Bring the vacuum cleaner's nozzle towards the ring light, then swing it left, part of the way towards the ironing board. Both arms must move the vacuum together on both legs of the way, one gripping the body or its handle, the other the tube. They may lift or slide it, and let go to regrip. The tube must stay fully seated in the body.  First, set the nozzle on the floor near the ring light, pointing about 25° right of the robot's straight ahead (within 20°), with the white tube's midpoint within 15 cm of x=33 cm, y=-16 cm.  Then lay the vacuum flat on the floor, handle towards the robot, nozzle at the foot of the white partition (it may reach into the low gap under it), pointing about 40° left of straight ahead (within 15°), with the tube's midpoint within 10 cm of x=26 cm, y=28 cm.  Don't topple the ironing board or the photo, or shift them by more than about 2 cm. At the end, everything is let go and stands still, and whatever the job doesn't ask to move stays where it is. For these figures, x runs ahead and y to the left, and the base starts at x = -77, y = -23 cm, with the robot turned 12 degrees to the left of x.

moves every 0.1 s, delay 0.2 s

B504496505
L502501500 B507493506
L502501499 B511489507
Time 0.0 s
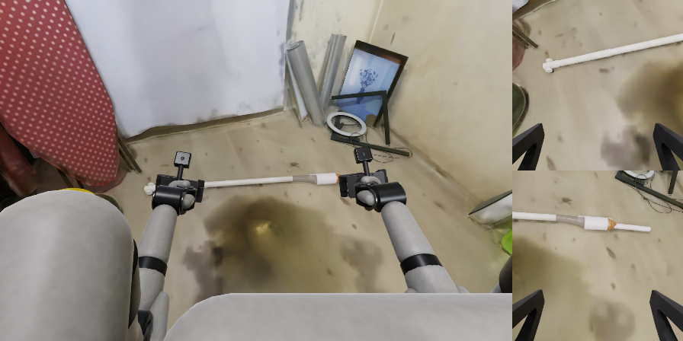C546 R582655389510563577598481503089e575606270 L442658386487566574598521499090e455605269

L502501499 B513487508
L502502499 B514486508
L501502499 B514486508
L502502499 B514486508
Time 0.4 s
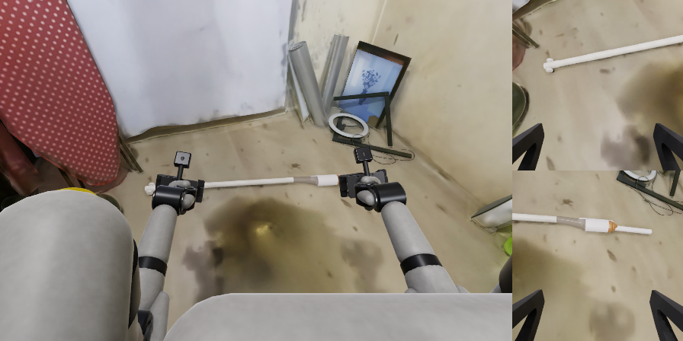C546 R582655389510563577598481503089e575606270 L442658386487566574598521499090e455605269

B513485508
B513485509
B513485509
B514486509
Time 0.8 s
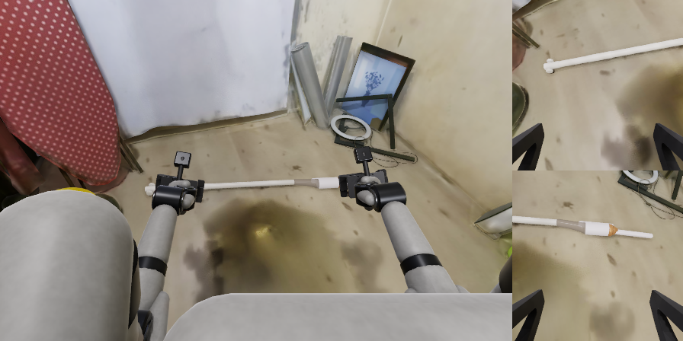C546 R582655389510563577598481503089e574606270 L442658386487566574598521499090e455605269

B514486508
B514486508
B514486508
B514486508
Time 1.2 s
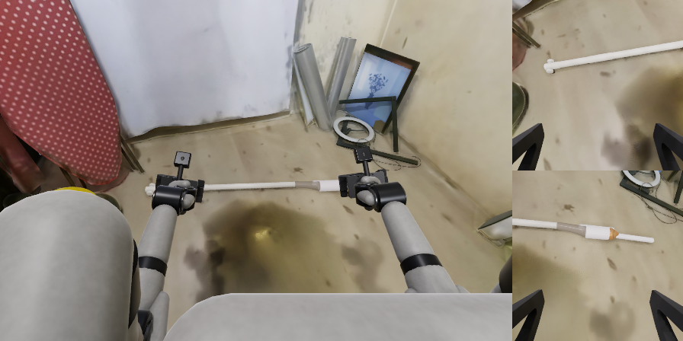C546 R582655389510563577598481503089e575606270 L442658386487566574598521499090e455605269

B514486508
B514485508
B514485509
B513485509
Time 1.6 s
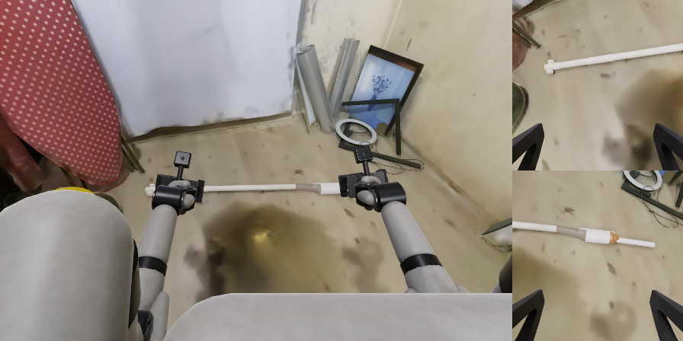C546 R582655389510563577598481503089e575606270 L442658386487566574598521499090e455605269

B513486509
B513486508
B514486508
B514486508
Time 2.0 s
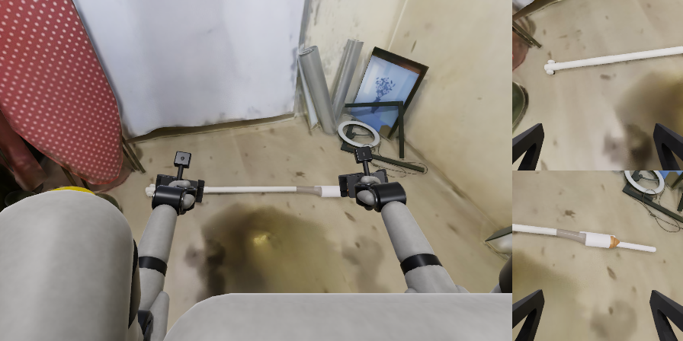C546 R582655389510563577598481503089e575606270 L442658386487566574598521499090e455605269

B514485508
B514485508
B514485508
B514486508
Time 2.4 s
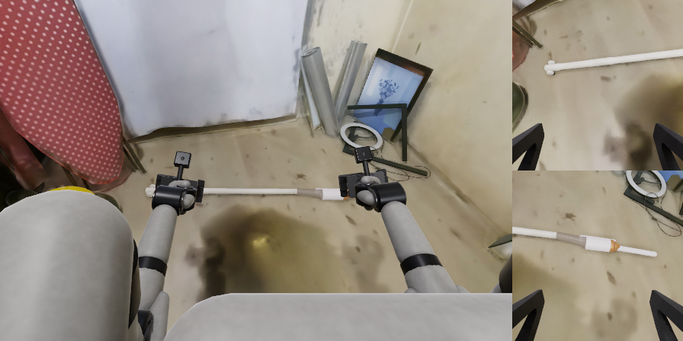C546 R582655389510563577598481503089e574606270 L442658386487566574598521499090e455605269

B514486509
B513486509
B513486509
B513485508
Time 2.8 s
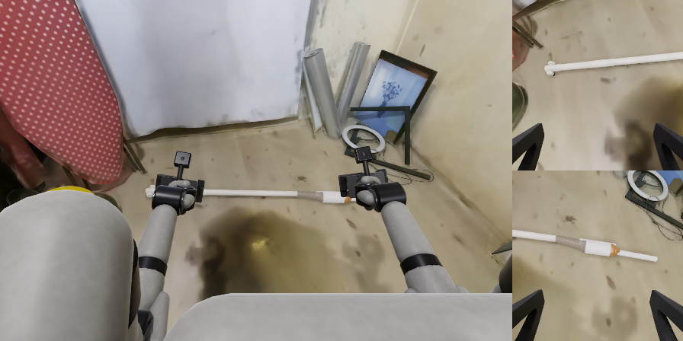C546 R582655389510563577598481503089e575606270 L442658386487566574598521499090e455605269

B514485508
B514485508
B514486508
B514486508
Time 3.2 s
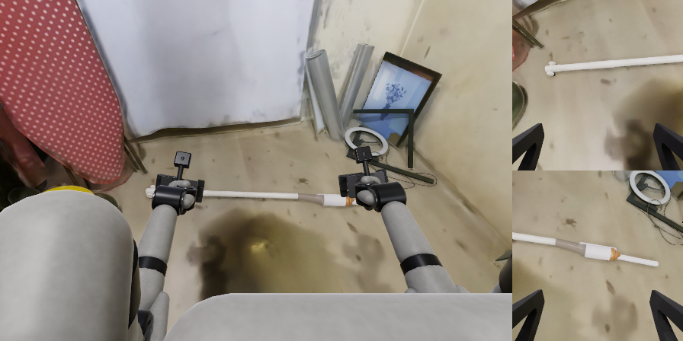C546 R582655389510563577598481503089e574606270 L442658386487566574598521499090e455605269

B513486508
B513486509
B513485509
B514485509
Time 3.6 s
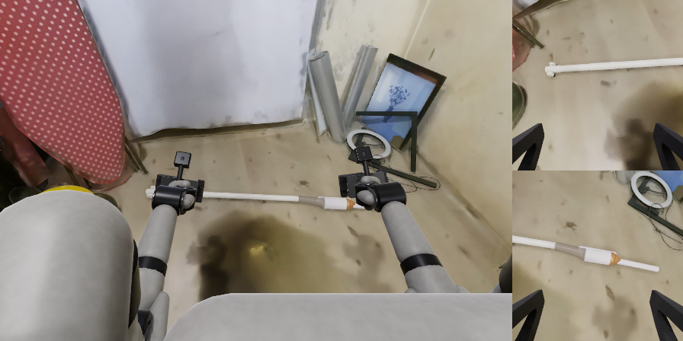C546 R582655389510563577598481503089e575606270 L442658386487566574598521499090e455605269

B514485508
B514485508
B514486508
B514486508
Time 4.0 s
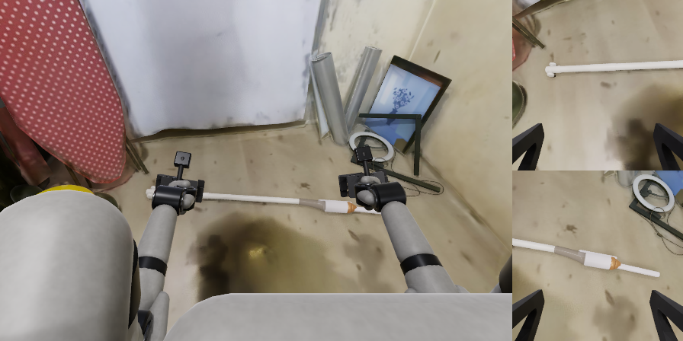C546 R582655389510563577598481503089e574606270 L442658386487566574598521499090e455605269

B513486508
B513486508
B513485509
B514485509
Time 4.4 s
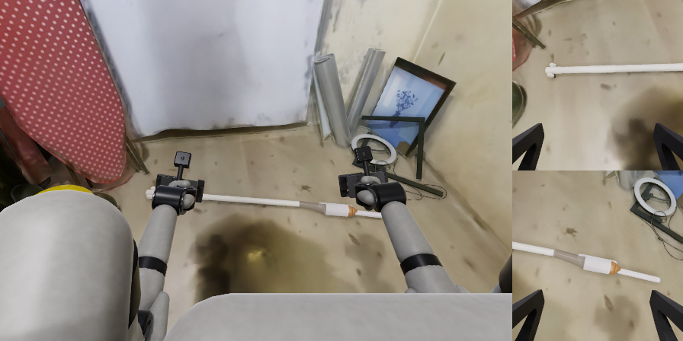C546 R582655389510563577598481503089e575606270 L442658386487566574598521499090e455605269

B514485509
B514485508
B514486508
B513486508
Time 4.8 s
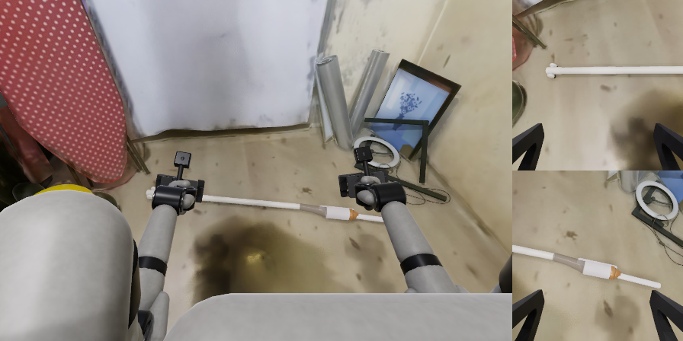C546 R582655389510563577598481503089e574606270 L442658386487566574598521499090e455605269

B513486508
B513486508
B513485508
B514485508
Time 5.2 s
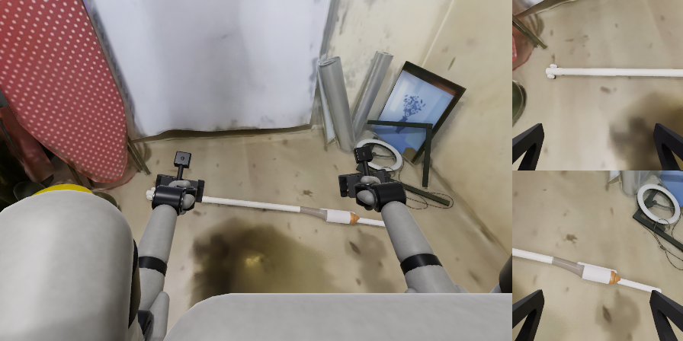C546 R582655389510563577598481503089e575606270 L442658386487566574598521499090e455605269

B514485509
B514486509
B514486509
B513486508
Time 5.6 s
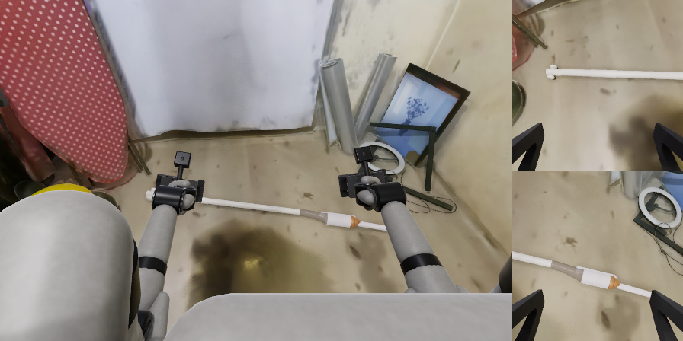C546 R582655389510563577598481503089e575606270 L442658386487566574598521499090e455605269

B513485508
B513485508
B513485508
B514486508
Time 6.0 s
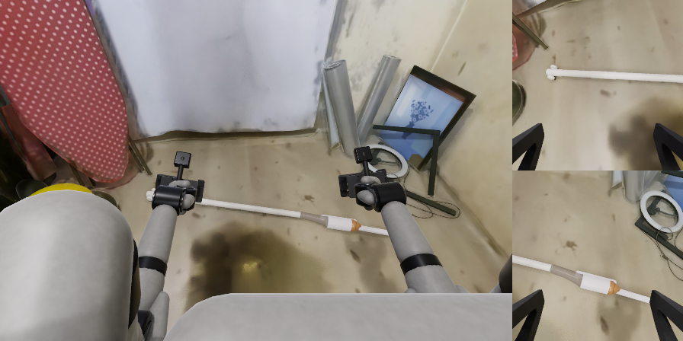C546 R582655389510563577598481503089e574606270 L442658386487566574598521499090e455605269

B514486508
B514486509
B513485509
B513485509
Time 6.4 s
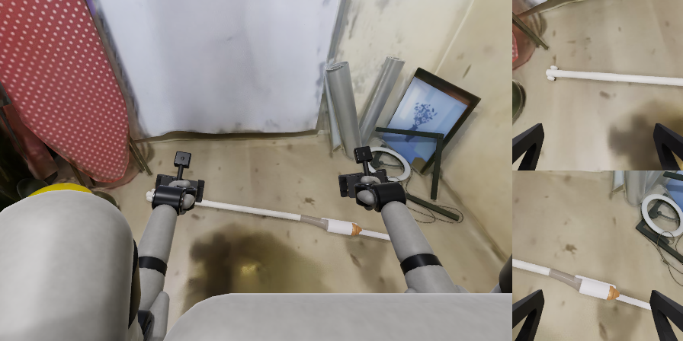C546 R582655389510563577598481503089e575606270 L442658386487566574598521499090e455605269

B513485508
B513485508
B514486508
B514486508
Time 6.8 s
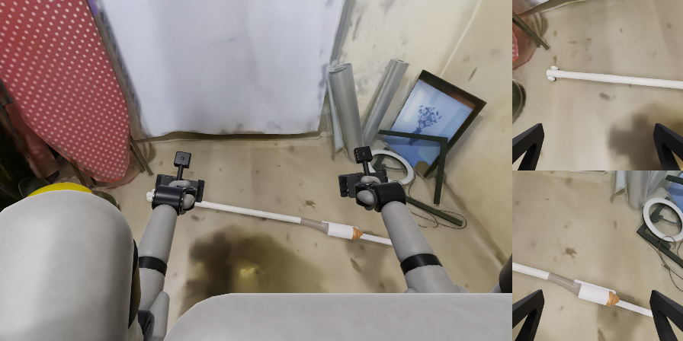C546 R582655389510563577598481503089e574606270 L442658386487566574598521499090e455605269

B514486508
B513485508
B513485508
B513485509
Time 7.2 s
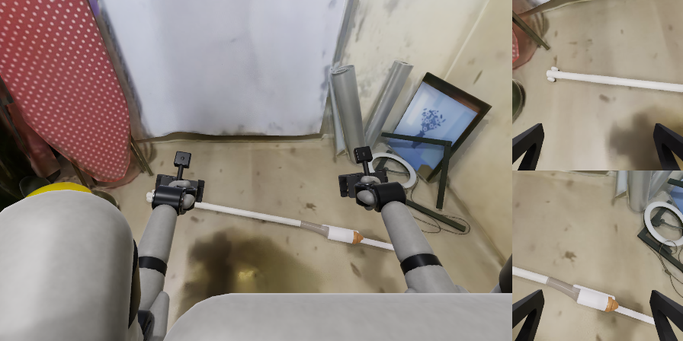C546 R582655389510563577598481503089e575606270 L442658386487566574598521499090e455605269

B513485509
B513486509
B513486509
B514486508
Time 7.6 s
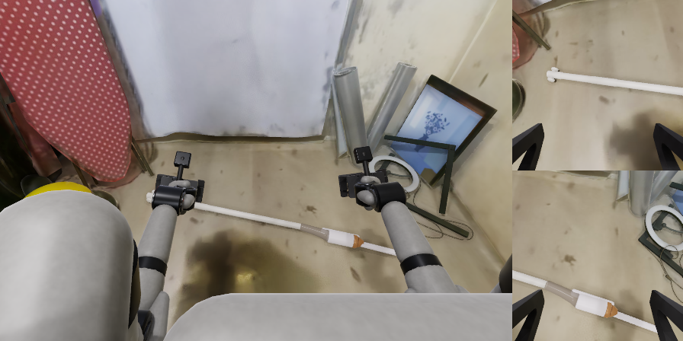C546 R582655389510563577598481503089e574606270 L442658386487566574598521499090e455605269

B514486508
B514485508
B513485508
B513485508
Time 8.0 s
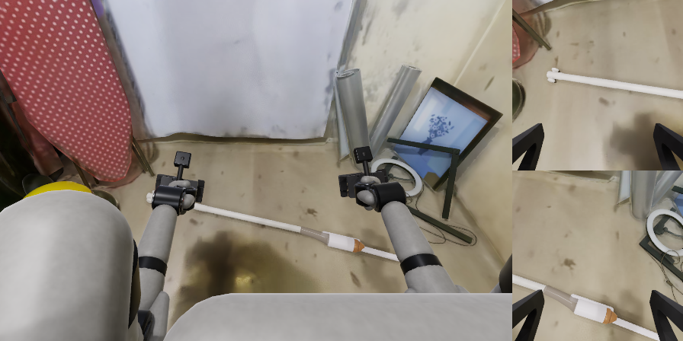C546 R582655389510563577598481503089e575606270 L442658386487566574598521499090e455605269

B513485508
B513486509
B513486509
B513486509
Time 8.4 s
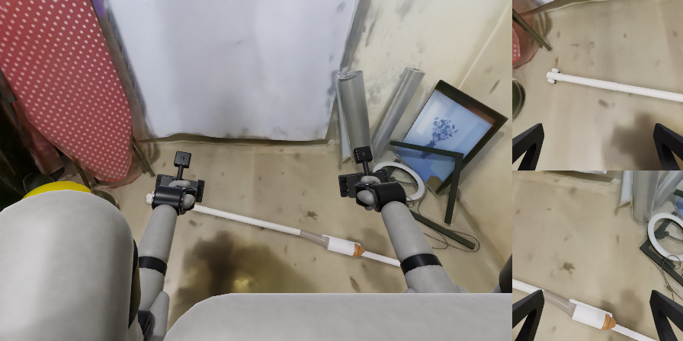C546 R582655389510563577598481503089e574606270 L442658386487566574598521499090e455605269

B513485508
B513485508
B514485508
B514485508
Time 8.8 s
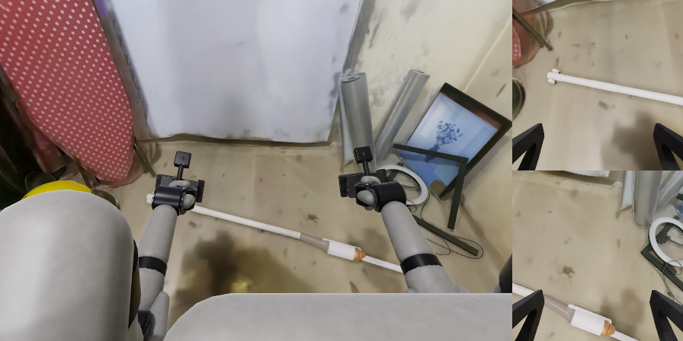C546 R582655389510563577598481503089e574606270 L442658386487566574598521499090e455605269

B514485508
B513485508
B513486509
B513486509
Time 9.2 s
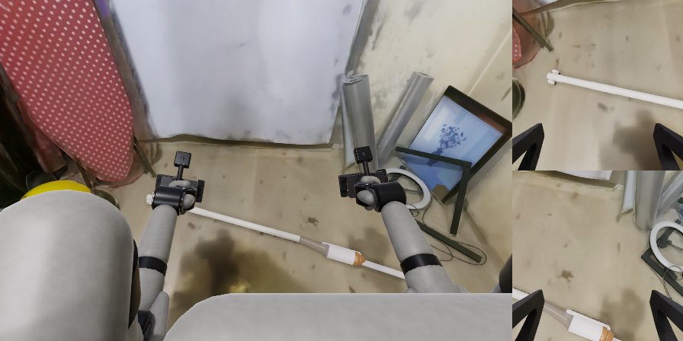C546 R582655389510563577598481503089e574606270 L442658386487566574598521499090e455605269

B513486509
B513485508
B513485508
B513485508
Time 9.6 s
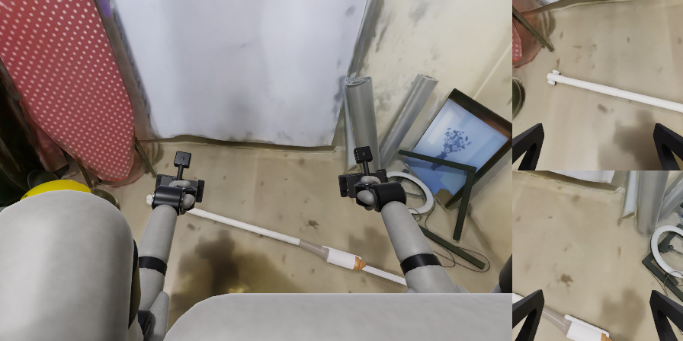C546 R582655389510563577598481503089e575606270 L442658386487566574598521499090e455605269

B513485508
B513486508
B513486508
B514486509
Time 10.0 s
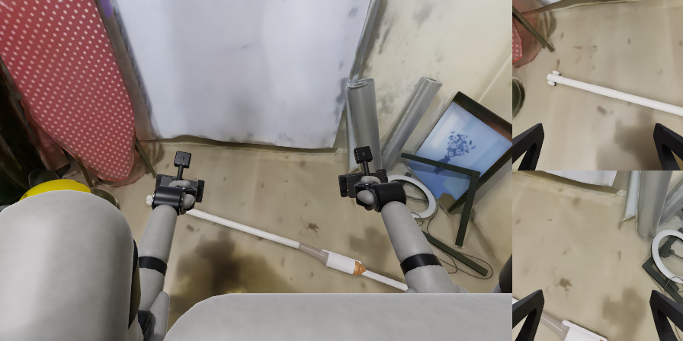C546 R582655389510563577598481503089e574606270 L442658386487566574598521499090e455605269

B514485509
B514485509
B513485508
B513485508
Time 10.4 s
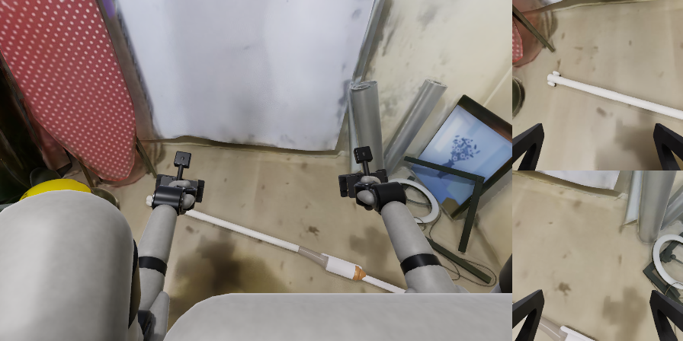C546 R582655389510563577598481503089e575606270 L442658386487566574598521499090e455605269

B513485508
B513485508
B513486508
B513486508
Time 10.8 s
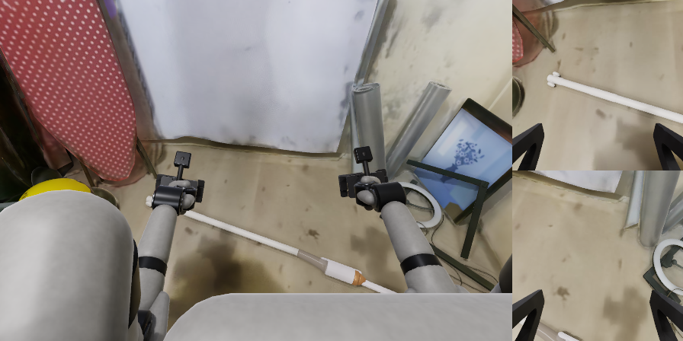C546 R582655389510563577598481503089e574606270 L442658386487566574598521499090e455605269

B513486509
B513485509
B513485509
B513485508
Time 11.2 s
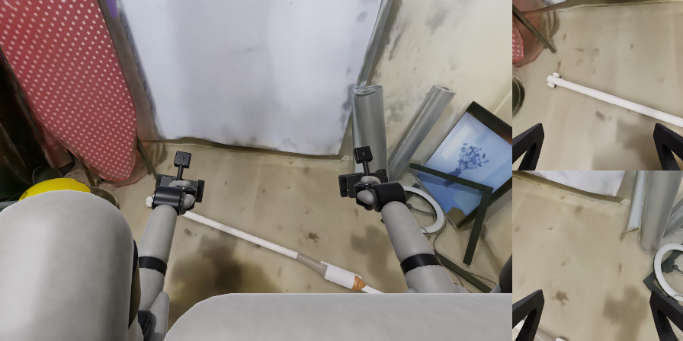C546 R582655389510563577598481503089e575606270 L442658386487566574598521499090e455605269

B513485508
B513486508
B513486508
B513486508
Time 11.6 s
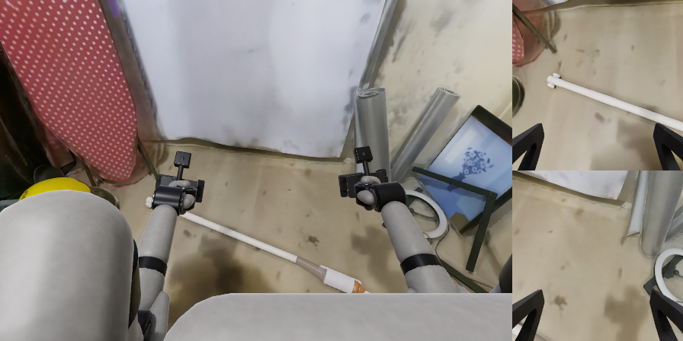C546 R582655389510563577598481503089e574606270 L442658386487566574598521499090e455605269

B513485508
B513485509
B513485509
B513485509
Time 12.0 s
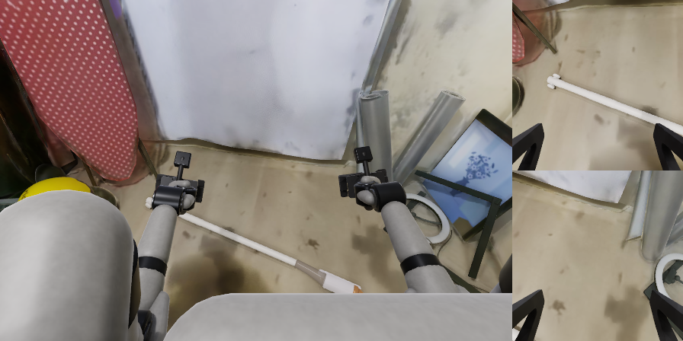C546 R582655389510563577598481503089e574606270 L442658386487566574598521499090e455605269

B513485508
B513485508
B513485508
B513486508
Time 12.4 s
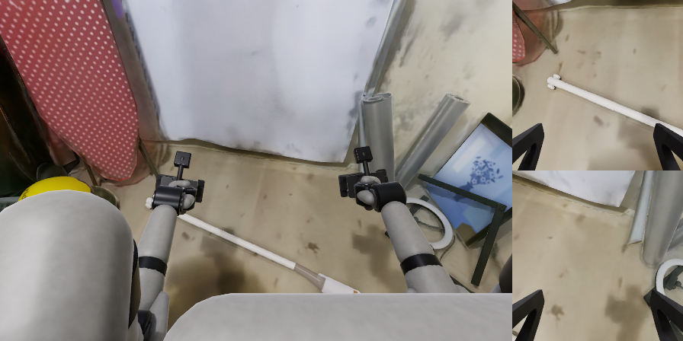C546 R582655389510563577598481503089e574606270 L442658386487566574598521499090e455605269

B513486508
B513486509
B513485509
B513485509
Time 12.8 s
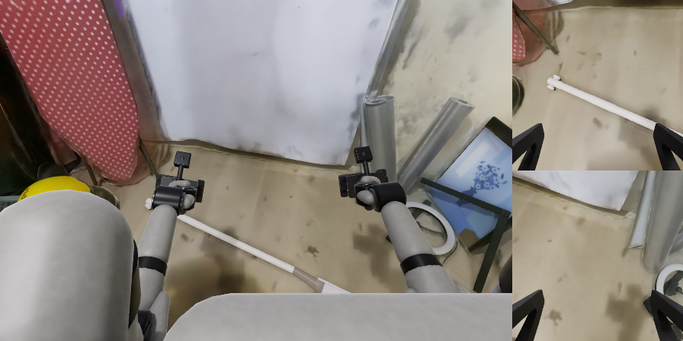C546 R582655389510563577598481503089e575606270 L442658386487566574598521499090e455605269

B513485508
B510489505
B506493503
B503496502
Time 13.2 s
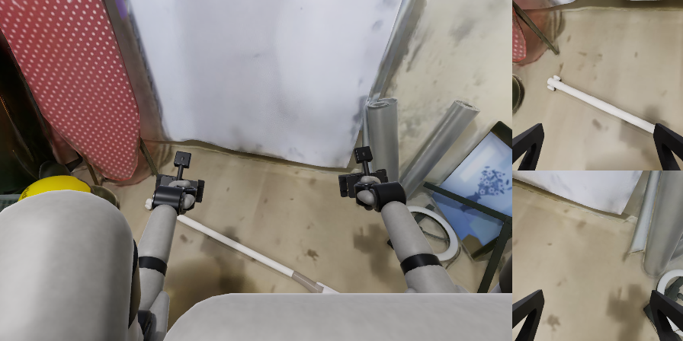C546 R582655389510563577598481503089e574606269 L442658386487566574598521499090e454605268

hold
hold
hold
hold
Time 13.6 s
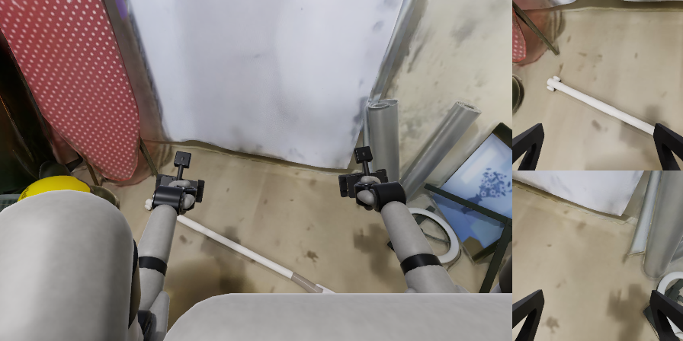C546 R582655389510563577598481503089e575606269 L442658386487566574598521499090e455605269

R499504492499497501500 L510507497499504503460
R498508483498495501500 L521514493497508505460
R497515476496494502500 L529520491496510507475
R496522472494493502500 L527524488495510508500
R496520474495493502500 L526523488496510508500
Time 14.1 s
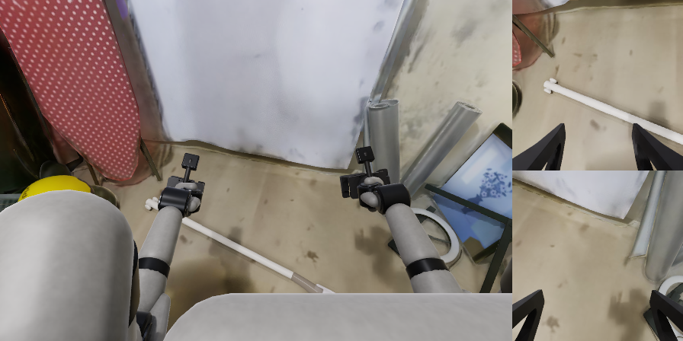C546 R582656384504564577598482509089e578606265 L451663384490568573595527488047e455605268

R496518475496493502500 L525521490496510508500
R496520475496492503500 L525522490496510508500
R496520477496493502500 L524521491496509507500e508502501
R497520477496493502500 L523517494497509507500e509502503
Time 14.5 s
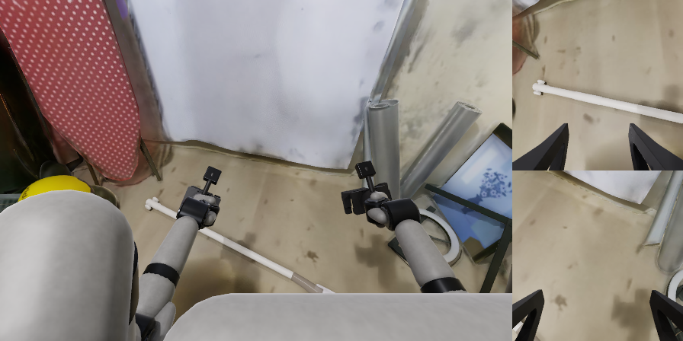C546 R580662376496568573597486519089e582607259 L462672379493572569590534473049e456605268

R495519478497492503500 L529520493497511507500
R496519478497493502500 L529521491496511506500
R497521477496493502500 L527520492496511507500
R495522477496492503500 L526518495496511508500
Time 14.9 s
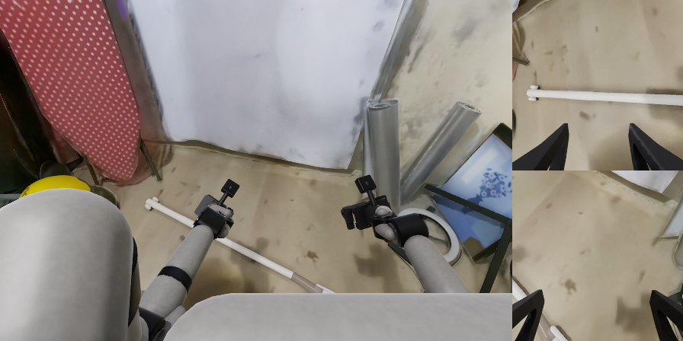C546 R580669368487571569595489528089e585606253 L472681375494575566581542460049e458605270

R496521480496493502500 L525516496497510506500
R497525478496493502500 L527518495497510506500
R496526476496492503500 L526520494496512508500
R498524478496493502500 L525517495496511506500
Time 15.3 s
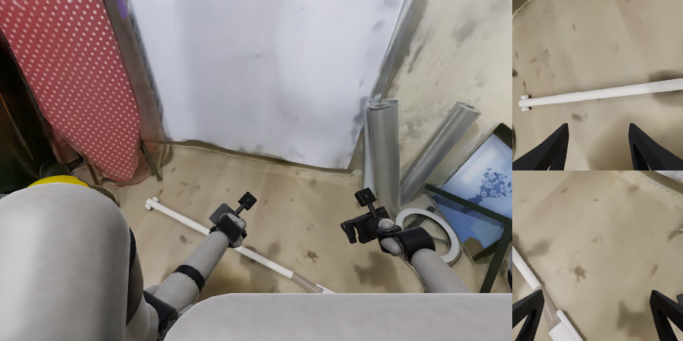C546 R578677360477573564592494540089e588605250 L482690372495578562568548445049e463604275

R497525478495493502500 L525516496497510506500
R495526479496492502500 L526519496497512507500
R498523482496493501500 L525517495497510506500
R499523481496493501500 L526517496496510506500
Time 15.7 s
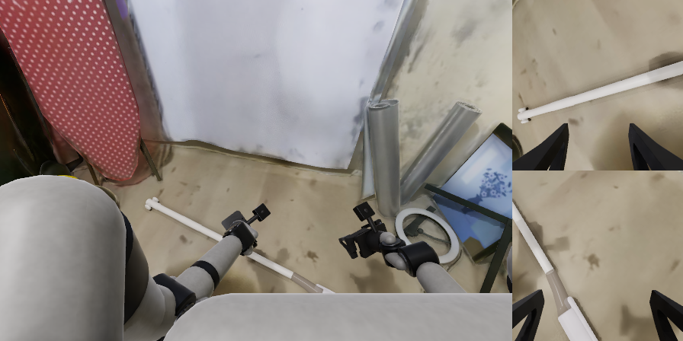C546 R576685353469575559588499548089e590604248 L489697369496581559555551434049e470602280

R498525481496492502500 L526517499496512507500
R499518487497495501500 L522510499497508504500
R500509494499497501500 L525506497498505500500
R498513494499494502500 L527516493497509503500
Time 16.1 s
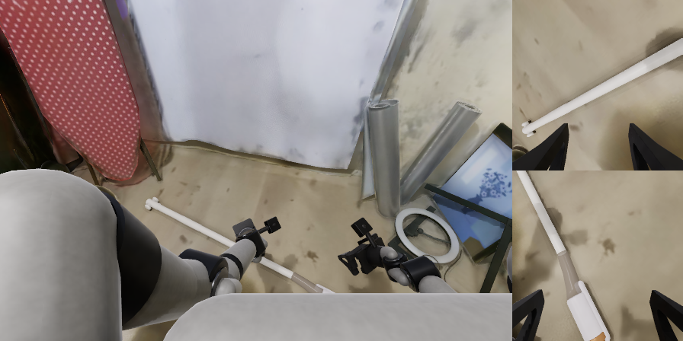C546 R576695345463578551584504555089e591605249 L495704368494583555541552425049e481599287

R498526485496491502500 L525526488495512507500
R499526485496493501500 L522524491495509505500
R500530484497493501500 L520527492495509506500
R499534482496491502500 L520530492495512509500
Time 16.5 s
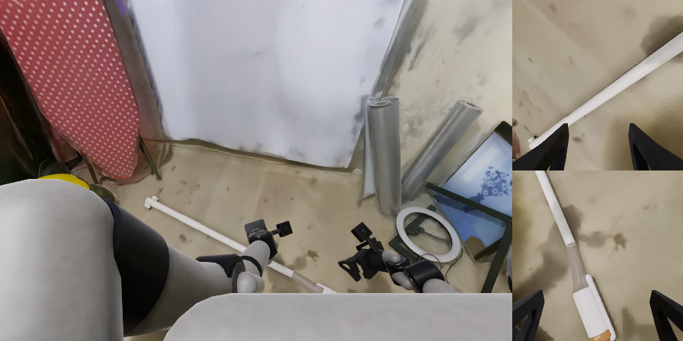C546 R575695342456578545578508562089e592603249 L505705366496586551524551417049e489599285

R498528486496493502500 L518525491496508505500
R499530486496494501500 L522526492495509504500
R499531488497492502500 L519526492495513507500
R500524491498494501500 L516520499497508505500
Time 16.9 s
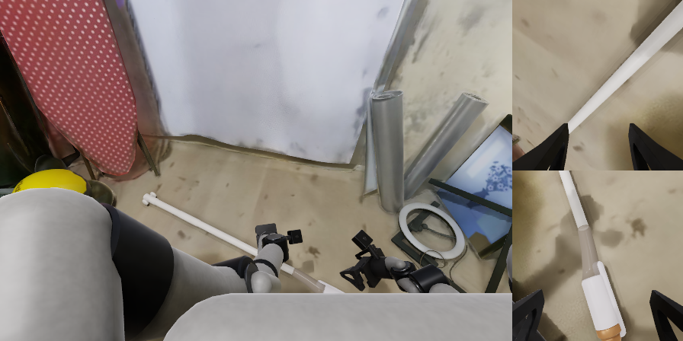C546 R574698336450578538572513568089e594602249 L510706362494588547508547412049e494599284

R502515495498497500500 L509514498498503502500e512515496
R500520494498495501500 L508518496497506505500e513516497
R499517494498495501500 L510515496497505503500
R498526491497494502500 L517522494496509504500
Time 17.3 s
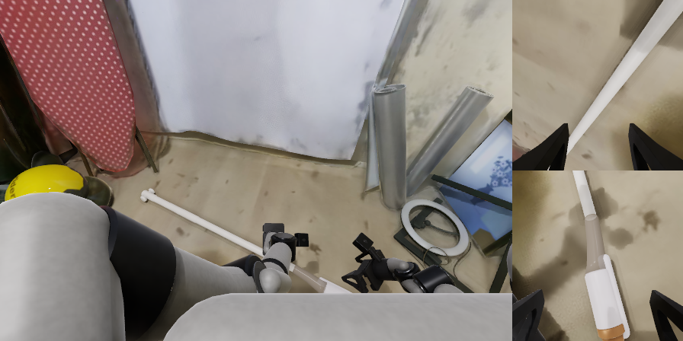C546 R574698333447578531566516573089e595601250 L513705362492589544497544410049e497599284

R497519493498495501500 L511518496497507504500
R501513497 L507514496498503503500
R500520495498495501500 L508517495497507505500
R501518494497496501500 L508515497497507505500
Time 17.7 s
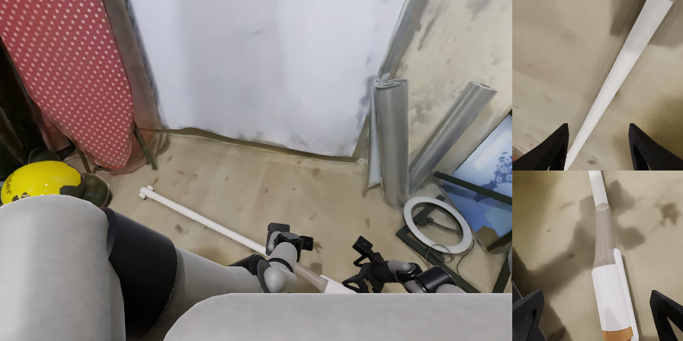C546 R573698331444578527562519576089e596600251 L517705361491590542488541409049e499598284

R500525492497494501500 L509522496496508506500e504522497
R497519496498495502500 L505517499498507505500e504520497
R500524495497495502500 L508519500498508505500
R499524496498494502500 L508521496496508505500
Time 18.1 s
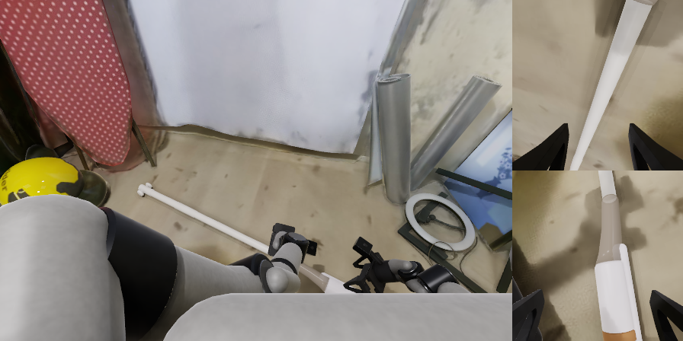C546 R574699328440578519556524580089e597599253 L520704359488591539474535410049e499597284

R498524498498494501500 L506522496496508506500
R498521497498495501500 L501518499497507506500
R499517498499496501500 L500515500498505505500e498519497
R501515499499497501500 L499512501499504504500e498516497
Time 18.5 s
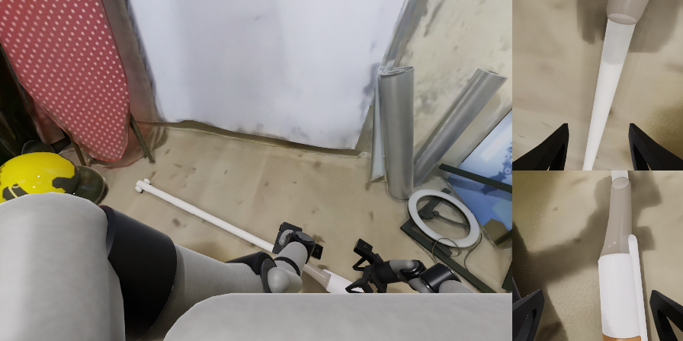C546 R573700327438577513550527582089e597598255 L524703358487593536464529411049e499596285

R500512500499497501500 L498510501499503503500
R499510500 L498511498498503502500
R498509501499497500500 L500510498498504502500
R498510499499497501500 L501508500499504503500
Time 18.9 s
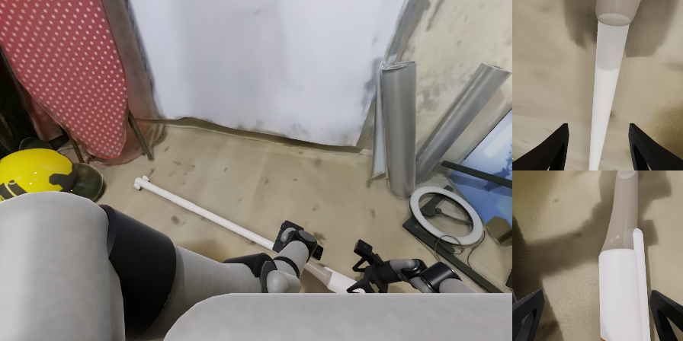C546 R574700326437577510548528583089e596598256 L523703358485593535459526412049e499597285

R499508500 L501507500499504503500
R500506500 L500506499
R500504500 L498504500
L499502500
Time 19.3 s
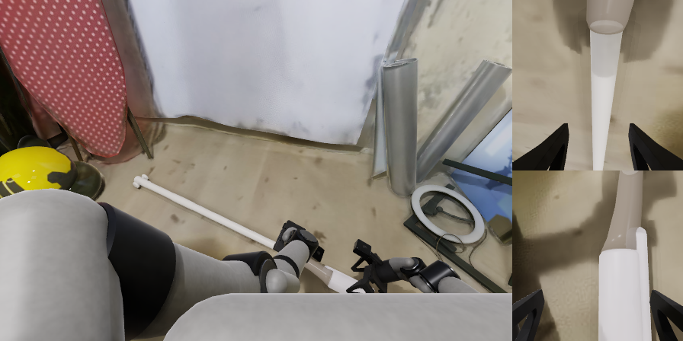C546 R573700326436576508545529584089e596598257 L524702358484592534455524414049e498596285

hold
hold
hold
hold
hold
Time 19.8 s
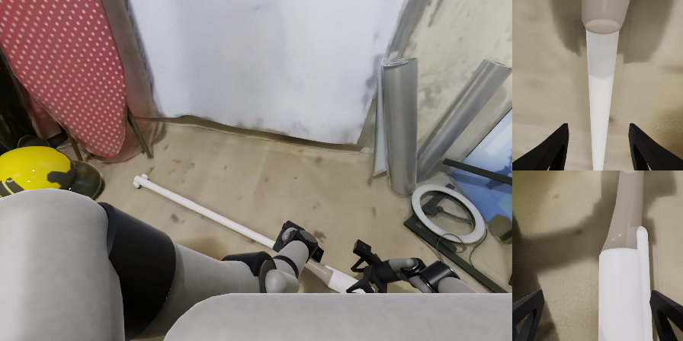C546 R573700326436576508545529584089e596599258 L523702358483592534455524414049e498597286

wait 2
R499508505 L499508505
R498515509499501500500 L499516510500502500500
R498525510 L499524510500502499500
R497520505 L498519508
R497520503500501500500 L498521505
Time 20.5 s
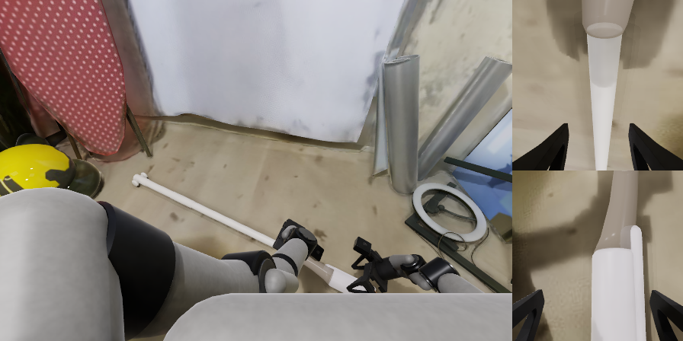C546 R573699329436577508546529584089e596598259 L524701360485593535452524415049e498595286

R499516500 L498516504
R500518500 L498517503
R501519498 L499517502
R500519498 L499516502
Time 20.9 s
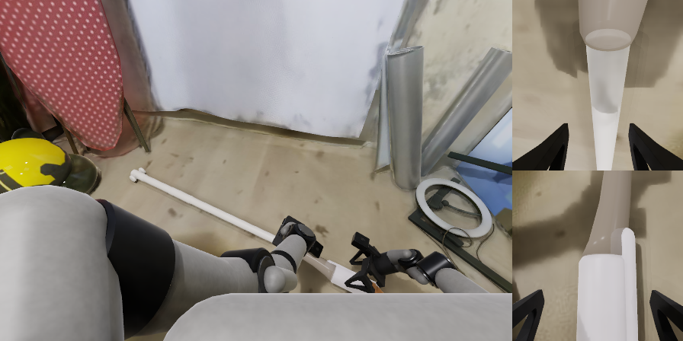C546 R572697330436576508545529584089e596598259 L524700361485593535452524416049e498596287

R500516498 L499514501
R500513498 L500511502
R500512499 L500510501
R500512499 L500510501
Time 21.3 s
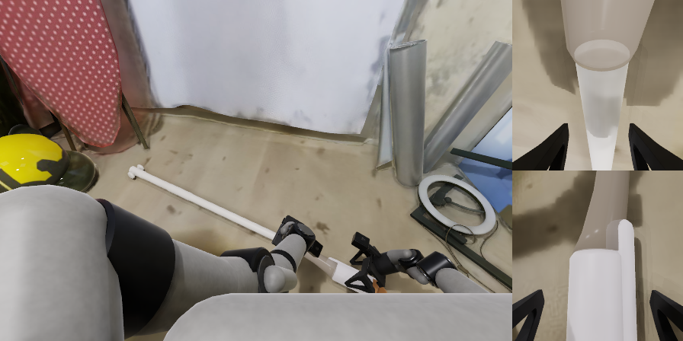C546 R572697330436577508545529584089e596598259 L523700362485593535452524415049e498595287

R500512498 L500510500
R500511498 L500509500
R500508498500501500460 L501506500500500500460
R500505498500501500460 L501504500500500500460
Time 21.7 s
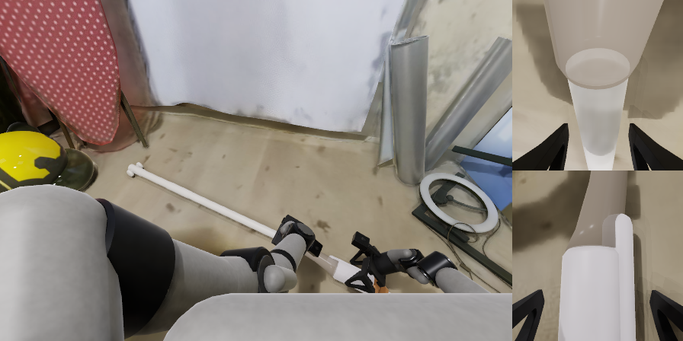C546 R572697330436577508545529584089e596597259 L523700362485593535452524415049e498595287

R500503498499502500460 L500502500500500500466
R502504500500502499460 L500502499500500501474
R502504500500502499460 L499502500500500501474
R502503500500502499460 L500502500500501501474
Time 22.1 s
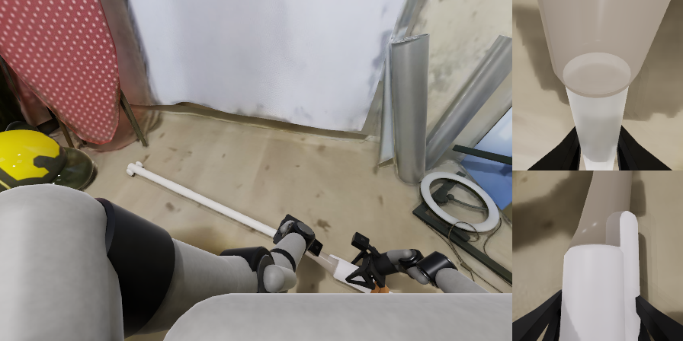C546 R572697330435576507545530584053e596598259 L523700362485593534453524415027e498595287

R502503501501502499460 L501502499
R502504500 L500502499
R502503500 L501502499
R502503500 L501502499
R502503500 L501502499
R502504500 L500502499
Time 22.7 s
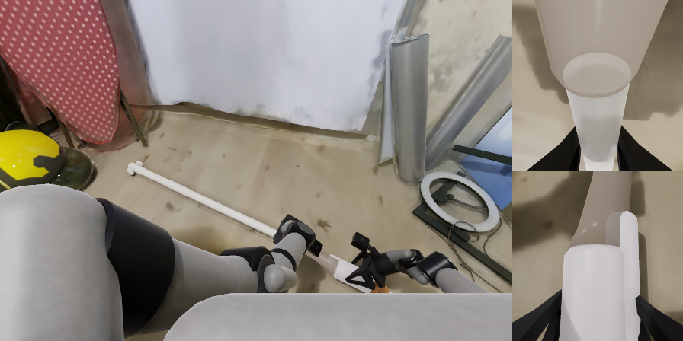C546 R572697330435576508545530584053e596598259 L523700362484593534452523415027e498595287

R502504501
R501503501
R502503501
R500500503
R498498505
R497496507 L500500500
R496494507
R494491509 L500499500
R493488511501501500490 L500498500500499499490
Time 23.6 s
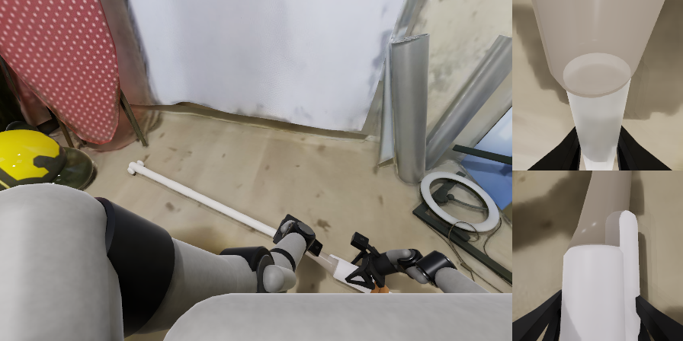C546 R571697329437577507546530583053e597597258 L523700362484593534452523415027e497594288

R495485511 L500495500
R496482512502500500490 L500493500499499498490e482500503
R496480511 L501490501499500497490e474509493
R495478510502500500490 L499489500
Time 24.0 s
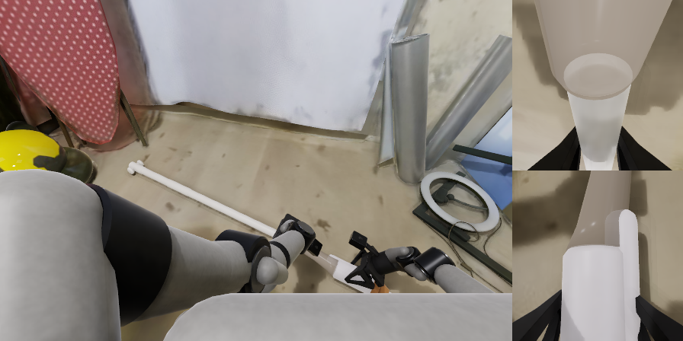C546 R571694329438579505547531582053e599596257 L523697362484593534452523415027e493592291

R495475507501501500490 L499488499499500497490
R496471509502501499490 L500484500499500497490
R497467509502500498490 L500481500498500496490
R497465508501500498490 L501479498498500496490
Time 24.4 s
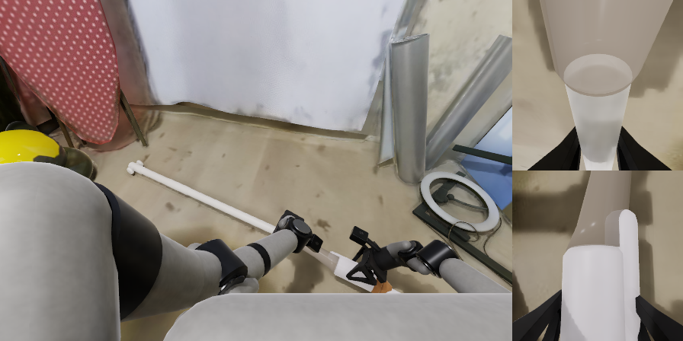C546 R570686329441581504548531582053e604591255 L522691362487594532453523415027e481596288

R498463507501500498490 L502478498498499496490
R498464506501500498490 L502478498498499496490
R498464506501500498490 L502477498498500496490
R497464506501500498490 L501477498498500496490
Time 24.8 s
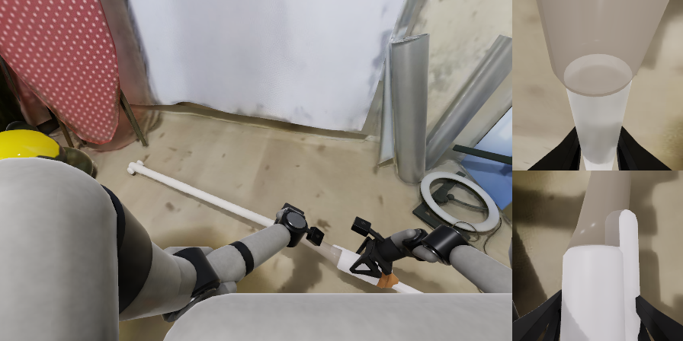C546 R570674329444583502549531581053e610585253 L522682361492595530454523414027e472596286

R497465505501500497490 L501477498498500496490
R498465505501500497490 L502477498498500496490
R498465504500500497490 L502477498498499496490
R498465504 L502477497498499496490
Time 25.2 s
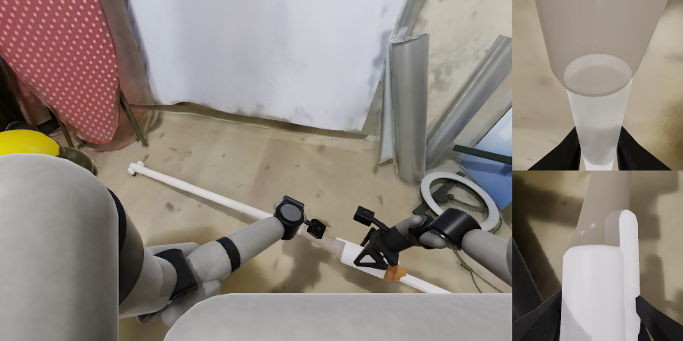C546 R570663328447585501551531581053e615579253 L522674361495596528455523414027e466596285

R497469504501500498490 L501479498499499496490
R498472505501500497490 L502481498499500496490
R498479504 L502487497498500497490
R499482505 L503489499
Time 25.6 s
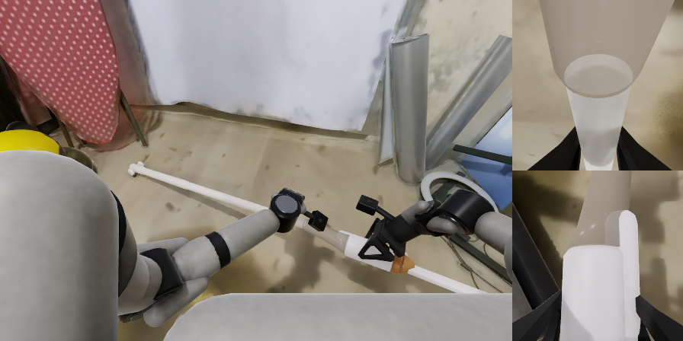C546 R569653328450587499552531580053e618573254 L522666360499597526456523413027e461595285

R500487507 L504493500
R499492506 L503496500
R498495504 L502499499
R498495505 L502499498
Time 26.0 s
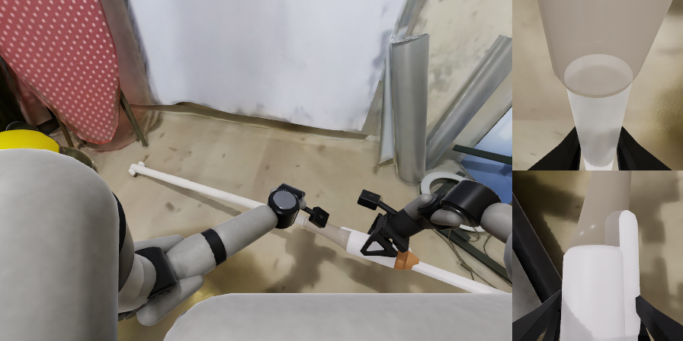C546 R569649328451587499552531580053e619571254 L522663360500597526456523413027e460594285

R498495505 L502499498
R498495505 L502499499
R499495505 L503499499
R499495505 L503499499
R499496505 L503499499
R499496505 L503499499
R499495505 L502499499
R499495505 L502499499 B499503495
R499496505 L502500499 B497508489
R499496505 L502499500 B495513485
R499496505 L502499500 B494516484
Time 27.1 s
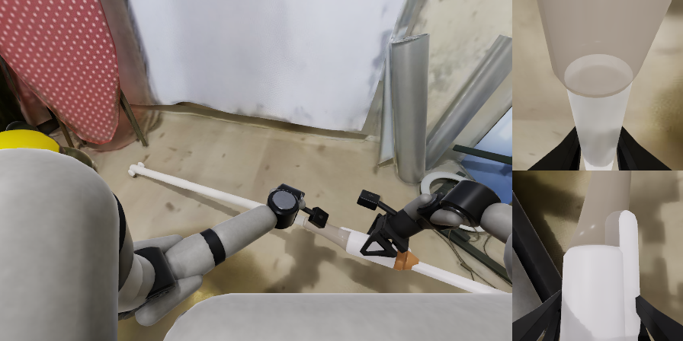C546 R569649328451587498552531580053e618571253 L522663359500597525456523413027e459594285

R499496505 L502499500 B493518483
R499496505 L502499500 B493519483
R499496505 L502499500 B493519483
R500496505 L502500500 B493519483
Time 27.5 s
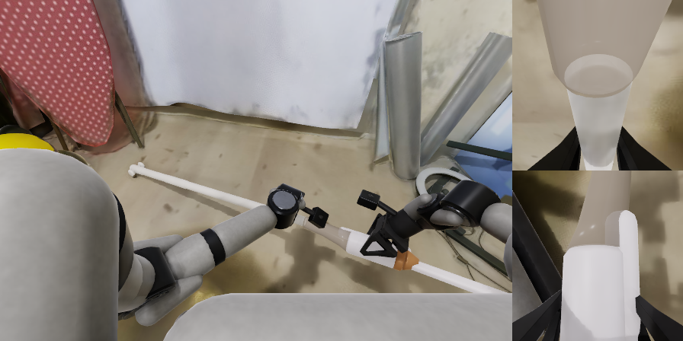C546 R569649328451587499552531580053e619571254 L522663360500597525456523413027e459594286

R500497504 L502501499 B493519483
R500498503 L502502498 B494519483
R500498503 L502501498 B494519483
R499498503 L502501499 B494519483
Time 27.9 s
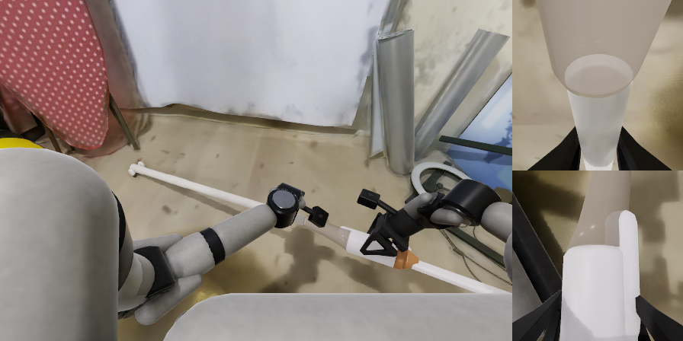C546 R569649328451587499552530580053e619571254 L522663360500597525457523413027e459594286

R499499503 L502502499 B493518483
R499499503 L502502498 B493518483
R499499503 L502502498 B493518483
R499499503 L502502499 B493519483
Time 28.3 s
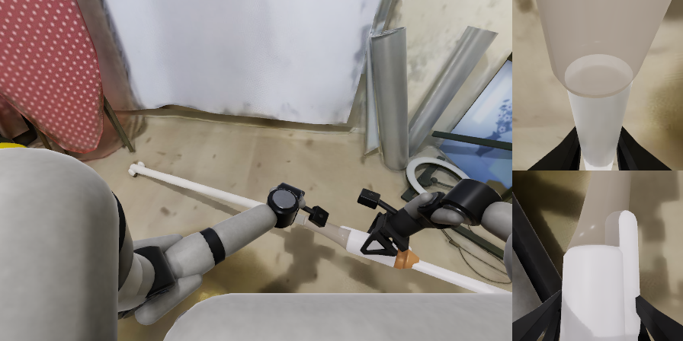C546 R569648328451587499552530580053e619571254 L522663360500597526457523413027e459594286

R499499503 L502502499 B493519483
R499499503 L502502499 B493519483
R499499503 L502502499 B493519483
R499499503 L502502499 B493519483
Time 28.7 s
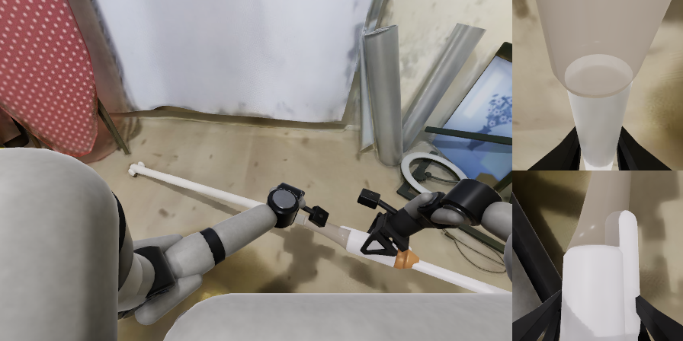C546 R569648328451587499552530580053e619571254 L522663360500597526457523413027e459594286

R499499503 L502502498 B493519483
R499499503 L502502498 B493519483
R499499503 L502502498 B493518483
R499499503 L502502499 B493518483
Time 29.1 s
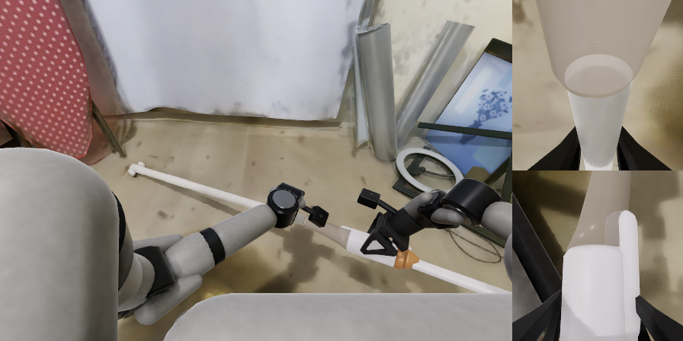C546 R569648328451587499552530580053e619571254 L522663360500597526457523413027e459594286

R500499503 L502501499 B493518483
R499499502 L502502499 B493519483
R500499503 L502502498 B493519483
R499499503 L502502498 B493519483
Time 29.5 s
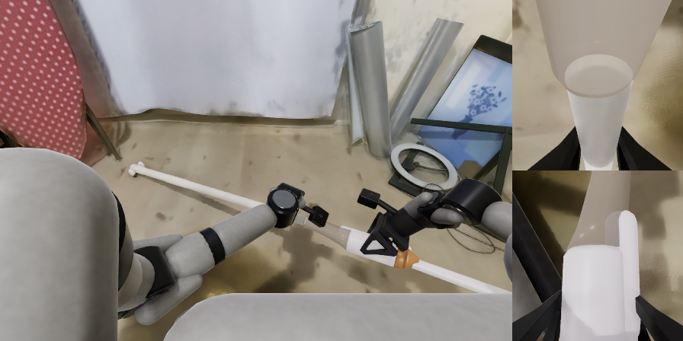C546 R569648328451587499552530580053e619571254 L522663360500597526457523413027e459594286

R499499503 L502502499 B493519483
R499499502 L502502499 B493519483
R499499502 L502502499 B493519483
R500499503 L502502498 B493519483
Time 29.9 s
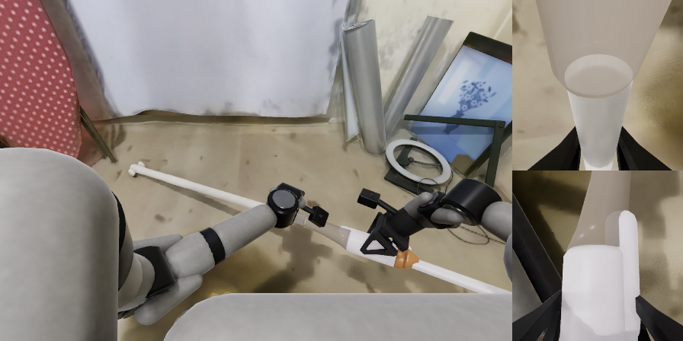C546 R569648328451587499552530580053e619571254 L522663360500597526457523413027e459594286

R499499503 L502502499 B493518483
R499499502 L502502499 B493518483
R500500502 L502502499 B493518483
R500499502 L502502498 B493519483
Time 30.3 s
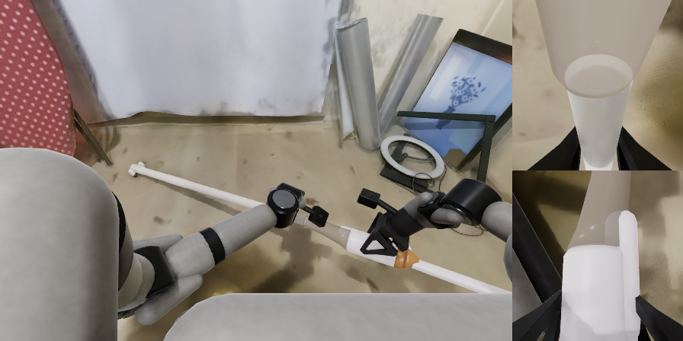C546 R569648328451587499552530580053e619571254 L522663360500597526457523413027e459594286

R499499503 L502502498 B493519483
R500499503 L502502499 B493519483
R500499502 L502501499 B493519483
R499499502 L502502499 B493518483
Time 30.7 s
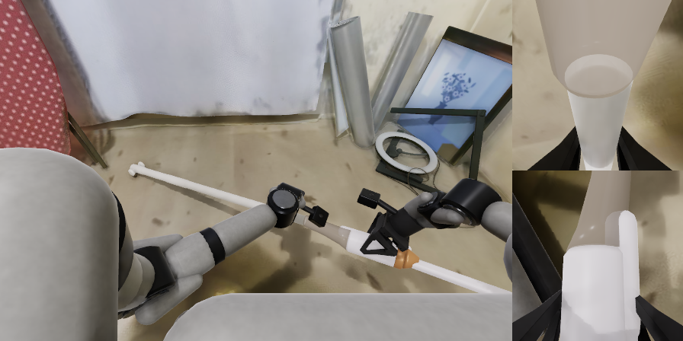C546 R569648328451587499552530580053e619571254 L522663360500597526457523413027e459594286

R500500503 L502502498 B493518483
R500499503 L502502498 B493518483
R499499503 L502502499 B493519483
R499500502 L502502499 B493519483
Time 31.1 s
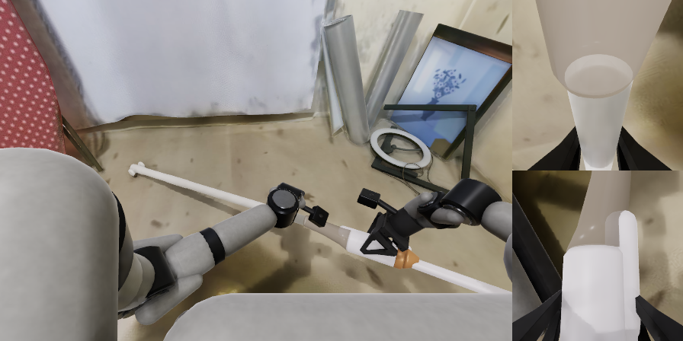C546 R569648328451587499552530580053e619571254 L522663360500597526457523413027e459594286

R500500502 L502502499 B493519483
R500500502 L502502499 B493519483
R499499503 L502502498 B493518483
R499500502 L502501499 B493518483
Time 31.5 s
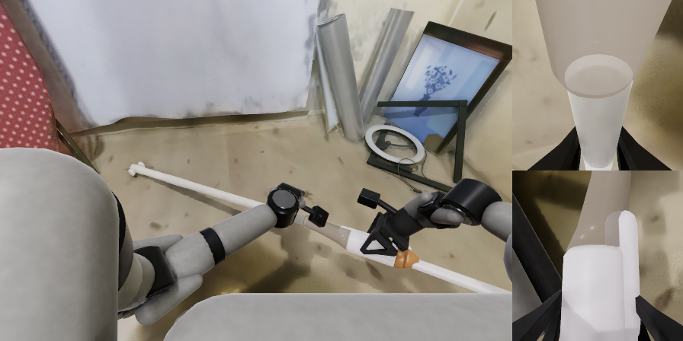C546 R569648328451587499552530580053e619571254 L522663360500597526457523413027e459594286

R500500502 L502501499 B492518483
R500499502 L502501499 B492519483
R499499503 L502502499 B492519483
R500499503 L502502499 B493519483
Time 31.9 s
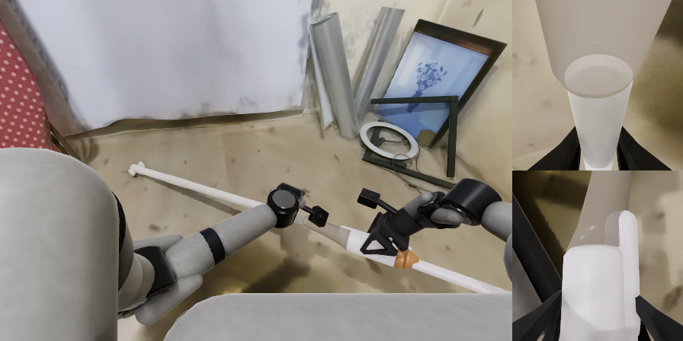C546 R569648328451587499552530580053e619571254 L522663360500597526457523413027e459594286

R500500502 L502501499 B493519482
R499500502 L502501499 B493518483
R499500502 L502501499 B493518483
R500499503 L502502499 B493518483
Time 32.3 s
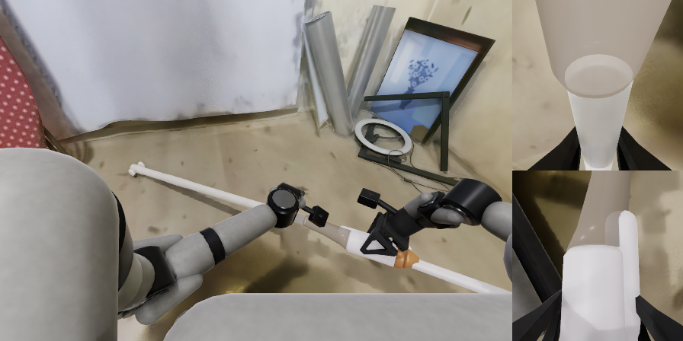C546 R569648328451587499552530580053e619571254 L522663360500597526457523413027e459594286

R500499503 L502502499 B493518483
R499500502 L502501499 B492519483
R499500502 L501501499 B492519483
R499500502 L502501499 B492519483
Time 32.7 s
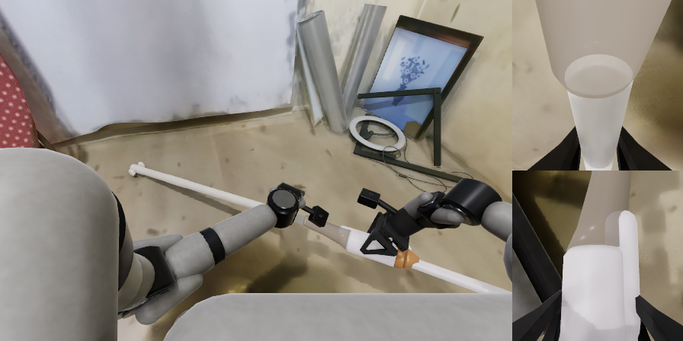C546 R569648328451587499552530580053e619571254 L522663360500597526457523413027e459594286

R499500502 L502501499 B492519483
R499499502 L502501499 B493518483
R499500502 L502501499 B493518483
R500500503 B493518483
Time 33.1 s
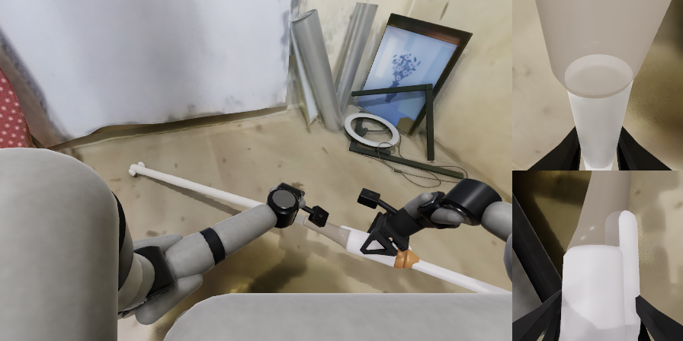C546 R569648328451587499552530580053e619571254 L522663360500597526457523413027e459594286

R499499503 B493518483
R499500502 B492519483
R500500502 B492519483
R499500502 B492519483
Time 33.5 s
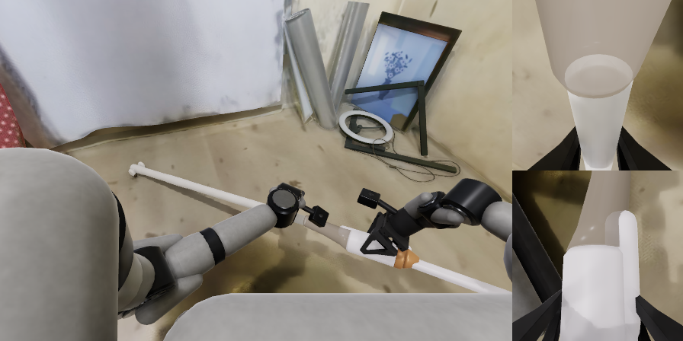C546 R569648328451587499552530580053e619571254 L522663360500597526457523413027e459594286

R500499502 B492518483
R499500502 B493518483
R499500502 B493518483
R499500502 B493518483
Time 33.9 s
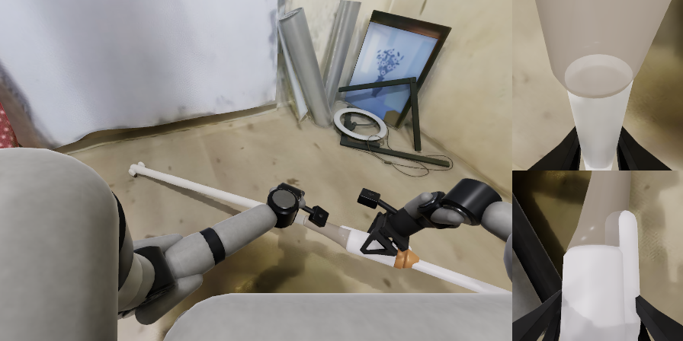C546 R569648328451587499552530580053e619571254 L522663360500597526457523413027e459594286

R499500502 B492518483
R499500502 B492518483
R499500502 B492518483
R499500502 B492519483
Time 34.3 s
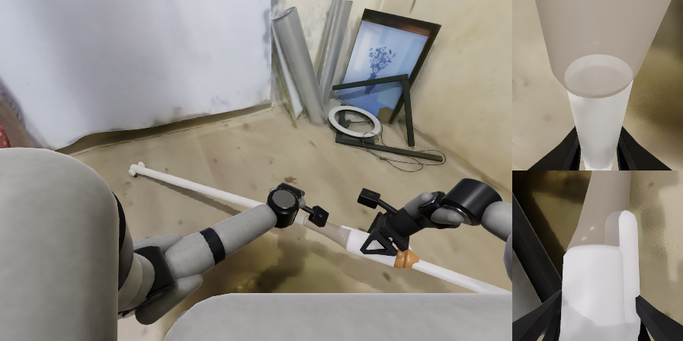C546 R569648328451587499552530580053e619571254 L522663360500597526457523413027e459594286

R499500502 B493519483
R499500502 B493519483
R499500502 B493518483
R499500502 B492518483
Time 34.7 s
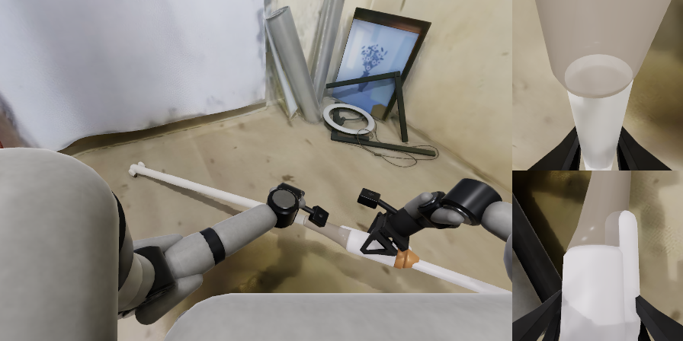C546 R569648328451587499552530580053e619571254 L522663360500597526457523413027e459594286

R499500502 B492518483
R499500502 B492518483
R499500502 B492518483
R499500502 B492518483
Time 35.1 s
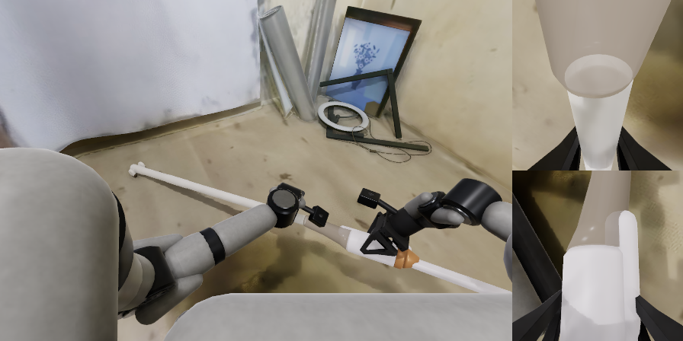C546 R569648328451587499552530580053e619571254 L522663360500597526457523413027e459594286

R499500502 B492518483
R499500502 B492518483
R499500502 B493518483
R500500502 B493518482
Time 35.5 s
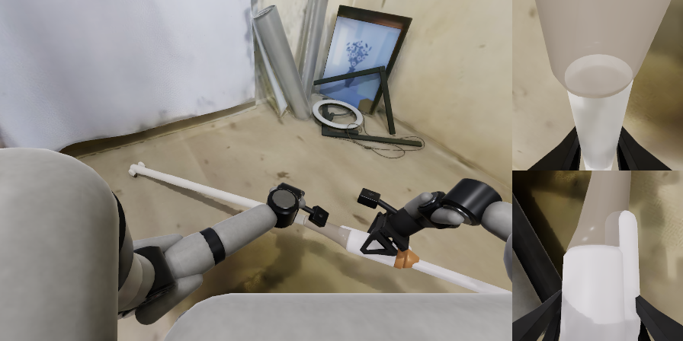C546 R569648328451587499552530580053e619571254 L522663360500597526457523413027e459594286

R499500502 B493519483
R499500502 B492519483
R499500502 B492519483
R499500502 B492518483
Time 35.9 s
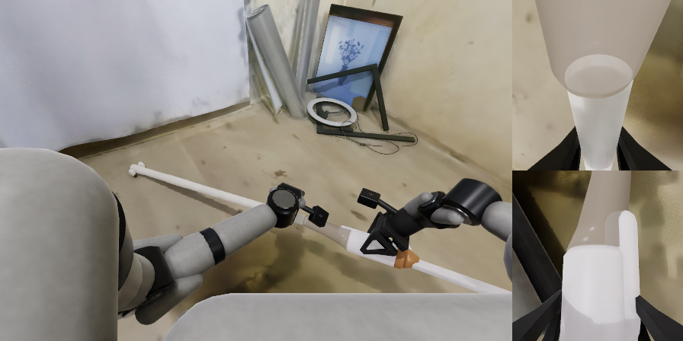C546 R569648328451587499552530580053e619571254 L522663360500597526457523413027e459594286

R499500502 B492518483
R499500502 B492518483
R499500502 B492518483
R499500502 B492518483
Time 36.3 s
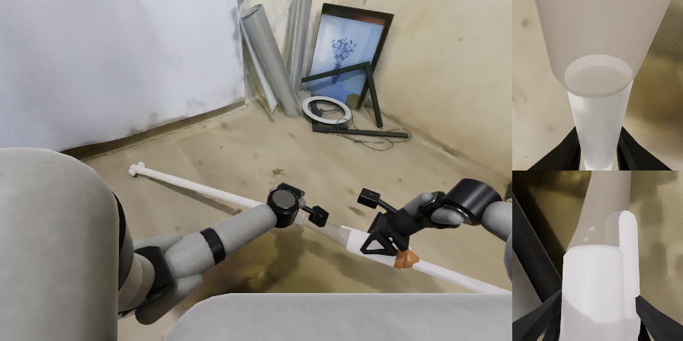C546 R569648328451587499552530580053e619571254 L522663360500597526457523413027e459594286

R499500502 B492518483
R499500502 B492518483
R499500502 B492518483
R499500502 B492518483
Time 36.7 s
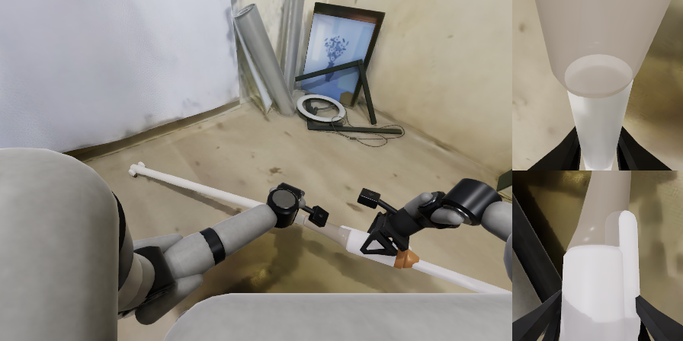C546 R569648328451587499552530580053e619571254 L522663360500597526457523413027e459594286

R499500502 B492518483
R499500502 B493518482
R499500502 B493518482
R499500502 B493518483
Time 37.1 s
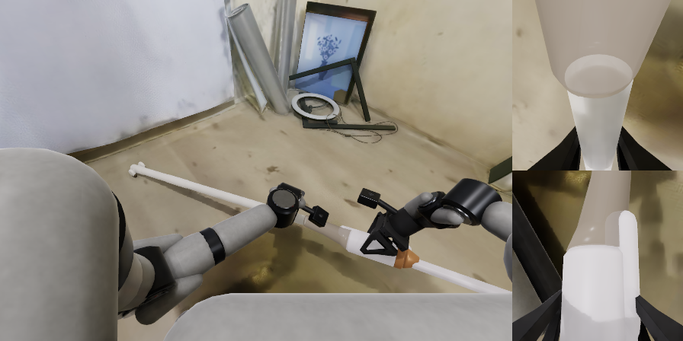C546 R569648328451587499552530580053e619571254 L522663360500597526457523413027e459594286

R499500502 B492518483
R500500502 B492518483
R499500502 B492518483
R499500502 B492518483
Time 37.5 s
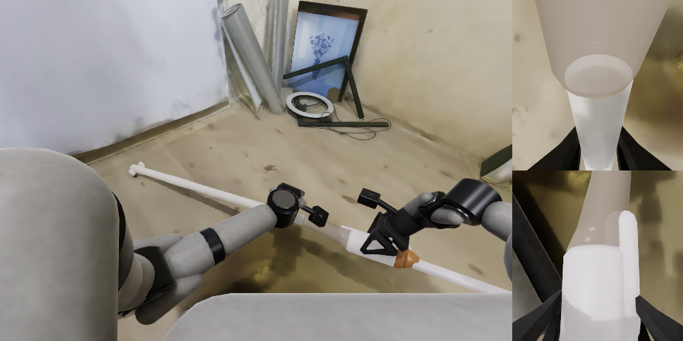C546 R569648328451587499552530580053e619571254 L522663360500597526457523413027e459594286

R499500502 B492518483
R499500502 B492518483
R499500502 B492518483
R499500502 B492518483
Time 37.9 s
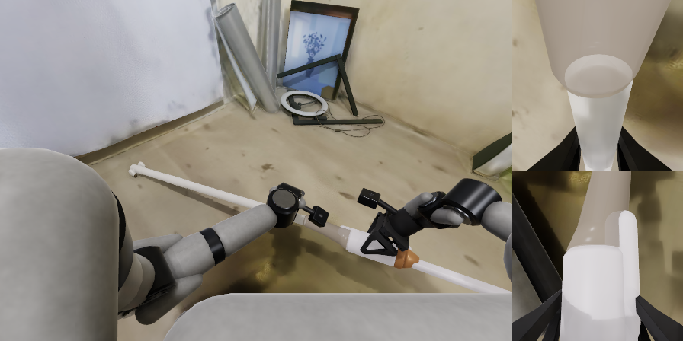C546 R569648328451587499552530580053e619571254 L522663360500597526457523413027e459594286

R499500502 B492518483
R499500502 B493518483
R499500502 B493518483
R499500502 B493518483
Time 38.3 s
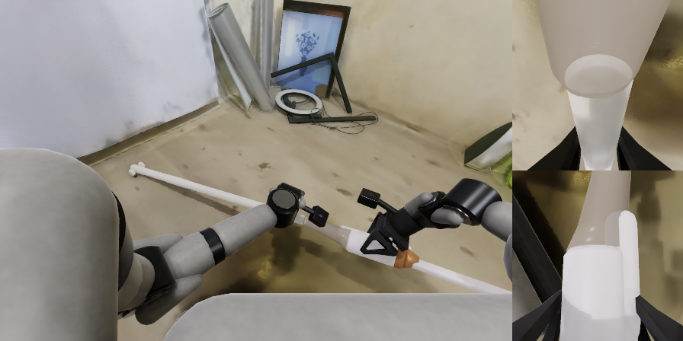C546 R569648328451587499552530580053e619571254 L522663360500597526457523413027e459594286

R499500502 B493518483
R499500502 B494518483
R499500502 B494518483
R499500502 B494519483
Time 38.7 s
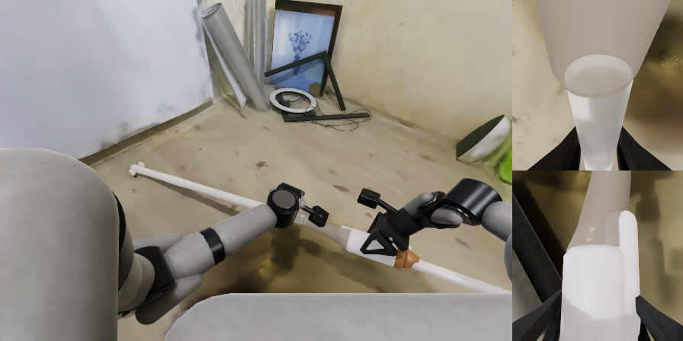C546 R569648328451587499552530580053e619571254 L522663360500597526457523413027e459594286

R499500502 B494519483
R499500502 B494519483
R499500502 B494519483
R499500502 B494519483
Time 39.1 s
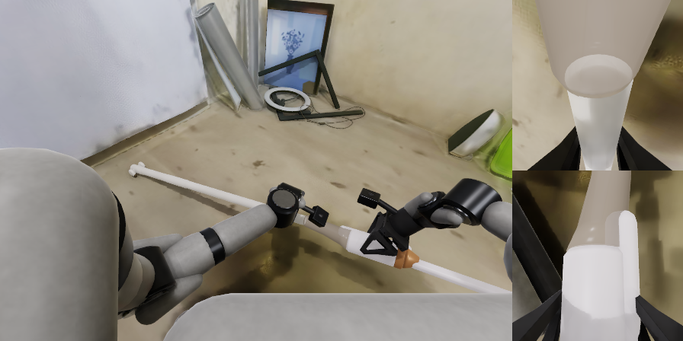C546 R569648328451587499552530580053e619571254 L522663360500597526457523413027e459594286

R499500502 B494519483
R499500502 B494519483
R499500502 B494519483
R499500502 B494519483
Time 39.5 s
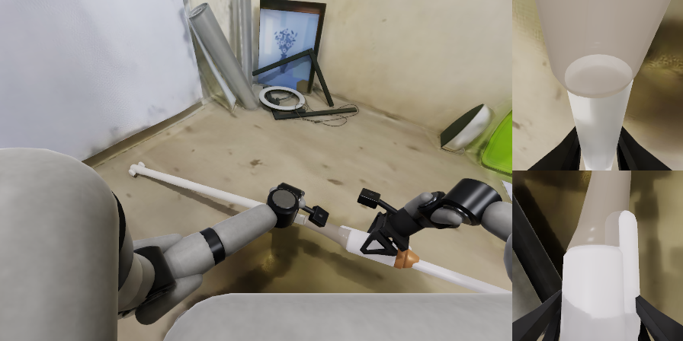C546 R569648328451587499552530580053e619571254 L522663360500597526457523413027e459594286

R499500502 B494519483
R499500502 B494519483
R499500502 B494519483
R499500502 B494518483
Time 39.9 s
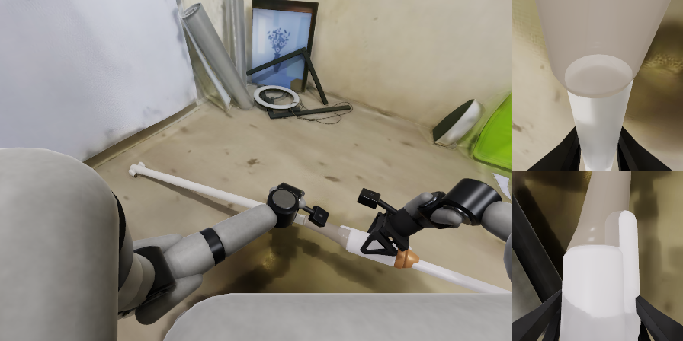C546 R569648328451587499552530580053e619571254 L522663360500597526457523413027e459594286

R499500502 B494518483
R499500502 B494518483
R499500502 B494519483
R499500502 B494519483
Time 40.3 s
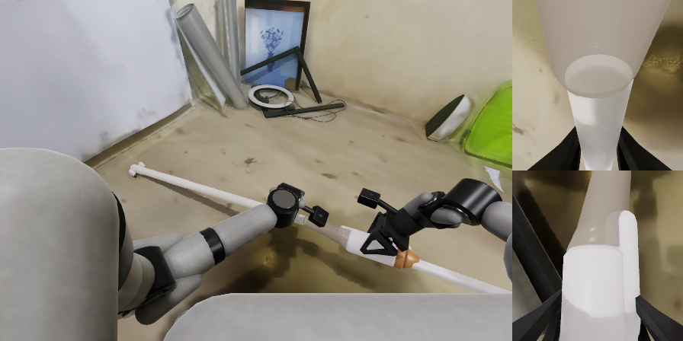C546 R569648328451587499552530580053e619571254 L522663360500597526457523413027e459594286

R499500502 B494519483
R499500502 B494519483
R499500502 B494519483
R499499502 B494519483
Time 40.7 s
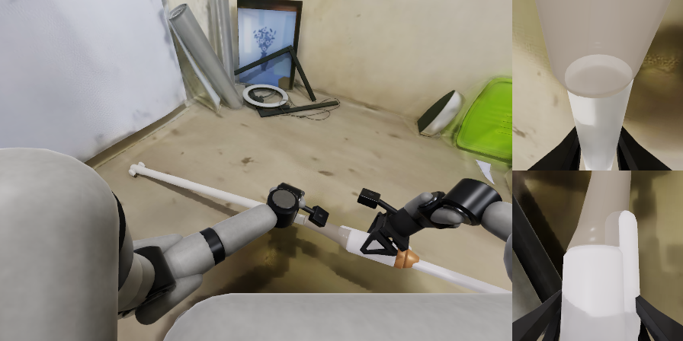C546 R569648328451587499552530580053e619571254 L522663360500597526457523413027e459594286

R499500502 B494519483
R499500502 B494519483
R499500502 B494519483
R499500502 B494519483
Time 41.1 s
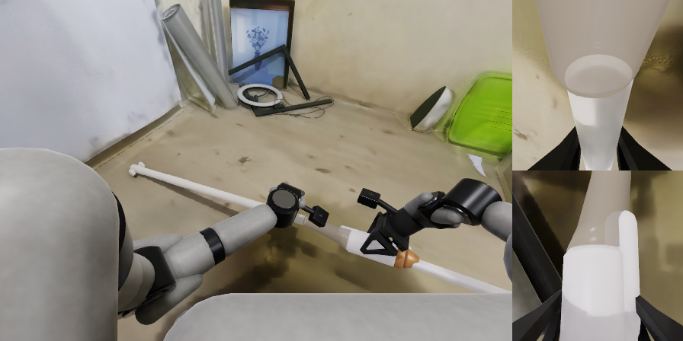C546 R569648328451587499552530580053e619571254 L522663360500597526457523413027e459594286

R499500502 B494519483
R499500502 B493519483
R499500502 B493519483
R499500502 B493519482
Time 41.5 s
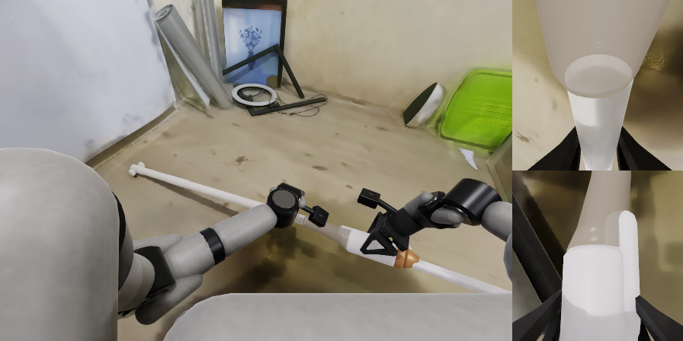C546 R569648328451587499552530580053e619571254 L522663360500597526457523413027e459594286

R499500502 B494519483
R499500502 B494518483
R499500502 B494518483
R499500502 B494518483
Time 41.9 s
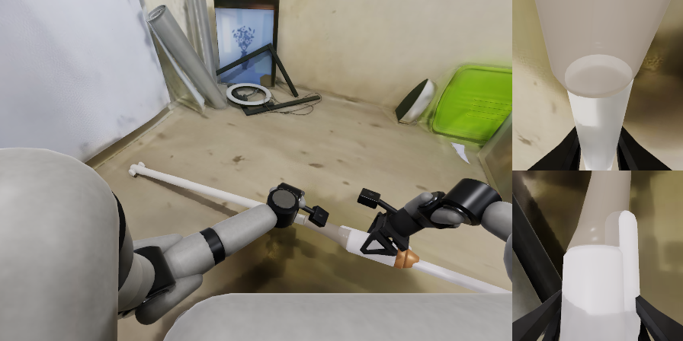C546 R569648328451587499552530580053e619571254 L522663360500597526457523413027e459594286

R499500502 B494519483
R499500502 B494519485
R499500502 B495514490
R499500502 B497510495
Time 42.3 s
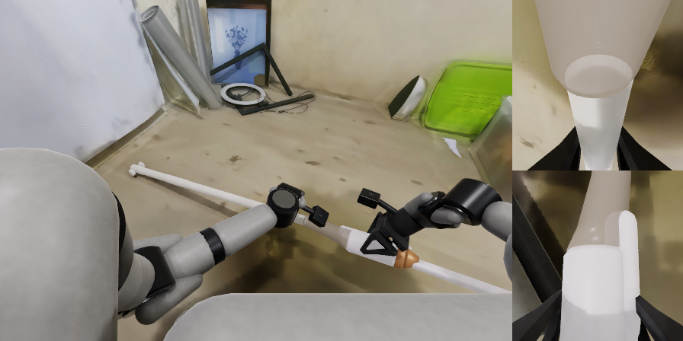C546 R569648328451587499552530580053e619571255 L522663360500597526457523413027e460594286

R499500502 B498505498
R499500502
R499500502
R499500502
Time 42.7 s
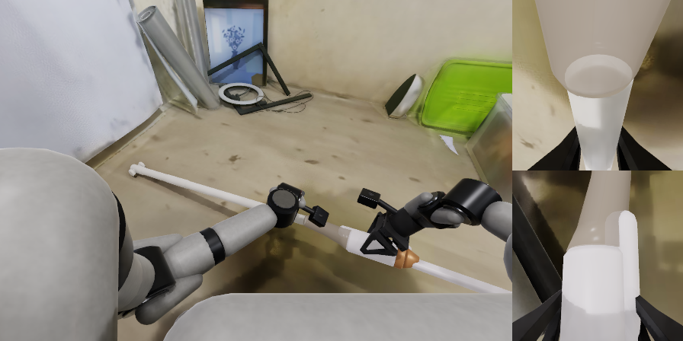C546 R569648328451587499552530580053e619571254 L522663360500597526457523413027e459594286

R499500502
R497499501501501499490 L501501501500502499490
R495499500 L500501502
R492499499501504500490 L498501503500504499490
R489499497500505501490 L498502504499506500490
R485500496500507501490 L496502505499507500490
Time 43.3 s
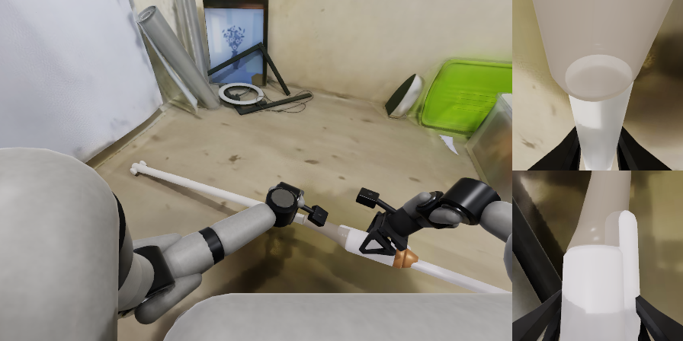C546 R567647328452588501554529579053e618572254 L522662361501597526455523414027e459593286

R482500496500508501490 L494503507500508500490
R479500496501509501490e493515497 L493503508500509500490
R478500497501509501490e491517497 L493503509500510500490
R477500498501509500490 L492503510499511500490
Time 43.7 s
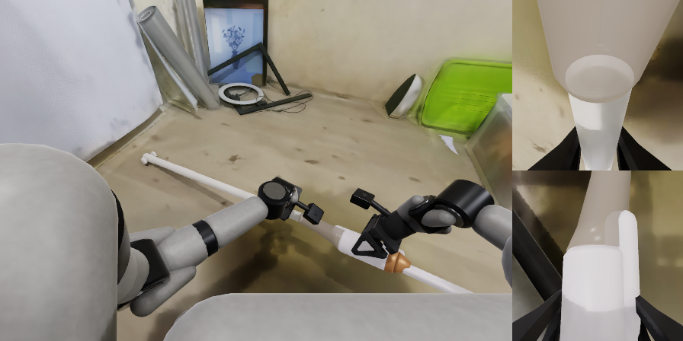C546 R561647326453588507564529571053e615579251 L520662365504597526445524420027e457590288

R475500498500510501490 L491503509499511500490
R474501497500510502490 L492503509499510500490
R474501498501509502490e480526495 L491504509500510500490
R473501499501510501490e479524497 L492503510500510500490
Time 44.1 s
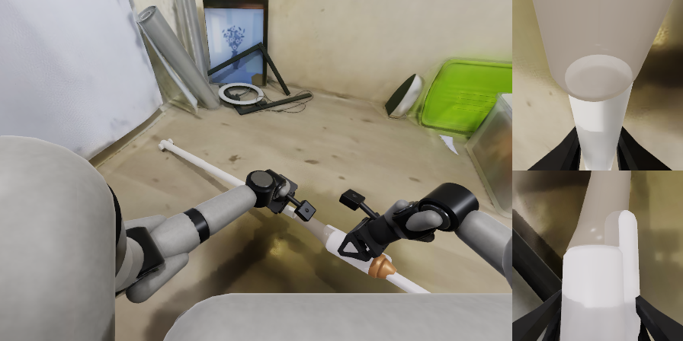C546 R552647325455588513574529561053e609588250 L517662369508597524434523429027e455587291

R473500500501510501490 L492502510500510500490
R473499501501510502490 L492502509499511500490
R471499501500510502490 L492502510500511500490
R470499502501510502490e460529495 L492503509500510500490
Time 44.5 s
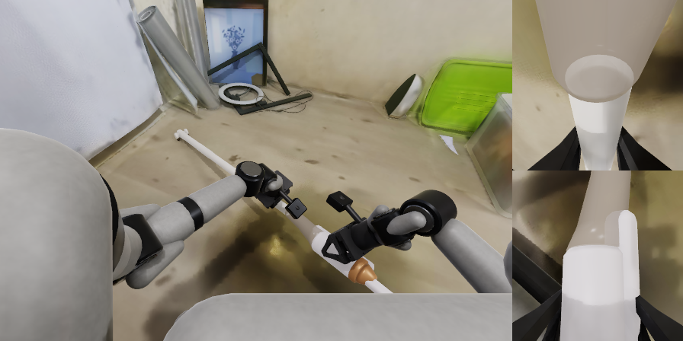C546 R544647325457588519581528552053e600597248 L515662373511597523425523438027e455584294

R470499503501510502490e458526494 L492502510500510500490
R472500503500509502490 L493502509500510501490
R474499503500508503490 L494502508500509501490
R482499502501505503490 L497502505500506500490
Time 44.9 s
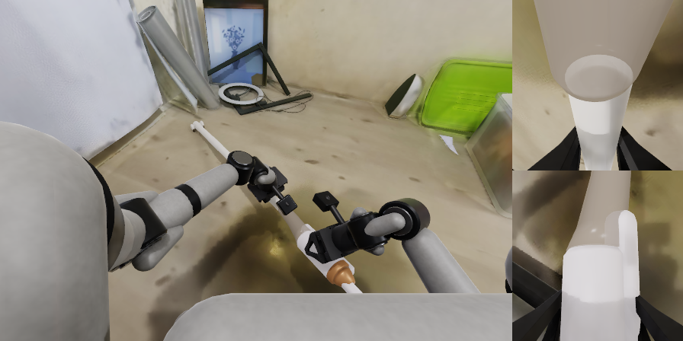C546 R535647326461589525587527541053e585607246 L512662377514597521418523448027e457580298

R484499501501504502490 L497502503500505500490
R484499501501503502490e470510495 L495502503500505500490
R484498502501504502490 L496503502499505500490
R488498501500502503490 L499502501
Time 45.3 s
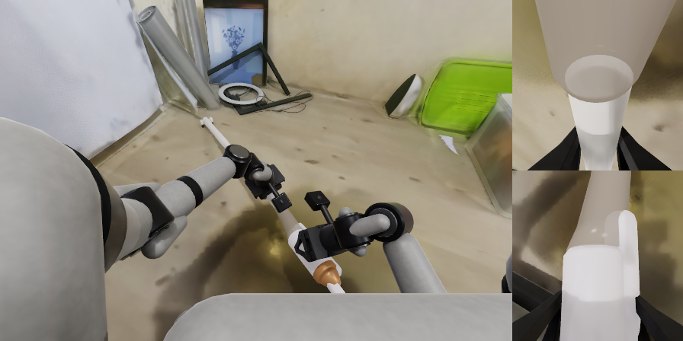C546 R530647326463589528590527535053e574611244 L510662379515597520414523454027e459578300

R490498501500502502490 L499502500
R489499501 L496502501500503500490
R488499501501502501490 L497502501500504500490
R488499501501502502490 L498503500499504500490
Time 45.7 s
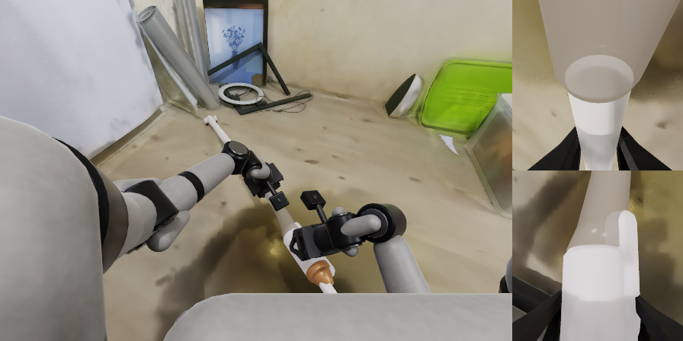C546 R528647327463588529590528532053e568613243 L510662380516597520413523456027e461576302

R488499501500502502490 L498503500499503500490
R491498501 L499503499
R492498500 L499502498
R494499500 L499502498
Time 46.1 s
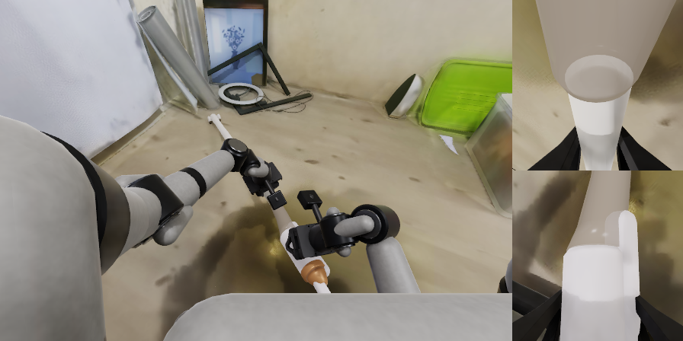C546 R526647327463588530591528530053e565613243 L509662381516597519412523459027e462575303

R494499500 L498503497
R494499499 L498503498
R494498500 L499503498
R494499500 L499503498
R494498500 L499502498
R494499500 L499502498
R494499500 L499503497
R494499500 L499503497
R494499500 L498503497
R494499500 L498503498
R494499500 L498503498
R495499500500499502490 L498502497
R496499499500498501490 L498502496500500499490
R497499498500496501490 L495503494499498500490
R499499498500495501490 L494503494499496500490
R500499498500493502490 L493502493500495500490
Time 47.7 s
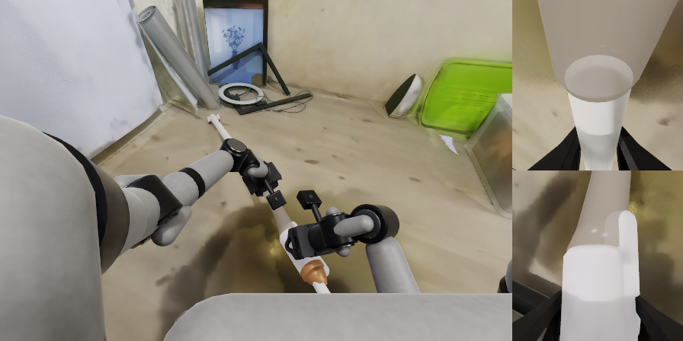C546 R526647327463588530591527531053e567613244 L509662381516597520412523458027e461576302

R500499498500492502490 L491503491500494500490
R501500497501491502490 L490503490500493500490
R502500497501490502490 L489503490499492500490
R503499498500489502490e529489510 L487503488499490500490
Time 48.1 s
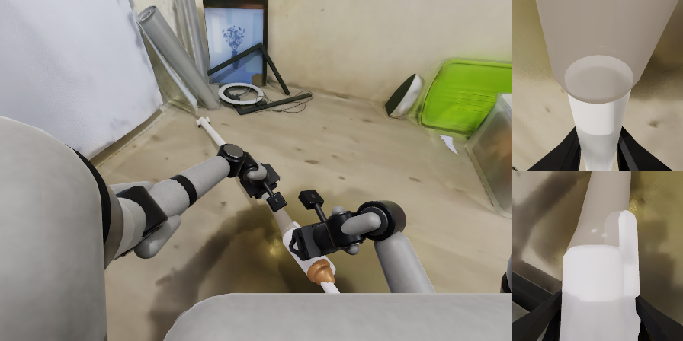C546 R528647326461588526588527539053e575611246 L506662378514597522417524450027e455578298

R503498499500488502490e531486513 L486503488500489500490
R503499499500487501490 L486504487500489500490
R504501500501487501490 L486504487500489500490
R503503501500488502490 L485506487500489501490
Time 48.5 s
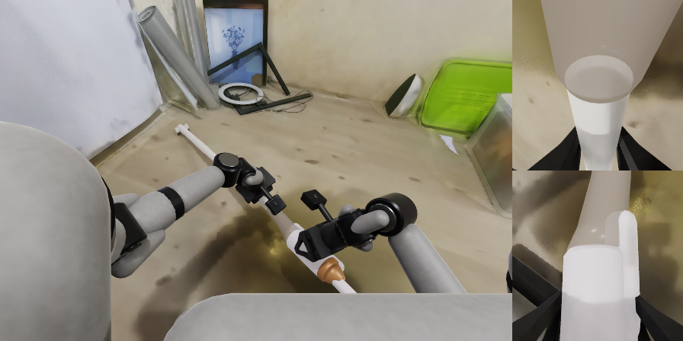C546 R532647326457588519580527554053e589603251 L502662374511597524427524436027e448581293

R503504501500488502490 L486507487500490501490
R503505503501488502490e535462525 L486508487500490501490
R503507503501487502490e531461525 L487509487500489501490
R504508504501488501490 L488510487500489501490
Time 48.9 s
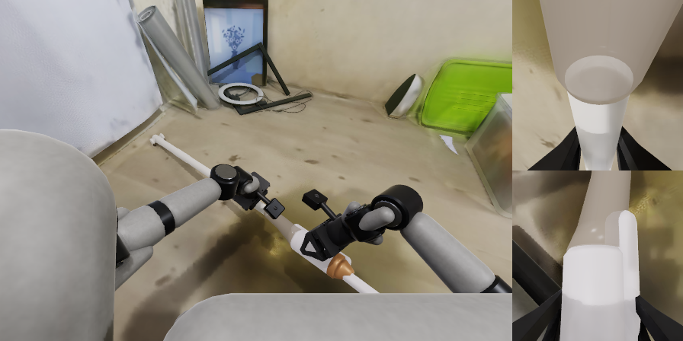C546 R534649327453588513571528564053e600594257 L497663370507596526436524427027e444583288

R501509503501488502490 L488511488501490501490
R500513504501488503490 L486514487501490502490
R500516504501488503490 L487516486501489502490
R500518505501488503490 L488518487501489502490
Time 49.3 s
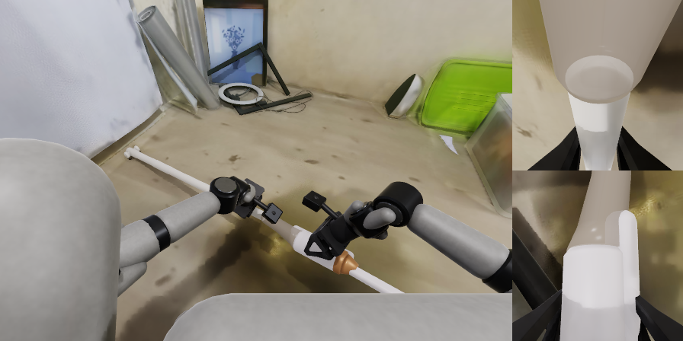C546 R536653329451587507560528575053e607584265 L493667366501596527448524418027e442586284

R499521506501488504490 L487520487501490503490
R498525507501488504490 L487523488501489504490
R497528507502488504490 L488526489502489504490
R496531507502489505490 L490527490502491504490
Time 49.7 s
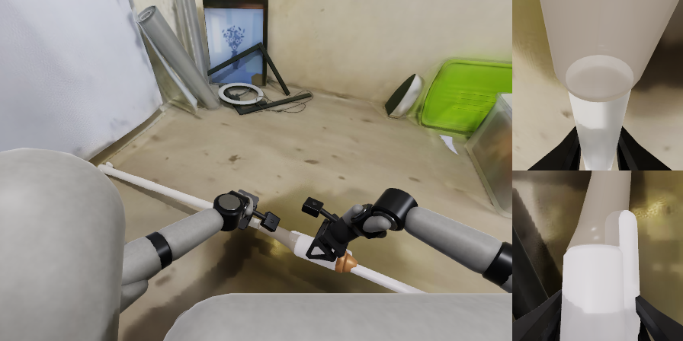C546 R538662331447585499546529584053e606582269 L489673361494596527461523411027e444590280

R495534505501490506490 L489530490502492504490
R494522502500494504490 L493520494501495503490
R493521501500496504490 L494520495501496503490
R494527504501495505490 L492524495502495504490
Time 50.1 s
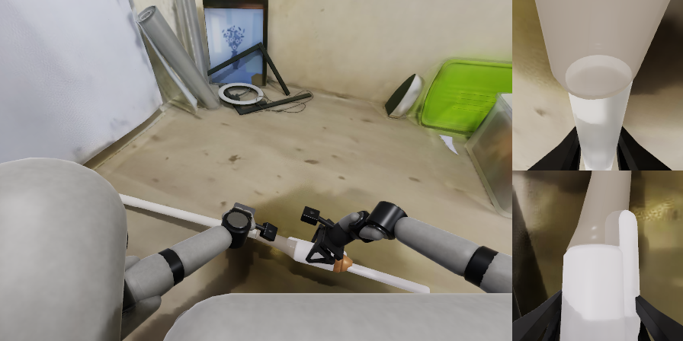C546 R539674334444583495534529589053e601585271 L486683357486595528470523407027e448595278

R493522501501496504490 L494520495501496503490
R492520498500498504490 L495518496501498503490
R493519502501498504490 L495518498501499503490
R493518499500498504490 L497517497501499503490
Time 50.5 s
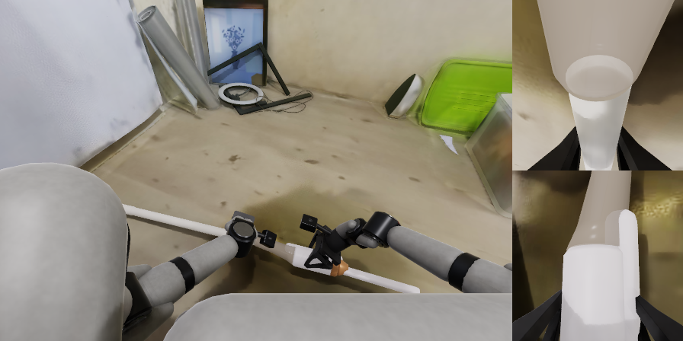C546 R539683335442581493529529591053e597589273 L485689356482594529474524407027e453598277

R493515497500499504490 L497515497
R493513499500499504490 L498513499501500502490
R493511498500499504490 L497512499
R492508498500500503490 L498509498
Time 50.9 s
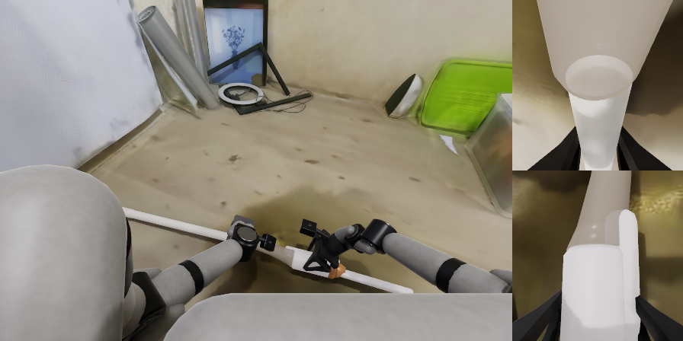C546 R539690335439579493527529592053e593593273 L484694356479593530474524406027e457599278

R493506499 L499508498500501502490
R493506499 L498509498
R493507499500499503490 L499509499
R494506498 L498507498
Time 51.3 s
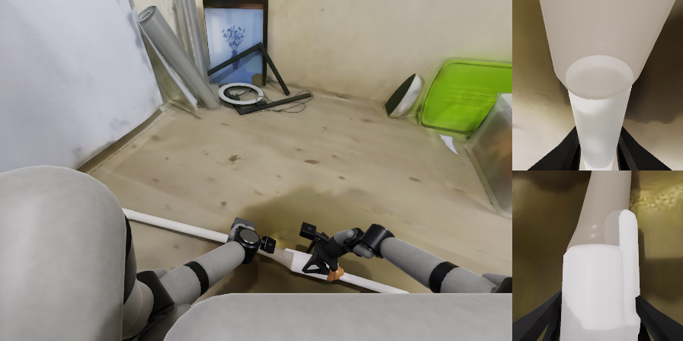C546 R538693336438578493527529592053e590594274 L484697356477593530474524406027e460600278

R494504497 L499507497
R493504498 L497507498
R493503498 L499506498
R494501497 L499505497
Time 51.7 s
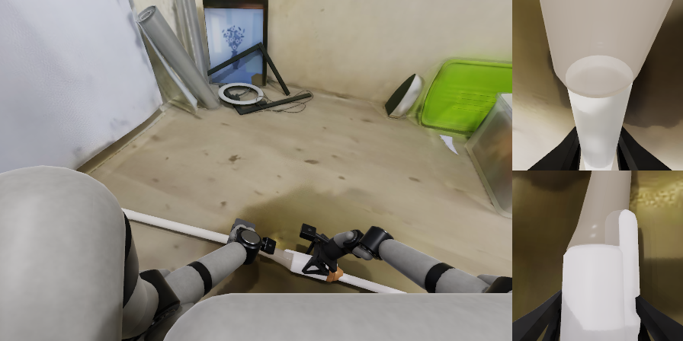C546 R538695336438578494527529592053e588595274 L484698356477592530474524407027e461600279

R494500497 L499504497
R494500497 L499504497
R494500497 L498505497
R494500497 L498505497
R494500497 L499504497
R495500498 L500504497
R495500498 L498504497
R495500499 L498504498
R495500498 L498504498
R495500498 L499504497
R496500499 L499504498
R496500498 L498504498
R495500499 L499504498
R495500499 L499504498
R496500499 L500503498
R496500499 L500503498
R496500499 L499504498
R496500499 L499504498
R496500499 L499504498
R496499499 L499504498
R496499499 L500503498
R496499499 L500503498
R497499499 L499503498
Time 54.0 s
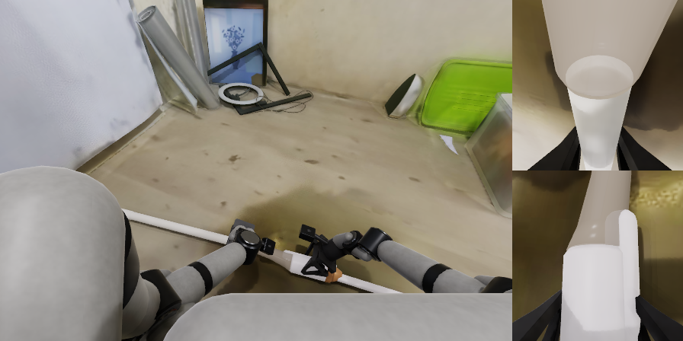C546 R538696335437578493527529592053e588596274 L484699356476592530474524406027e461600279

R496499499500500501533 L499503499500500501524
R497499499500500501533 L499502499500500501524
R498501499500500500529 L500501499500500501521
R510510492498500497509 L495501500
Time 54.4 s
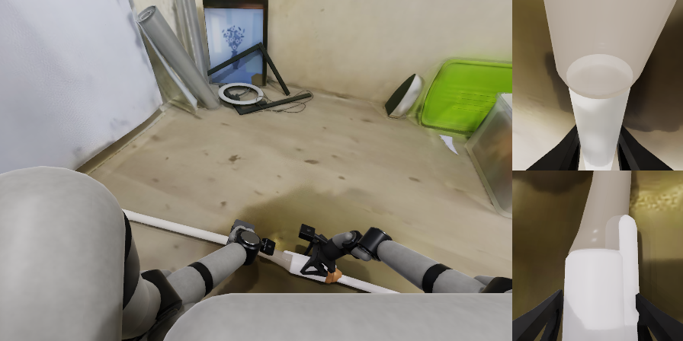C546 R533692338434575495525528593080e587596275 L485699356477593530474524406048e462600279

R514511490497500496500 L493501500
R514512490497501496500 L494501500
R514512489497501496500 L493501500
R516507489497501496500 L493497500
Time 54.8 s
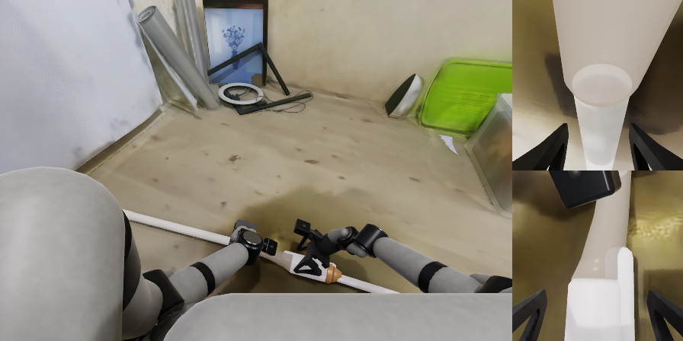C546 R532692338433574495524528593084e587596275 L485699356477593530474524406050e462600279

R518504488497501496500 L493492500
R520497487496500496500 L493484500
R521492484496500495500 L490479500
R525483486497501495500 L490471500
R529478487497501495500 L489465503
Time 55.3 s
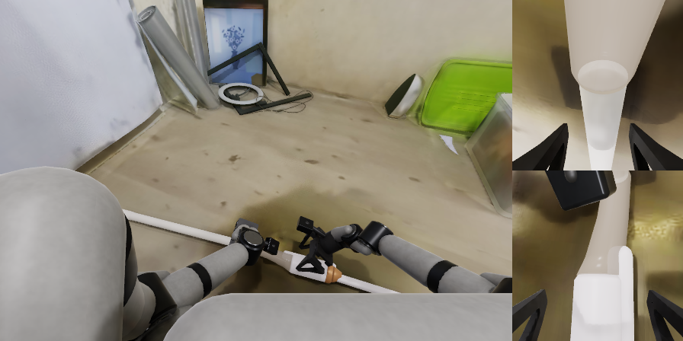C546 R534686337433574494523528593084e593593273 L487694355478593530473524407050e458599278

R533477487497501495500 L489462503
R532477487497501494500 L488463502
R529482487497501494500 L489468501
R525486488497501495500 L490473501
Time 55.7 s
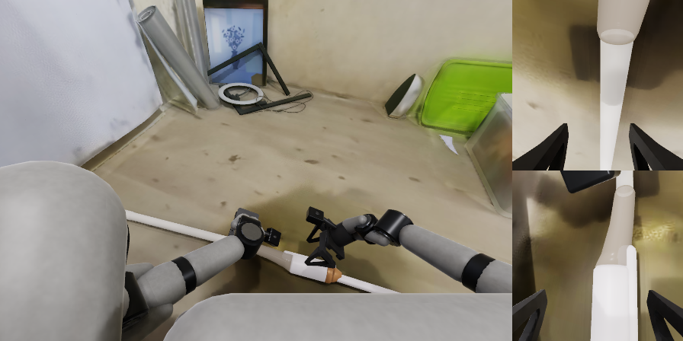C546 R540671336433574494523528593084e602585270 L487679355478593530473524407050e450596277

R521499489497502495500 L490485501
R518508491497502495500 L491495501
R514513492497502495500 L491501500
R512512492497501496500 L492501500
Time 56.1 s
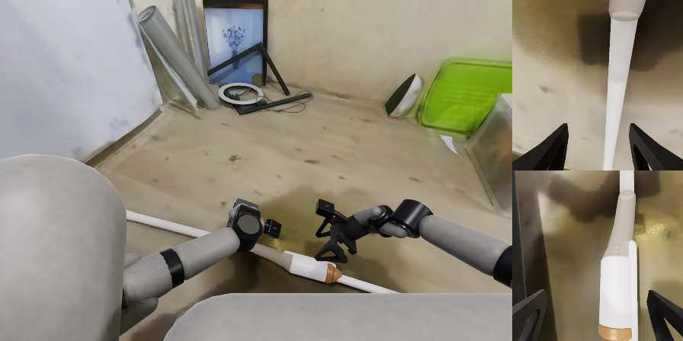C546 R543664335433574495523528593084e608579269 L486672356477592531473524407050e445592278

R513512492497501496500 L492501500
R513512492497501496500 L492501500
R513512492497501496500 L493501500
R513512492497501496500 L494500500
R510510493498501497500 L497500501
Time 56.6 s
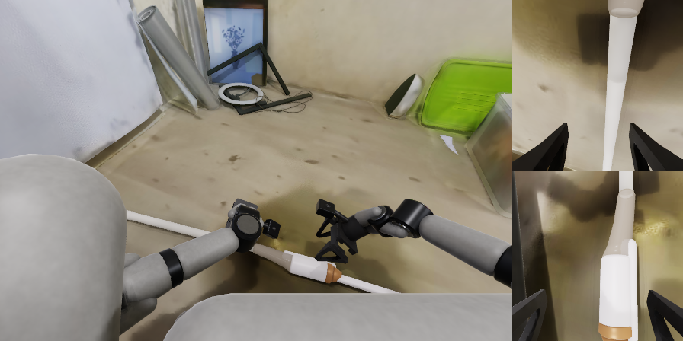C546 R543665335433574495524528593084e608579269 L485672356477592530473524407050e445592278

R509510492498501497500 L497500501
R509509493498501497500 L498500501
R509509493498501497500 L498500501
R509509493498501497500 L498500501
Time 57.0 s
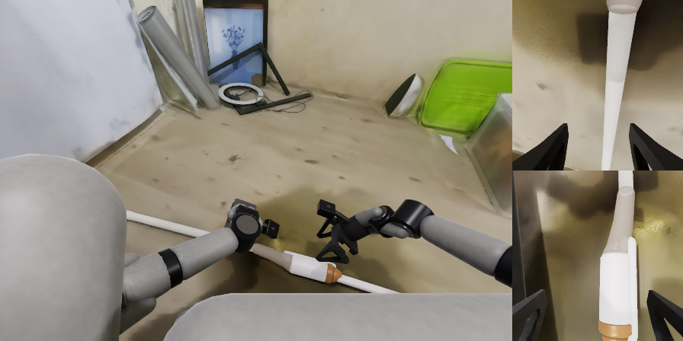C546 R544665335434575494524528593084e608579269 L485672356476592530473524407050e445592278

R508509493498501497500 L498500501
R508509494498501497500
R507509494498501497500
R507509493498501497500
R507509493498501497500
R507509493498501497500
R507509494498501497500
R507509494498501498500
R506507496
R506506496
R506506496
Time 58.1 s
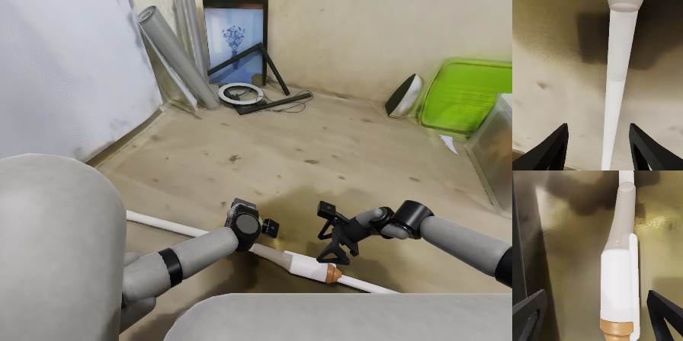C546 R544666334435575494525529593084e608579268 L485672356476592530473524407050e445592278

R505506496
R505506496
R505506496
R505506496
R505506496
R505506496
R505505496
R504504497
R502502499
hold
R501502500
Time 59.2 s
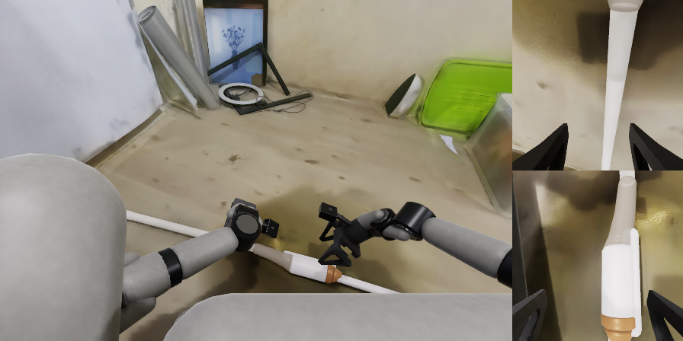C546 R545666333435576494525529592084e608579268 L485672356476592530473524407050e445592278

done
